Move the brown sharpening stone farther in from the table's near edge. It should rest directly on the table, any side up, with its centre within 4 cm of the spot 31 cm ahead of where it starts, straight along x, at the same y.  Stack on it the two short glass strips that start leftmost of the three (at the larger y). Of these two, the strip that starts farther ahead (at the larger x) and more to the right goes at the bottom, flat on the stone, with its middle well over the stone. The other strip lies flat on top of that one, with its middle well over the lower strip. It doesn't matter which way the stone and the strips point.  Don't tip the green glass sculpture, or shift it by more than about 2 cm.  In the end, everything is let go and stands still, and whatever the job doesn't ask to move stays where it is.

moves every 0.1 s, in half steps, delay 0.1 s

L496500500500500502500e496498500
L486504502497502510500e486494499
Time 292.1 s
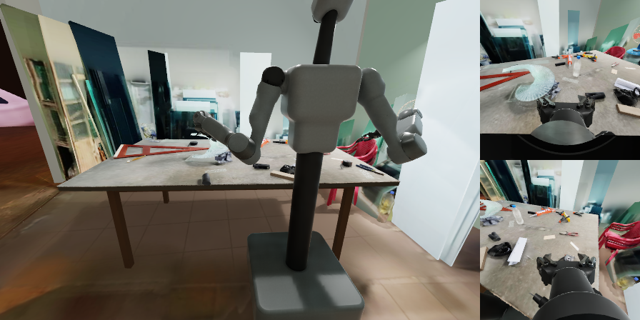C519 R701578572468560573591497542090e671557447 L474577564528557577594500466090e506554440

L467506505494504521500e470486499
L453506507492506533500e458476498
L440502512491508543500e446468496
L432494519491512551500e434460501
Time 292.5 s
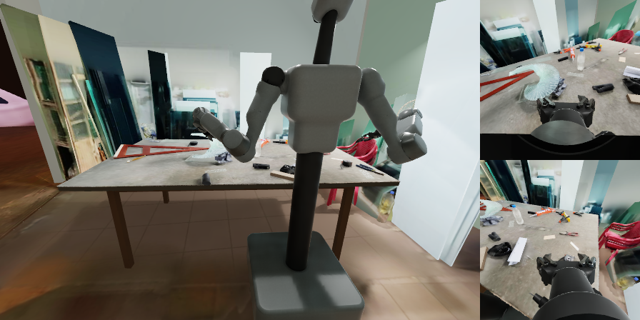C519 R701578572468560573591497542090e671557447 L464578565517566574591519463090e498550440

L423484528490516559500e423450506
L420470538491522565500e416440511
L424452552492528572500e412432519
L434436569494532578500e408422528
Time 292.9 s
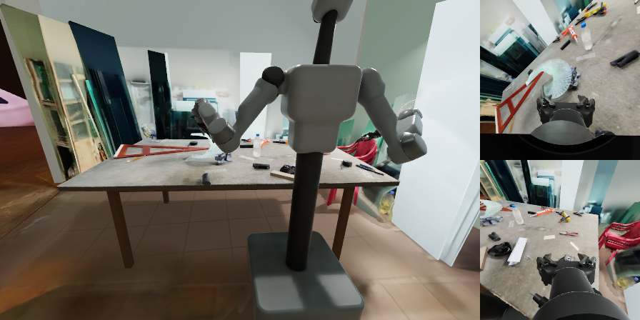C519 R701578572468560573591497542090e671557447 L445571573492572569566556449090e482538443

L454420588495540582500e407414540
L485412607495550584500e410406553
L521406623497558584500e413400565
L566410634499566582500e421396578
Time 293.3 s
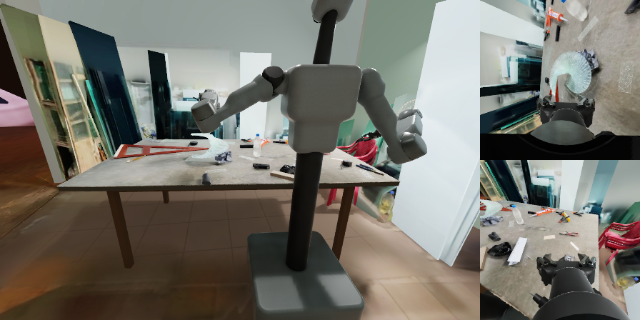C519 R701578572468560573591497542090e671557447 L440551595473562574500577436090e464519454

L614426637499574580500e432396591
L661448630498582576500e445398605
L703476612494590572500e457400618
L734508585493594570500e472404630
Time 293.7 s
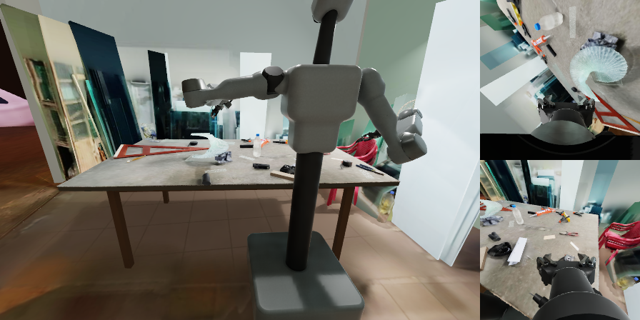C519 R701578572468560573591497542090e671557447 L471538623490549586426554461090e452498475

L756542549491596565500e487412639
L769574507487600561500e504424647
L760602461484600559500e521430647
L742624421482600554500e536444649
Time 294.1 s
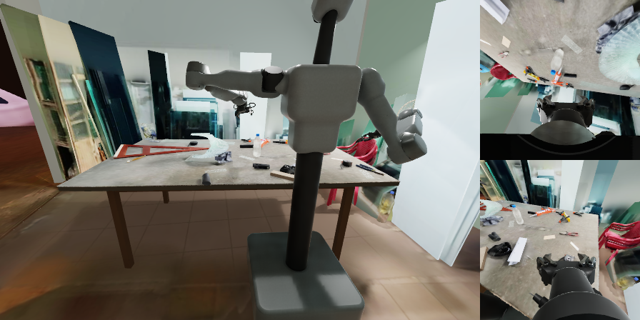C519 R701578572468560573591497542090e671557447 L532554625530562573406505535090e453480509

L716638384480598552500e551456646
L678642356479594550500e563468642
L644636336479592548500e574480633
L607628330481588544500e582490621
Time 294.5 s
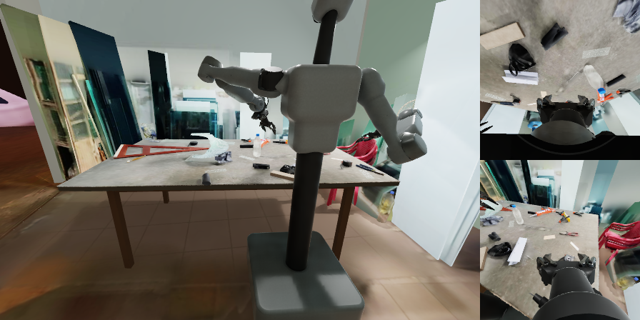C519 R701578572468560573591497542090e671557447 L567581595542584536454486587090e466473537

L576616331482582540500e589498612
L545604338484576539500e592506600
L526588352488570537500e593512588
L510574366490564533500e590516576
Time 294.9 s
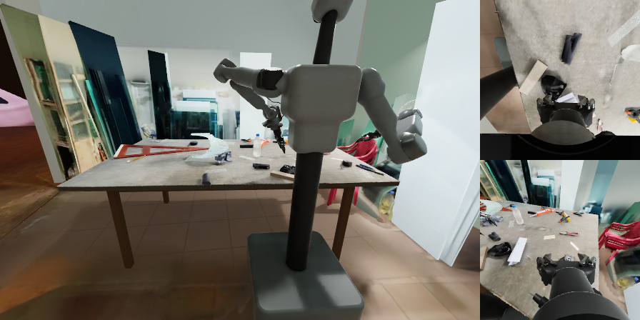C519 R701578572468560573591497542090e671557447 L577602564527596507511489599090e484474557

L500558383493560527500e586518561
L492548403495552524500e579518551
L490538421496544520500e572518540
L491530435496536516500e563516531
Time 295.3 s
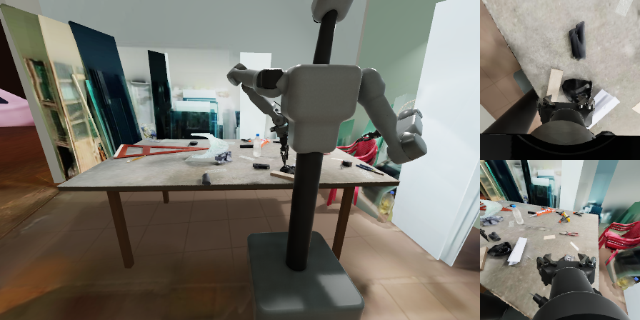C519 R701578572468560573591497542090e671557447 L576611546512599498547496588090e500477567

L491522453499528514500e550514523
L492516465499520510500e537512516
L496508479500512504500e519506508
L495504491e508502503
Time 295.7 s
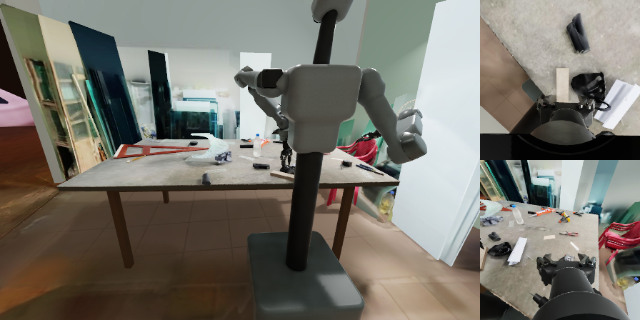C519 R701578572468560573591497542090e671557447 L575613540506600497557499582090e507479571

L496502496
L496502498
hold
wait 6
L499522494500498502474
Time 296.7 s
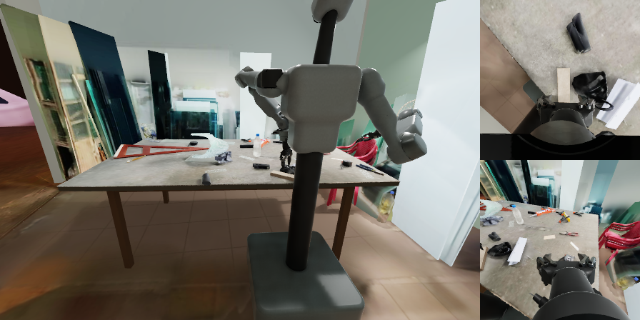C519 R701578572468560573591497542090e671557447 L574614539506600496558500582086e508482571

L497544488500496502474
L499562490498498500483
L500570496e541542514
L500546502e541520512
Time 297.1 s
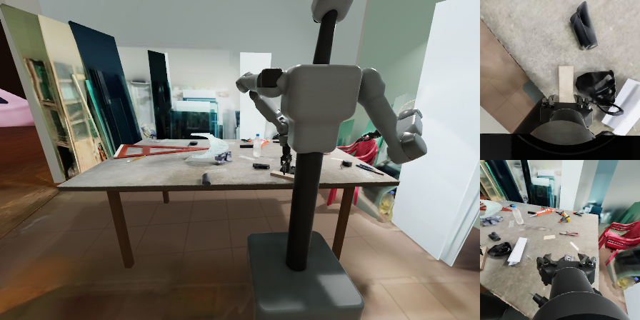C519 R701578572468560573591497542090e671557447 L575626537506600495557500582065e511487572

L498520504
L500508504
L500504502502498500473
L500502502502498500473
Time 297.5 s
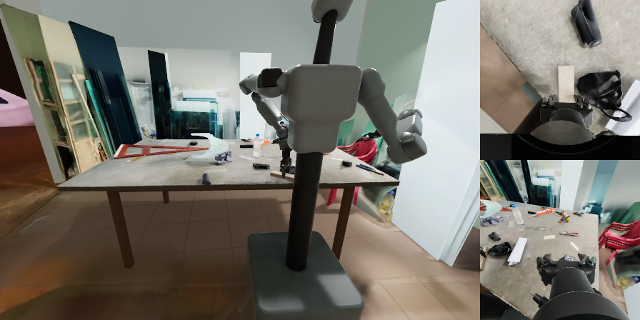C519 R701578572468560573591497542090e671557447 L575628538506600496557500582056e514489573

L500500498500500500483e508496503
L498500496498500502488e508496503
L498500496498500502488
L498500496498500500488
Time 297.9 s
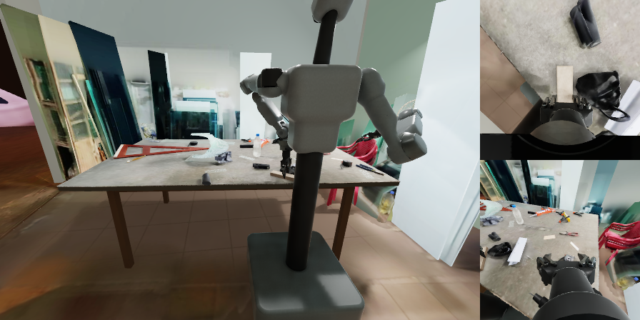C519 R701578572468560573591497542090e671557447 L575627538506600497557500582050e514486573

L498454496
L498408496
L479404528
L454422551e463380468
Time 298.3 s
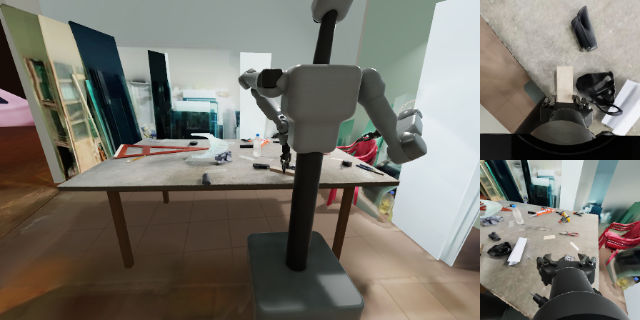C519 R701578572468560573591497542090e671557447 L573614538506600494557501582050e510476571

L432434567e460380456
L430432567
L430432567
L434434567
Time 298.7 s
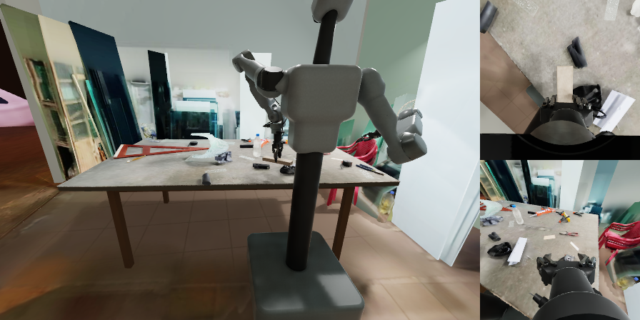C519 R701578572468560573591497542090e671557447 L557599552506600494558501582050e501454561

L461460544
L489486523
L502498502
hold
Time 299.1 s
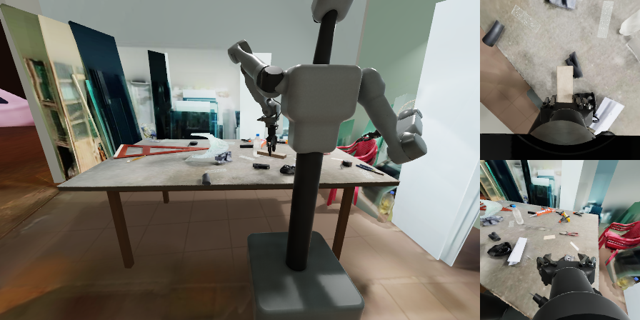C519 R701578572468560573591497542090e671557447 L554596557506600496557500582050e498448557

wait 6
L505500509e502502502
L511508529e507512511
L520518558502502500490e514526522
L531524588504504502490e519540532
L541528609506506501490e522552537
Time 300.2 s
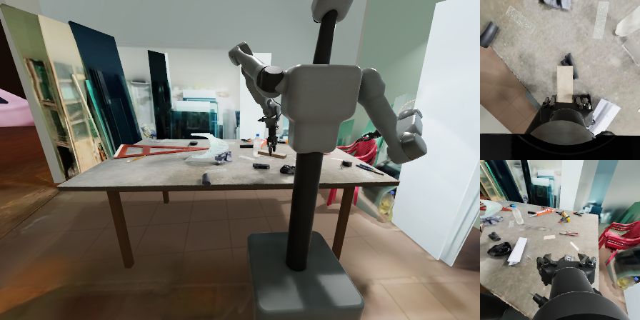C519 R701578572468560573591497542090e671557447 L557599566504600496558501581050e500453560

L551530624506504499490e526560539
L555530629e530568539
L558528631504502498490e532574538
L555526625e531578533
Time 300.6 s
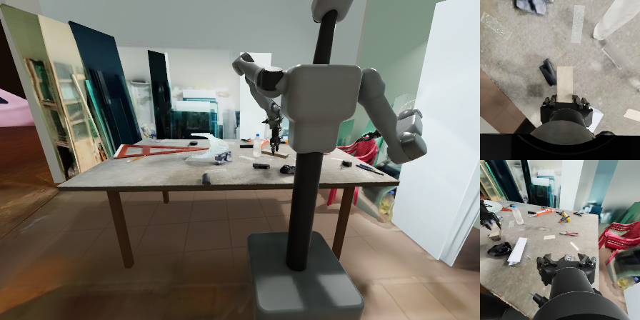C519 R701578572468560573591497542090e671557447 L567606590505600498561499579050e505466567

L550524614500496498490e531578527
L544522599498492498490e530574523
L533520586500492498490e526566517
L523518565500492498490e523556512
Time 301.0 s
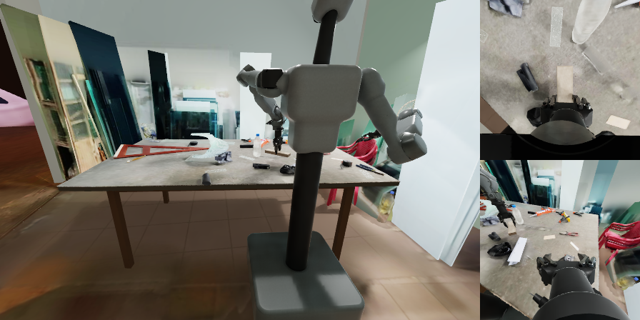C519 R701578572468560573591497542090e671557447 L575611611506600497558499582050e511481572

L517514546498494500490e519544508
L513508528e513528505
L511502513e506512503
L506500503
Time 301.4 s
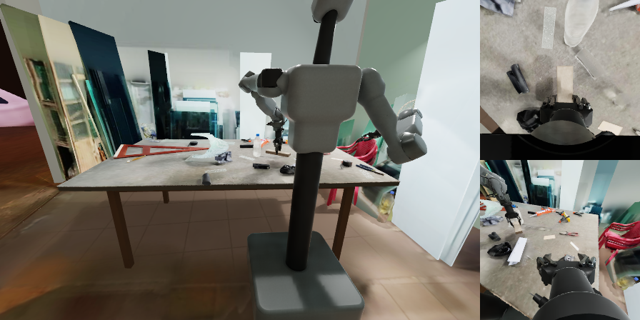C519 R701578572468560573591497542090e671557447 L577613616505600496556500583050e513487573

L504500500
L504498500
L504498500
L504498500
L504498500
L504498500
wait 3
L502528500
L502558500
L500572498
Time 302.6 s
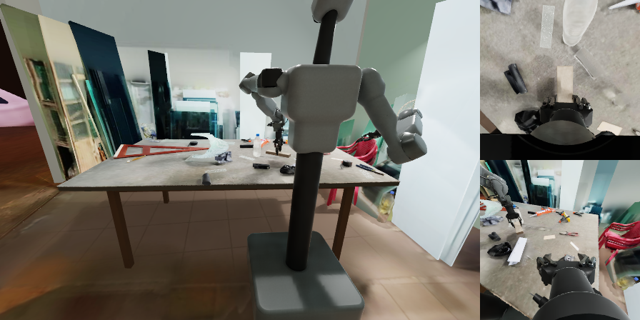C519 R701578572468560573591497542090e671557447 L578618616506600497556499583050e515490574

L496572500e532534505
L496546502e526512505
L494520499
L494506503500498500514
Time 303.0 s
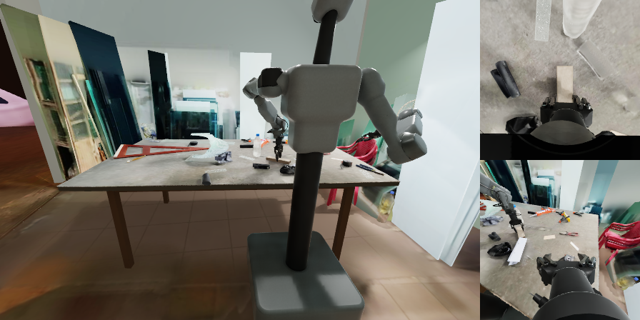C519 R701578572468560573591497542090e671557447 L578627616506600496556500583050e519495574

L498504502500498500513
L498504500500500500510
L498504498
L498504498
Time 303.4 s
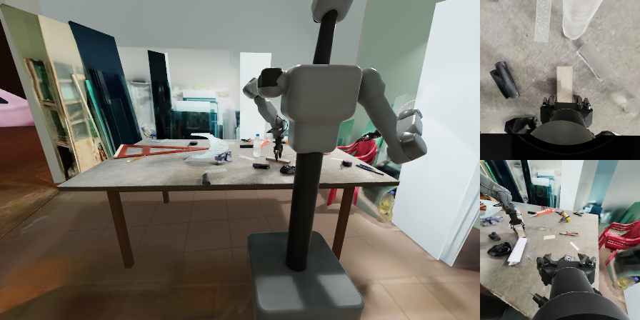C519 R701578572468560573591497542090e671557447 L578627616506600496556500583062e519493574

L496504498
L496504498
L496458498
L494410499
L461406504
L430430497502504500500
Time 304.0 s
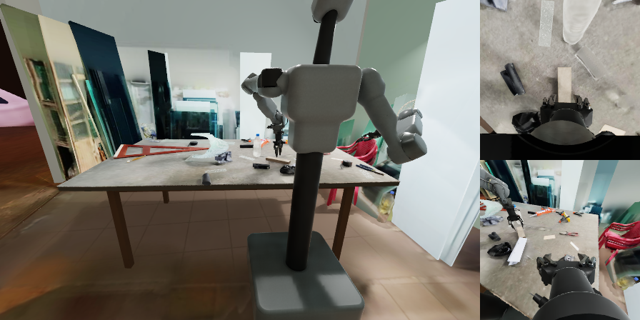C519 R701578572468560573591497542090e671557447 L573612617506600497557499582062e512484572

L409444488
L411444488500504504500
L411444490500506504500e457428471
L412444491500506502500e463424468
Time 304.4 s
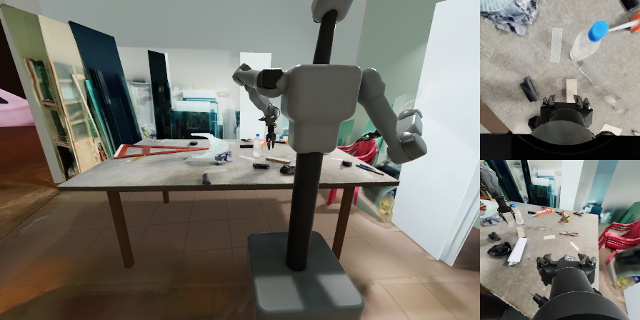C519 R701578572468560573591497542090e671557447 L558601616505600497559499580062e501473567

L408442492502504504500
L408444492
L411444490502504502500
L408444492502504504500e468442456
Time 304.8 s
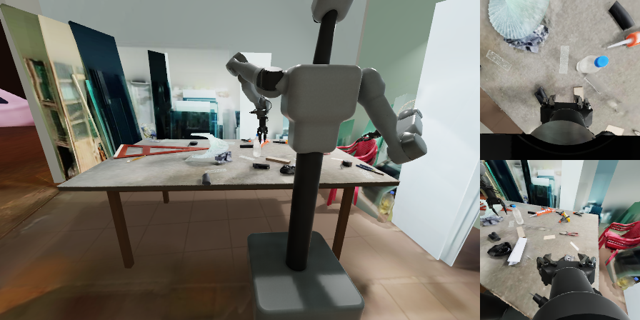C519 R701578572468560573591497542090e671557447 L540588616504600499562499578062e494461560

L447468492e492458477
L480492498
L497504492
L499504494
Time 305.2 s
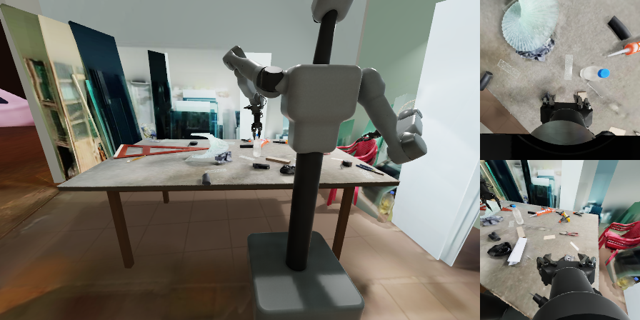C519 R701578572468560573591497542090e671557447 L533584615502600499563500578062e491456556

hold
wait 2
L493506507e502506504
L481518530e507518513
L466532557e515536526
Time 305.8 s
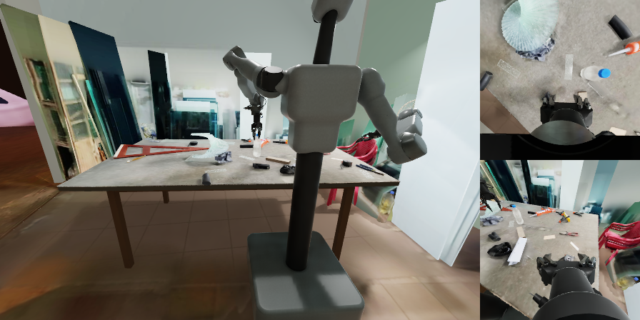C519 R701578572468560573591497542090e671557447 L533585617503600499563499578062e492458558

L447544579502500500500e522552535
L434552588502502502500e526562537
L428554587502502504500e528572537
L429550579502502504500e529572533
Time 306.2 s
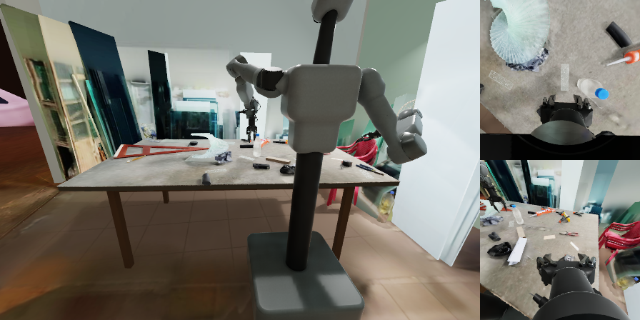C519 R701578572468560573591497542090e671557447 L522595633502600499565499576062e496469564

L434542567504502504500e526564525
L444532550504502504500e520552518
L467520529e513534509
L483508512e506514505
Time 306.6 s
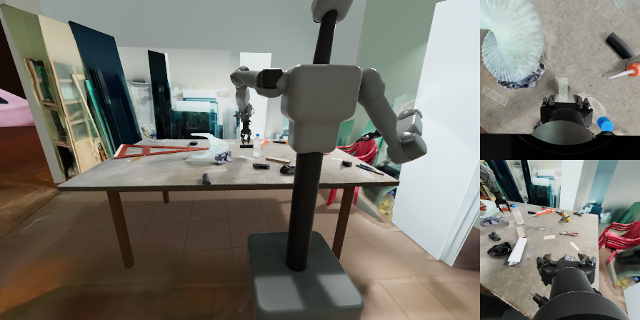C519 R701578572468560573591497542090e671557447 L512602643501600500566499575062e501479568

L494502503
hold
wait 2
L498534502e511526507
L494602501e531578515
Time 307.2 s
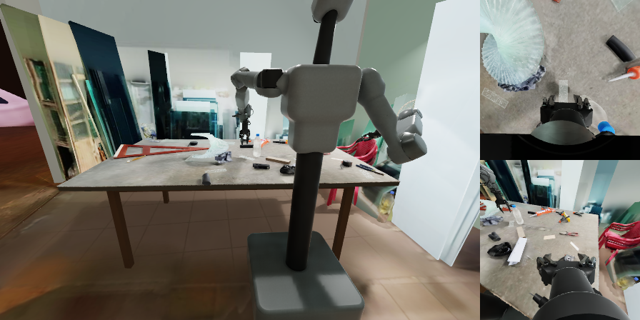C519 R701578572468560573591497542090e671557447 L512607644501600501567498575062e504487569

L493654491e544620517
L494630485e537606508
L492556495e516550502
L493506507
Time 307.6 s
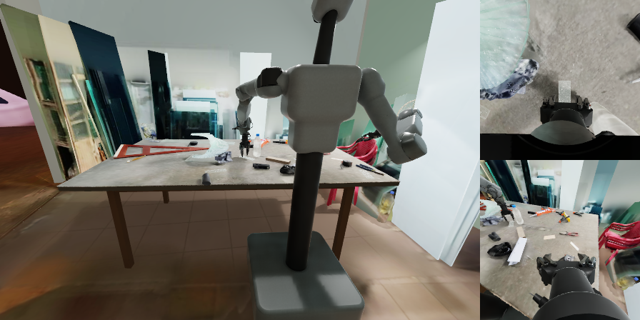C519 R701578572468560573591497542090e671557447 L512627642501600500567500575062e508499571

L495496506
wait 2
L500500502
L500502502
L500504500
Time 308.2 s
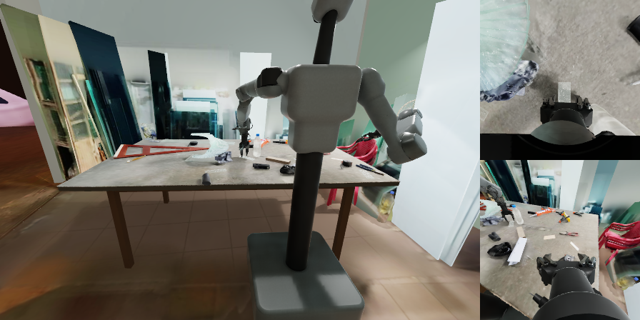C519 R701578572468560573591497542090e671557447 L511627643500600500566499575062e509500571

L502506498
L502506500e515500506
L500506500e517500506
L492504501
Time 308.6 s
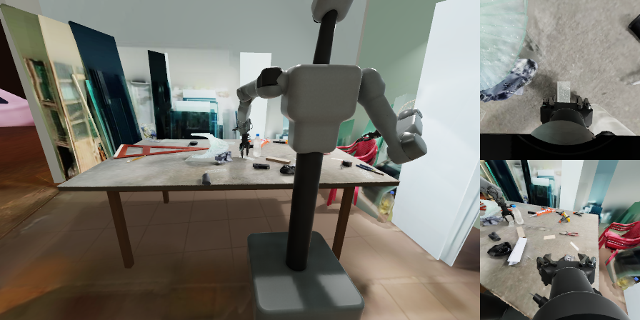C519 R701578572468560573591497542090e671557447 L512629642501600500567499575062e510500571

L494502503
L500504500500500502500
L500506498
L500506498
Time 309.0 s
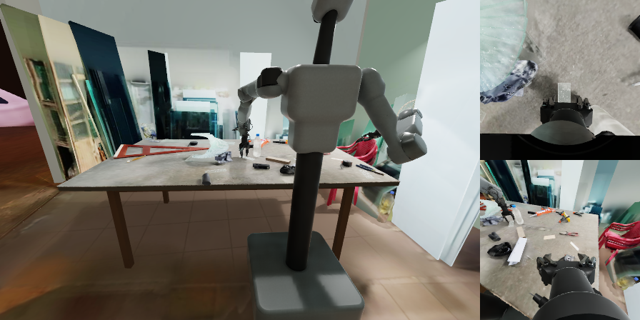C519 R701578572468560573591497542090e671557447 L512629643500600501567499575062e511501572

L498506498
L498506498
L500500500
hold
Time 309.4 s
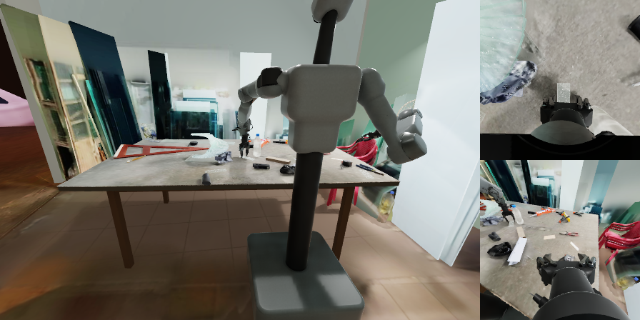C519 R701578572468560573591497542090e671557447 L511629644500600501566500575062e512501572

hold
hold
L500500500500500500469
L500500500500500500470
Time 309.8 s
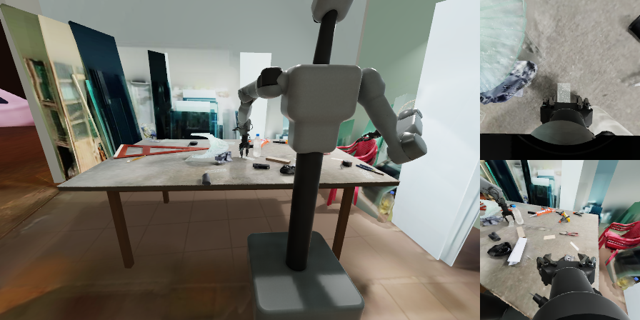C519 R701578572468560573591497542090e671557447 L511629644500600501566499575048e512501572

L500502498500500500480
L498502496500500500490
L498502496500500500490
L498502498500500500490
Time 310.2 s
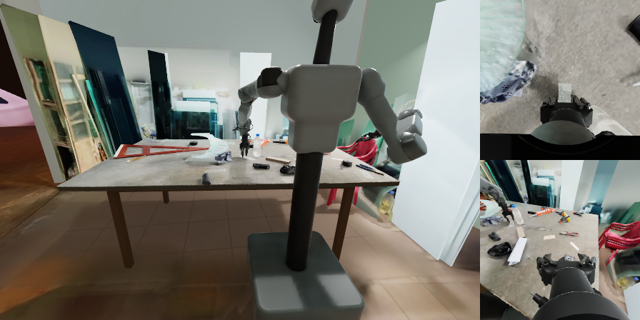C519 R701578572468560573591497542090e671557447 L512629644500600501566499575043e512501572

L508500499
L518496500
L546496501
L568496503
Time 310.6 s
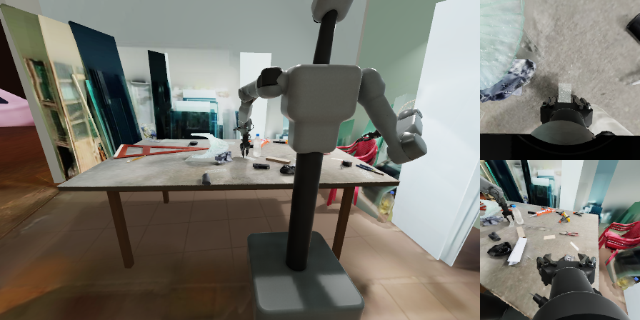C519 R701578572468560573591497542090e671557447 L517629644499600501566500575043e514500573

L570496505
L568496507
L572496508
L574496506
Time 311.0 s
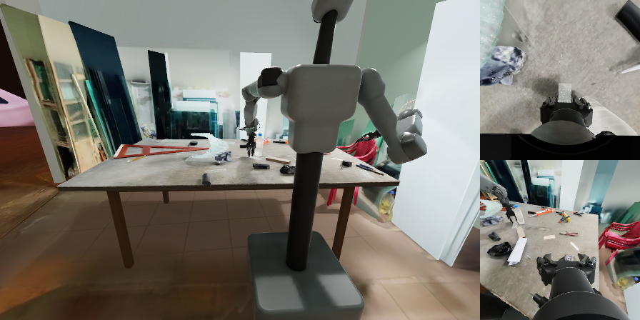C519 R701578572468560573591497542090e671557447 L531628645499600501566500575043e519497574

L546466503
L522436502
L513416507e472436499
L516420504e470442495
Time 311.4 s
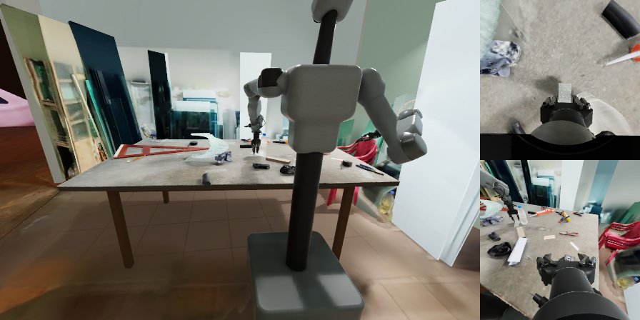C519 R701578572468560573591497542090e671557447 L535616645499600501566500575043e518489574

L527434477498496496490
L535444453500496498490
L537450436500496500490
L539450432498496498490
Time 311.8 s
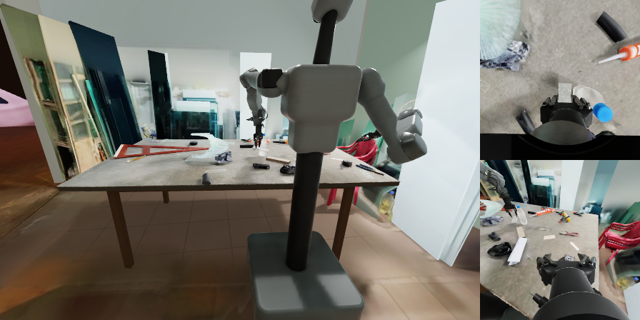C519 R701578572468560573591497542090e671557447 L542605636499600501563500577043e513477572

L523470458
L507490487
hold
hold
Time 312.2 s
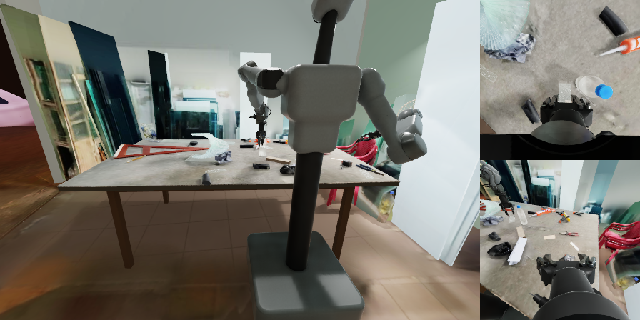C519 R701578572468560573591497542090e671557447 L543602633500600500563500578043e511472571

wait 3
L517512494e504512502
L557542478500496502490e505542509
L602574453498494502490e510576515
L630582433496492498490e513594513
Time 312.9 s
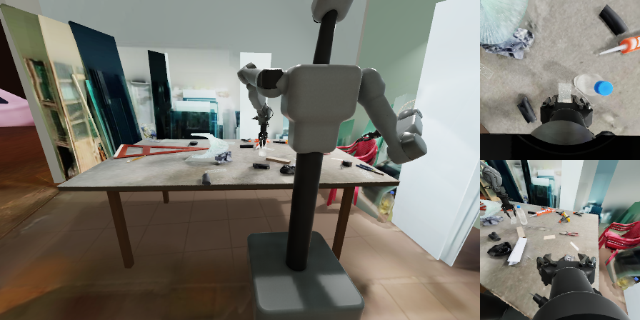C519 R701578572468560573591497542090e671557447 L553609630498600502560500580043e512478572

L624566435496492498490e513588507
L583538455496494498490e510560503
L541514478e504524500
L507504495
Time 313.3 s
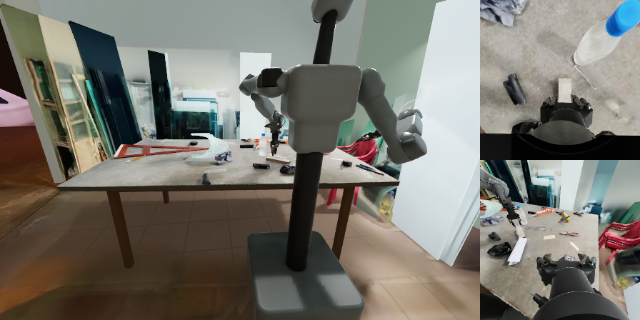C519 R701578572468560573591497542090e671557447 L570618621500600500556500583043e514491573

hold
L500502498
L500502498
L500502498
L500502498
L500502496
L500502498
hold
L502518496
L504534496
L504528496
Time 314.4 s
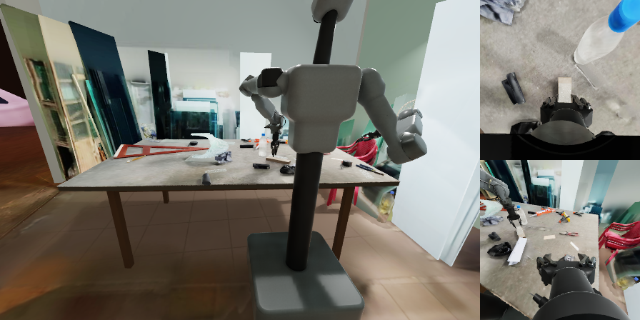C519 R701578572468560573591497542090e671557447 L571621621500600500556500583043e515492574

L498516498e523482507
L498506502502500500516e519476506
L494502501502502502516
L494502499500500500512
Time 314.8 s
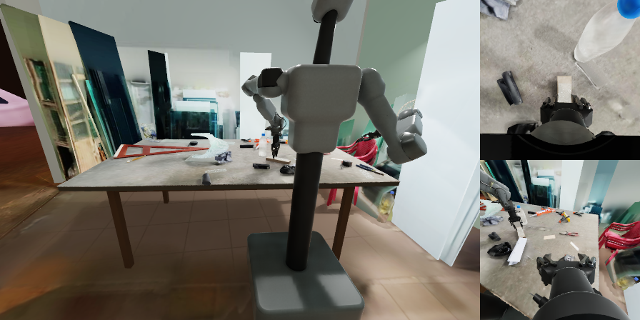C519 R701578572468560573591497542090e671557447 L571623621500600500556500583055e518491574

L496502500
L496502500
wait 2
L496454498
L498406498
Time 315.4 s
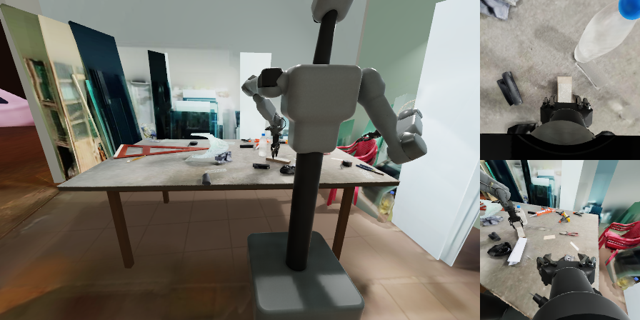C519 R701578572468560573591497542090e671557447 L570617620500600500556500583058e514487573

L486408484502496500500
L472438457500490498500
L478474461498494498500
L498490486e498480498
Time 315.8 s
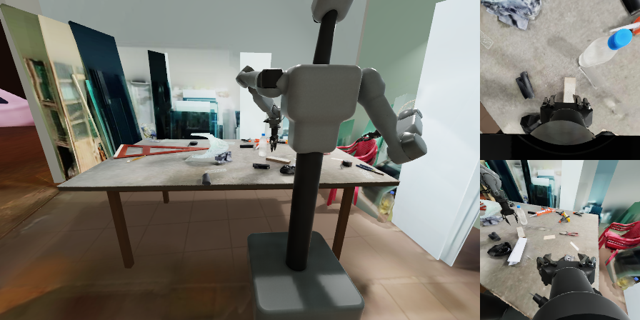C519 R701578572468560573591497542090e671557447 L566607615501600500551499586058e508478571

L504498496e512488503
hold
hold
hold
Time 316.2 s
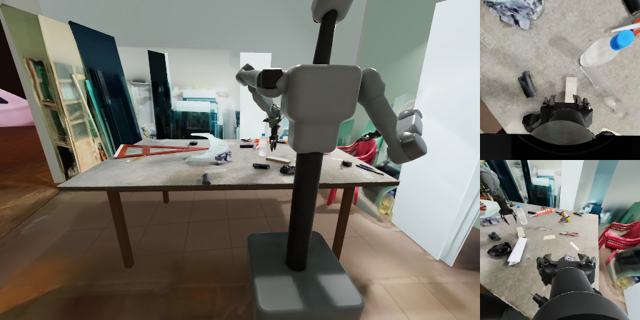C519 R701578572468560573591497542090e671557447 L566606615501600500552499585058e506475570

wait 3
L480500502500496502500e492494497
L423496508504488504500e467480484
L348492510505478509500e431462465
L283490495505466511500e403450443
L256488468505458509500e388446422
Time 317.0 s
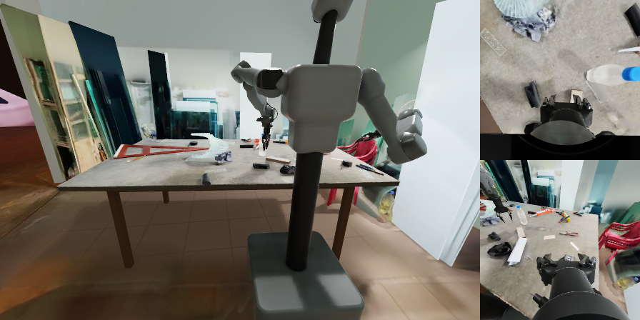C519 R701578572468560573591497542090e671557447 L533605616495600504535498594058e492468560

L248492429503452506500e380450401
L272500389500448500500e382460383
L314512359499448494500e389474373
L367524347497450490500e403492371
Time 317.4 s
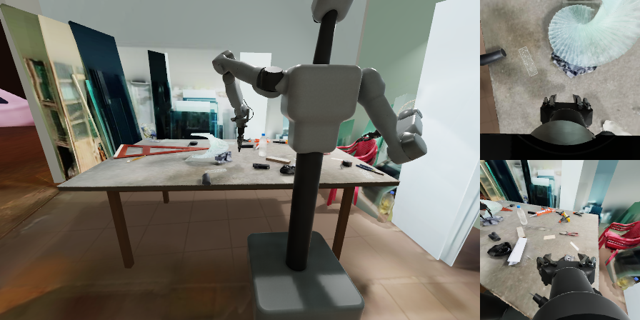C519 R701578572468560573591497542090e671557447 L489605594495600504498496600058e471462539

L424532347498454484500e420508379
L468534368498462482500e439516395
L495530399498472486500e458520421
L506518442499484490500e477516453
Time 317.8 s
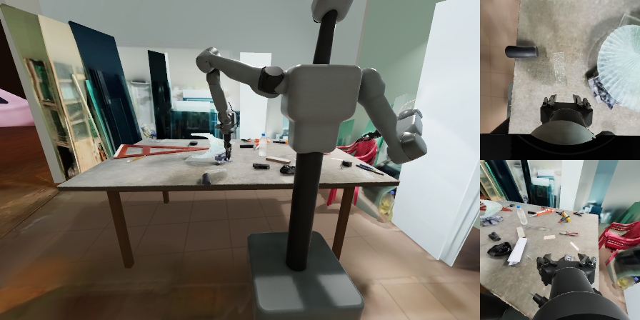C519 R701578572468560573591497542090e671557447 L481611571504600502474499597058e459463522

L507506477498494496500e490506481
L502500496
hold
hold
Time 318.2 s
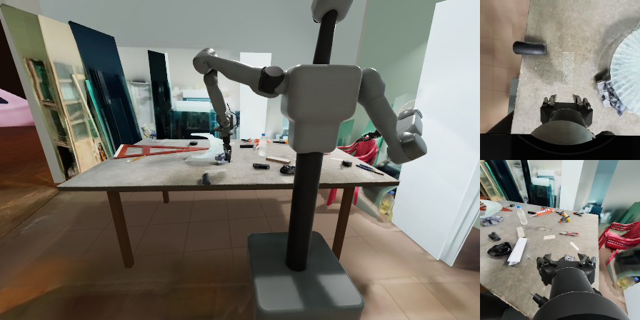C519 R701578572468560573591497542090e671557447 L481612568506600502472500596058e457467518

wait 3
L474520501e496514502
L416562499500498498500e493540509
L361592485e490558515
L366576478499496506500e493550509
L429534488499498506500e498524504
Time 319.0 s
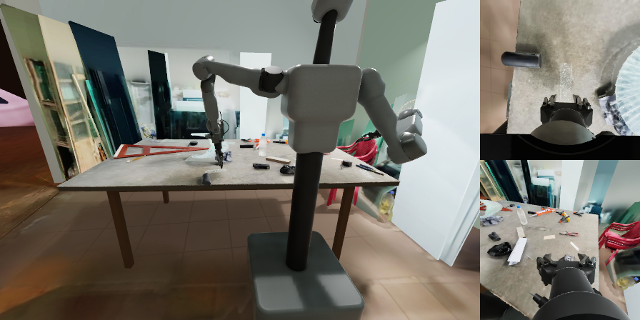C519 R701578572468560573591497542090e671557447 L462626565507600502471501596058e456472519

L481506504
L497498506
hold
hold
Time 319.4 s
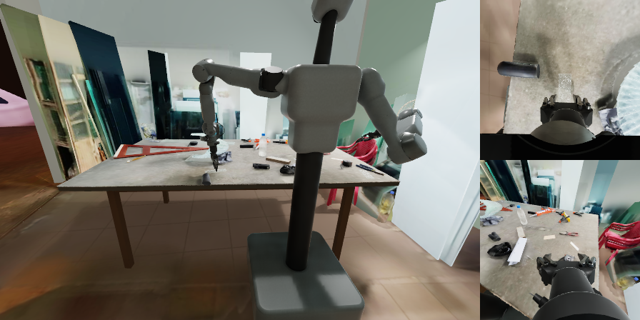C519 R701578572468560573591497542090e671557447 L460627566506600502471500596058e455474519

hold
L498502502
L500504502
L500506500
L500504502
L500504502
L500504504
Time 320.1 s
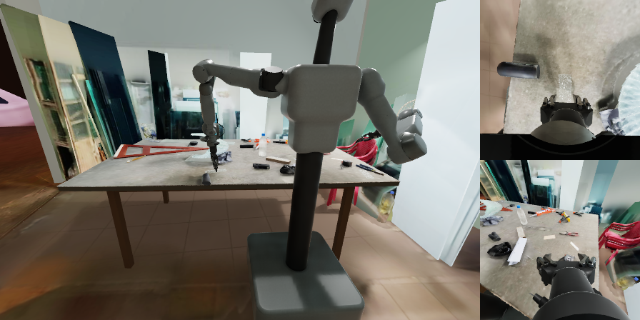C519 R701578572468560573591497542090e671557447 L460628565506600502471500596058e456475520

L500506504
L500506504
L500504504
L500504504
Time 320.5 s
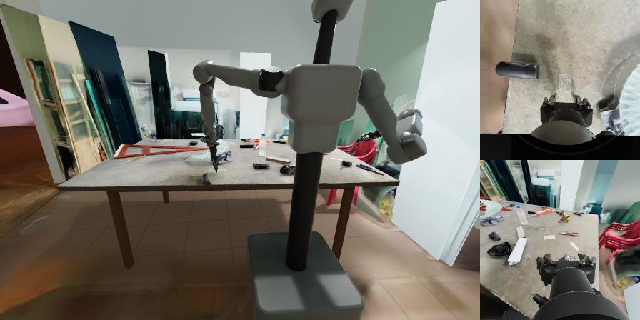C519 R701578572468560573591497542090e671557447 L460629565506600501471500596058e456475520

L500506504
L500500500
L500500500
hold
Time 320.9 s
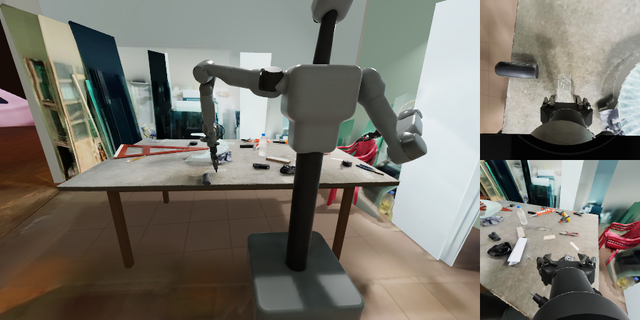C519 R701578572468560573591497542090e671557447 L460628566506600502471500596058e456475520

hold
hold
hold
L498500498498500500474
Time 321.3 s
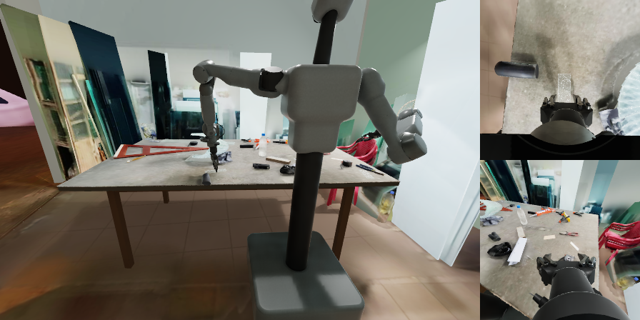C519 R701578572468560573591497542090e671557447 L460628566506600502471500596058e456475520

L498500498498500500474
L500500502500500500483
L502500502500500500490
L502500502500500500490
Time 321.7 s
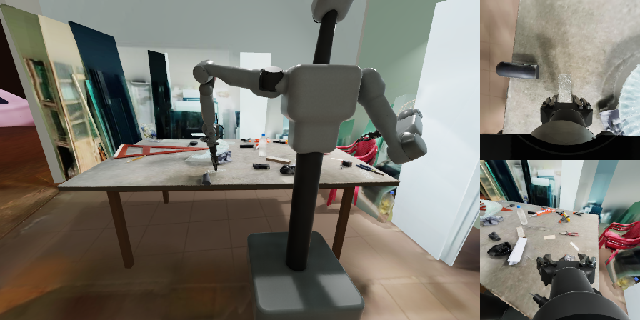C519 R701578572468560573591497542090e671557447 L460628565506600501471501596043e456473518

L502500502500500500490
L502454502
L502406502
L540406506504506498490
L578428500502514498490
L599436494500520498490
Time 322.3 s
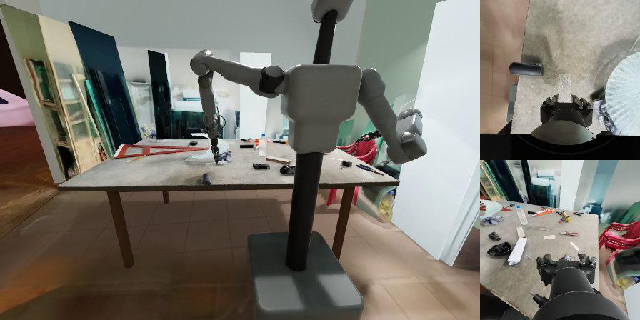C519 R701578572468560573591497542090e671557447 L469610565506600501477500597043e456462512

L597434498500520500490
L595436496500518500490
L595436494500518498490
L559462494498512498490
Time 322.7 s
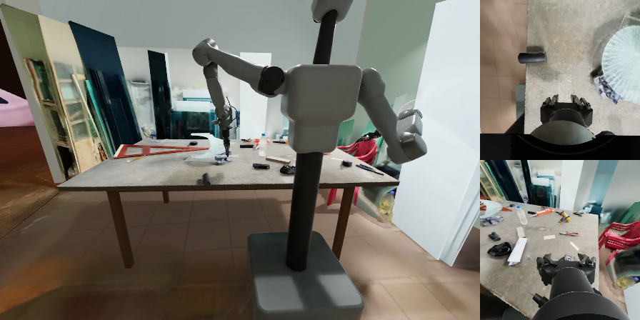C519 R701578572468560573591497542090e671557447 L485598565506600501488500599043e459455512

L520488498
hold
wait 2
L495498510502502502490e503496506
L481494528501506508490e512492523
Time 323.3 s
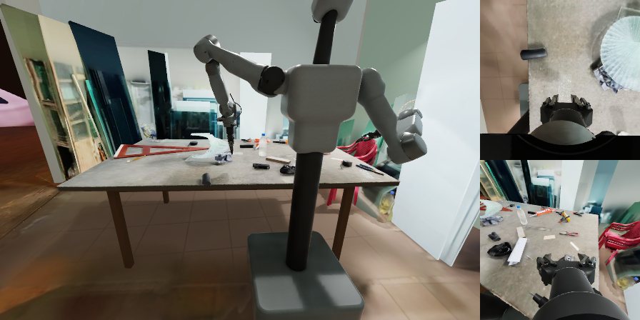C519 R701578572468560573591497542090e671557447 L487597565506600500490501600043e461451515

L470488559501514514490e525488551
L468486593502520520490e538488578
L485488621504526523490e552496600
L521494639502532520490e564510617
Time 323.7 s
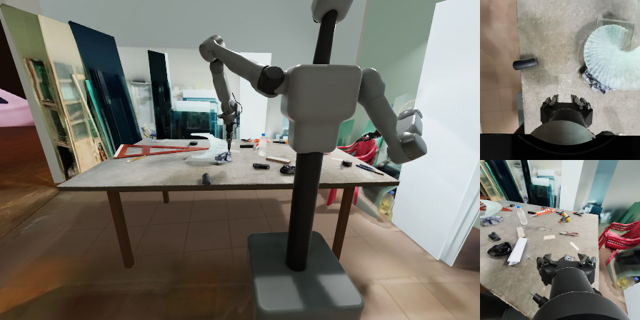C519 R701578572468560573591497542090e671557447 L482594582493600501504500600043e469451528

L570506650500538516490e577530627
L623524652501540510490e586552632
L677544636500540500490e595572627
L718560606497538492490e601590613
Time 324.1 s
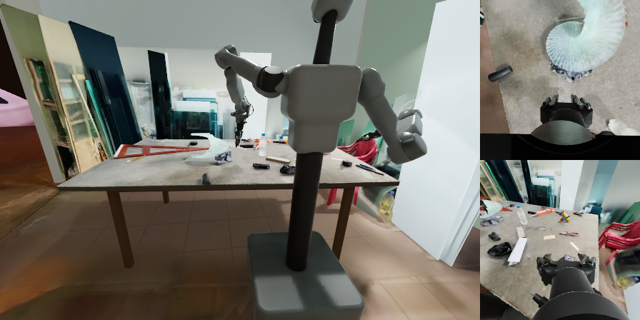C519 R701578572468560573591497542090e671557447 L506598611486599503532501595043e486460553

L742568570496534485490e602604595
L748568536494528481490e599606575
L731560507492522481490e589602554
L698548489492516481490e575590536
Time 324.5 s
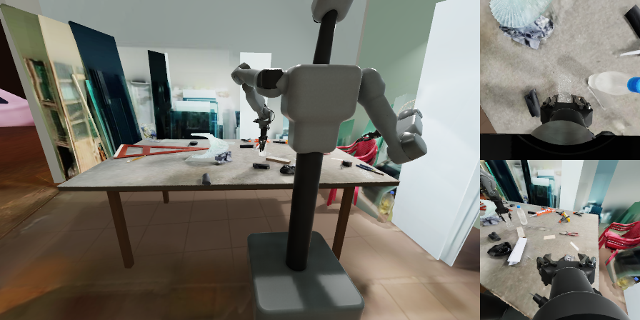C519 R701578572468560573591497542090e671557447 L561613619500600499553501585043e507480570

L651534484492508483490e556568520
L586518489495504489490e533540510
L532506497e510514503
L504500502
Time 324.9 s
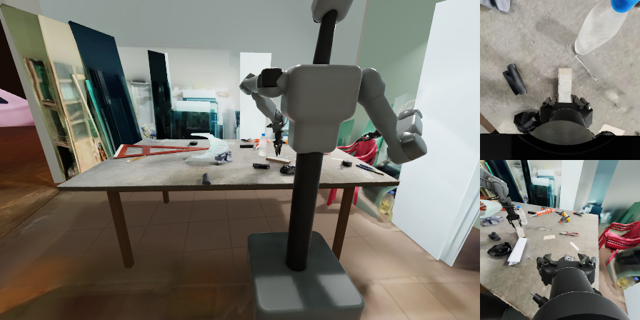C519 R701578572468560573591497542090e671557447 L577617616506600496556500583043e514489574

hold
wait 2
L500514502
L500528502
L500526500
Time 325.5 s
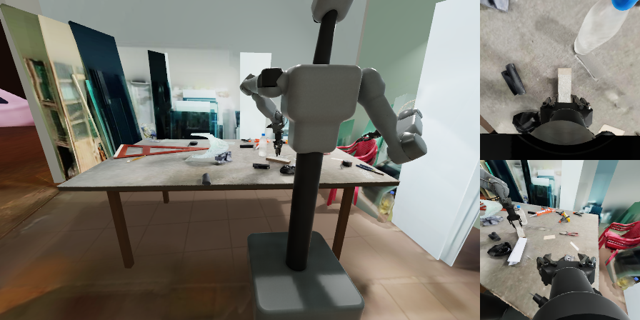C519 R701578572468560573591497542090e671557447 L577619617506600496556500583043e515490574

L498516500e516494504
L498506502502500500516e514488503
L496500504502502502516
L496500502500500502512
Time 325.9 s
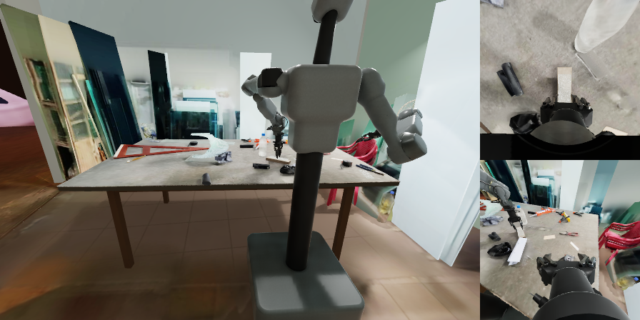C519 R701578572468560573591497542090e671557447 L577621617506600497556499583055e517491574

hold
hold
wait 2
L498454500
L498406502
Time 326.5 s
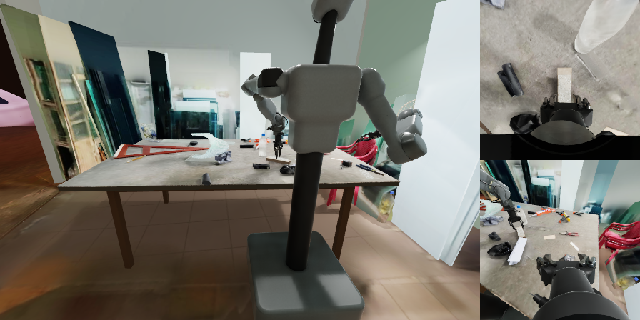C519 R701578572468560573591497542090e671557447 L576615616505600496556501583057e516486574

L489388525502498498500
L480398536504494500500
L473404543504492502500
L475402544502492500500
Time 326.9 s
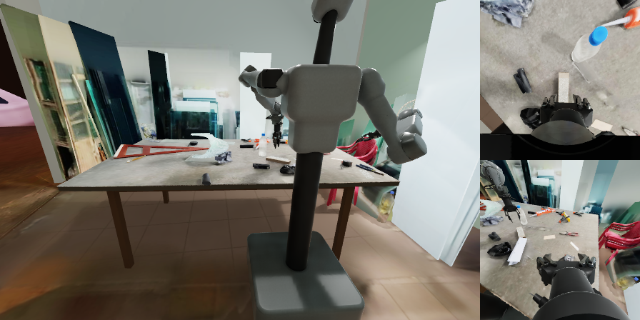C519 R701578572468560573591497542090e671557447 L573597622503600497553501585057e512476572

L475402548504492500500
L473400549504492502500
L487440529
L499480514
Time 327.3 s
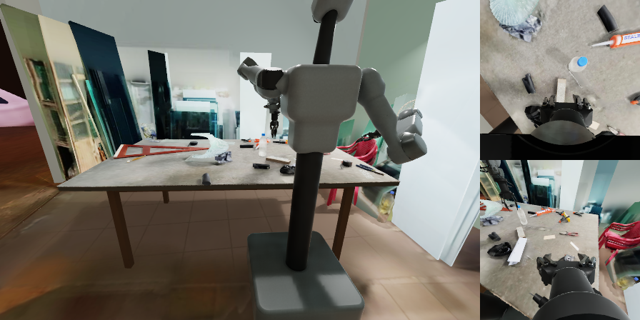C519 R701578572468560573591497542090e671557447 L568580630502600499549500587057e511468570

hold
hold
L497498508e498502500
L489490529500498498500e504508502
L476478560502494500500e509514507
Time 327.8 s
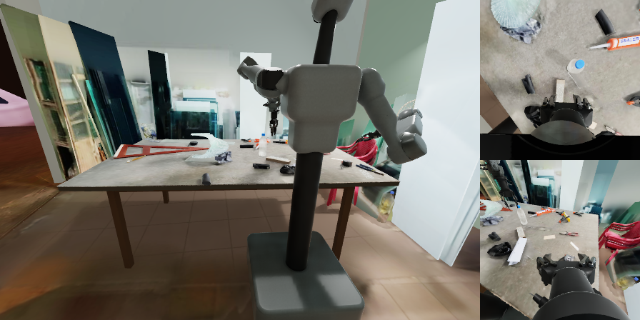C519 R701578572468560573591497542090e671557447 L566578634502600498548500588057e512468570

L463468581504492502500e517518510
L454464588504492500500e519522510
L447462583504490502500e519524510
L444466572504490502500e519522510
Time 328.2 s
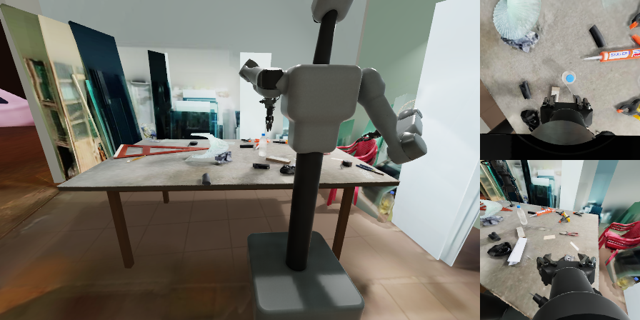C519 R701578572468560573591497542090e671557447 L557572647500600499544500590057e514471572

L456472554502492500500e517518508
L468482533e512512505
L488492517e506506503
L500498504
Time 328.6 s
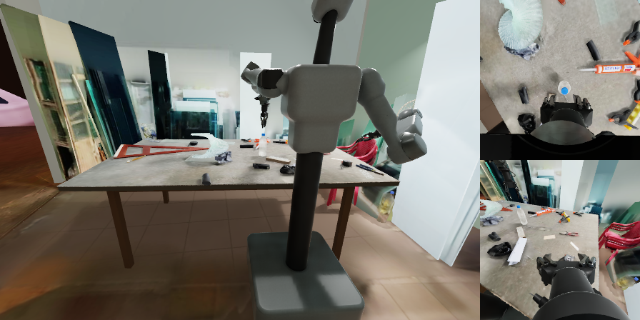C519 R701578572468560573591497542090e671557447 L550569655500600500540500591057e516474573

hold
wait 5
L500530502
L500554502
L500560498
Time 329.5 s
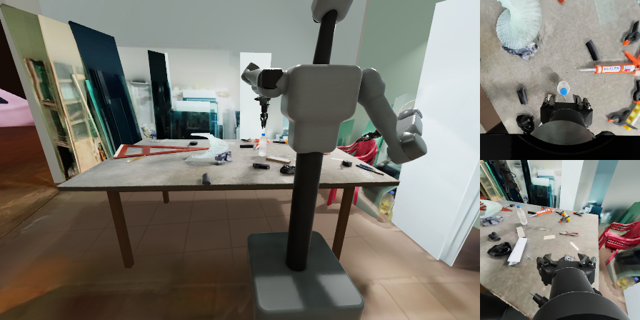C519 R701578572468560573591497542090e671557447 L551575655501600500541499591057e517477573

L498548500
L496528502e516504504
L496522500e516500504
L494520503
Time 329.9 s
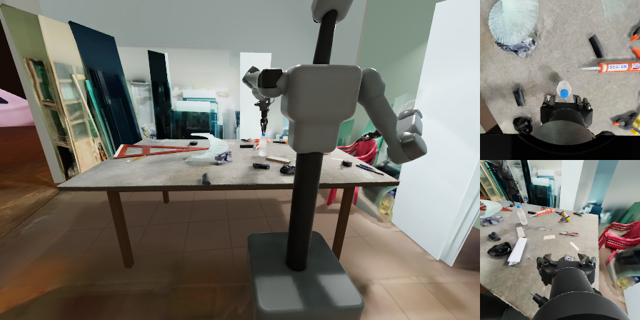C519 R701578572468560573591497542090e671557447 L551581655501600500541500591057e519480574

L498522502
L500522500
L500512500
L498504502500500502460
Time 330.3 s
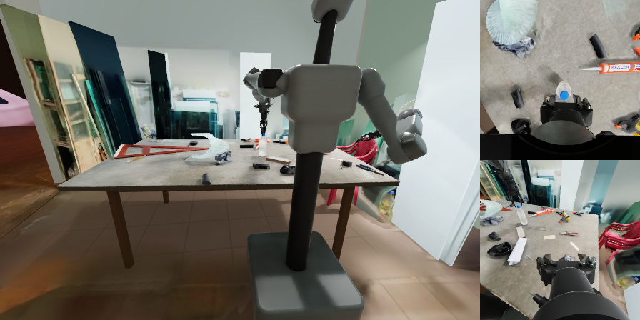C519 R701578572468560573591497542090e671557447 L551584655501600500541500591057e520481574

L498502502500500502460
L498502500500500502469
L498502500500500502486
L498502500500500502486
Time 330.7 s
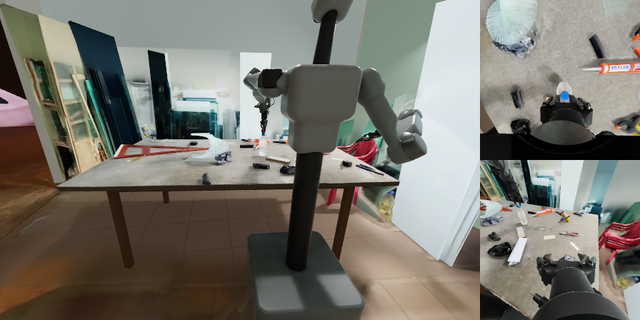C519 R701578572468560573591497542090e671557447 L551584655500600500541500591030e520481575

L498502500500502502486
L496490500
L496478498
L498480500
L495488506
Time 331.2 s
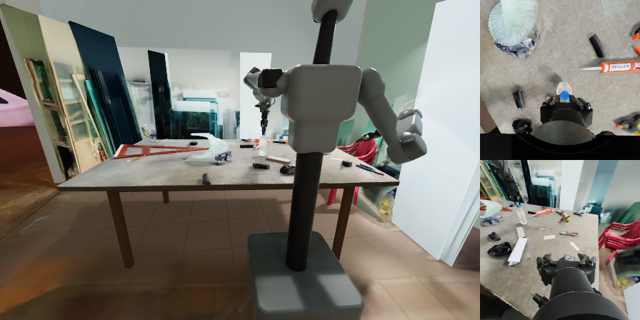C519 R701578572468560573591497542090e671557447 L551582655499600500541500591030e520480574

L498496504
L498496502
hold
hold
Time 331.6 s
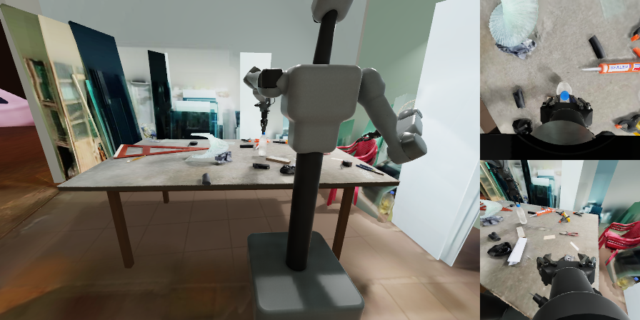C519 R701578572468560573591497542090e671557447 L551582654499600500542501591030e520480574

L498496504
L498496504
L498496504
L498496504
L498496504
L498496504
hold
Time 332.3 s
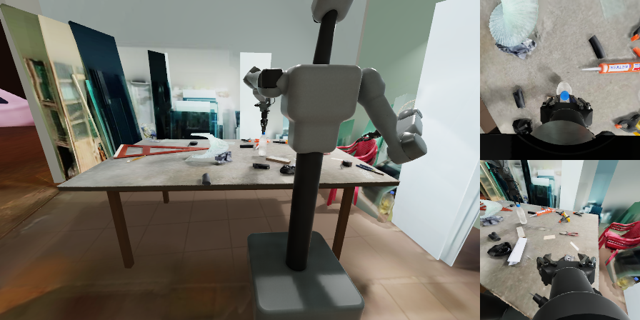C519 R701578572468560573591497542090e671557447 L551582655499600500541500591030e520480574

hold
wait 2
L477500493
L453500487500498498490
L437502483
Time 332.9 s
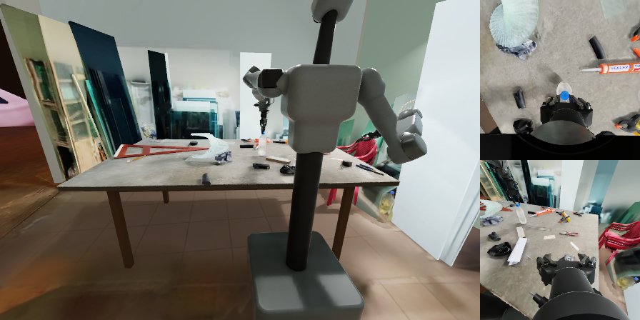C519 R701578572468560573591497542090e671557447 L546581654500600500540500591030e517479573

L440504481
L471512487
L494518495
L506516499
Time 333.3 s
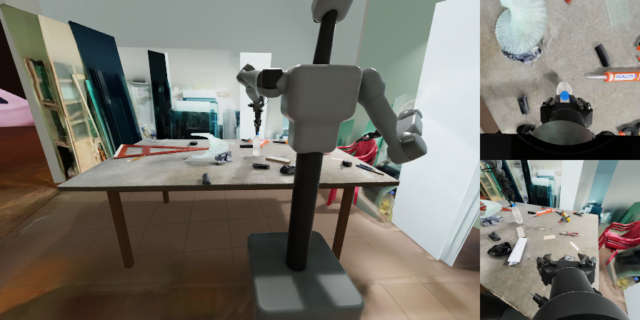C519 R701578572468560573591497542090e671557447 L538583652500600500540500592030e510477571

L504514498
L502508502502502500533
L502504500500502500533
L502504496500500500525
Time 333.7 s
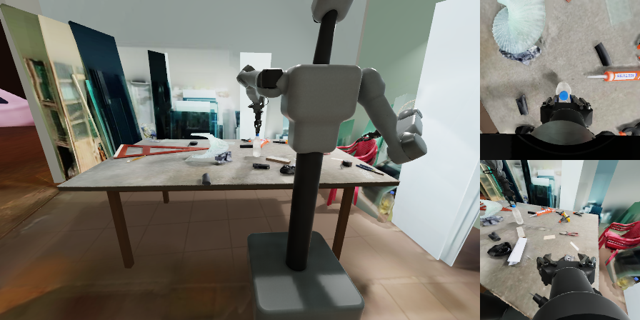C519 R701578572468560573591497542090e671557447 L538584652500600501540499591057e510478572

L502506496500500500507
L502506496
L500504498
L500506498
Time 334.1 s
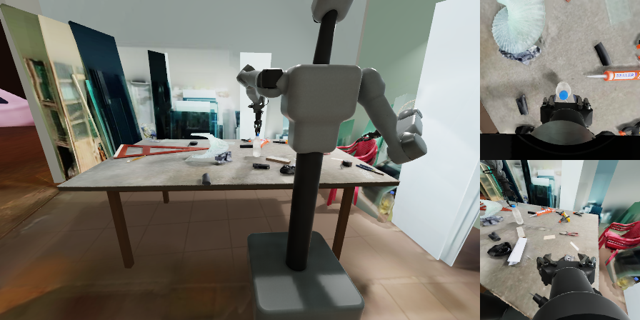C519 R701578572468560573591497542090e671557447 L538584652500600501540499591061e509475571

L500506496
L502460496
L502414496
L508408463
L515432419
L515472431e469442469
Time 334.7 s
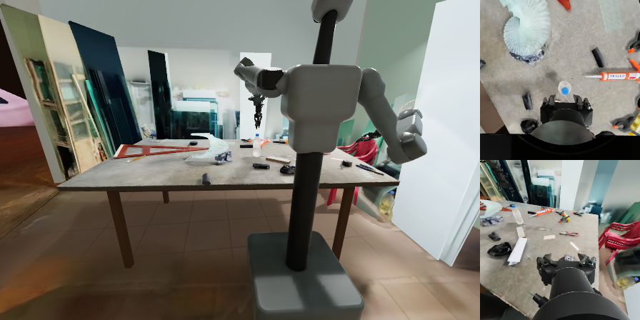C519 R701578572468560573591497542090e671557447 L539566644501600502539498592061e504466567

L511498471e501476492
L499510492
L500506496
L502506496
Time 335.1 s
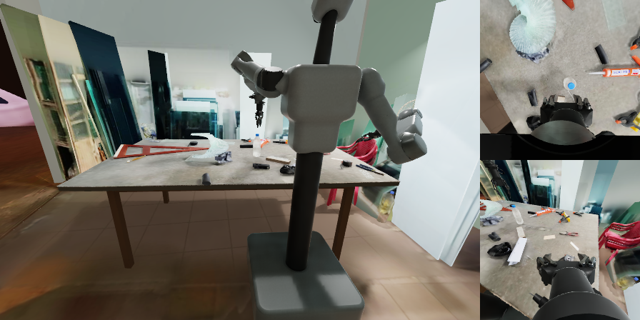C519 R701578572468560573591497542090e671557447 L540566642500600501540499591061e502461564

L502506496
L502506496
L502506496
L500504498
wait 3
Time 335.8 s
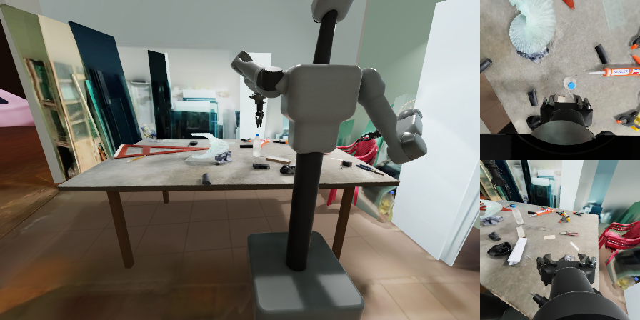C519 R701578572468560573591497542090e671557447 L540566642500600501541499591061e502461564

hold
hold
hold
hold
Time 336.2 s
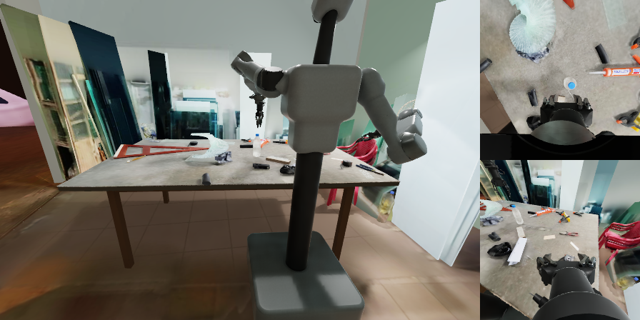C519 R701578572468560573591497542090e671557447 L540566642500600501541499591061e502461564

hold
hold
hold
hold
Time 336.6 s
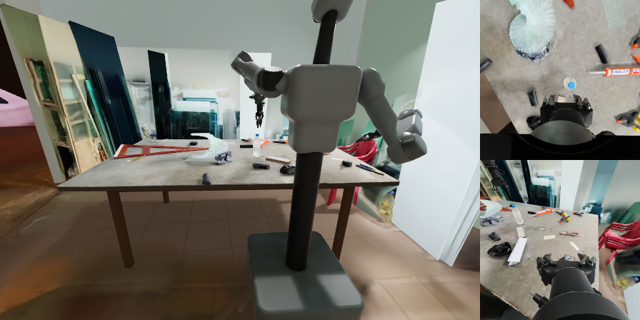C519 R701578572468560573591497542090e671557447 L540566642500600501541499591061e502461564

done
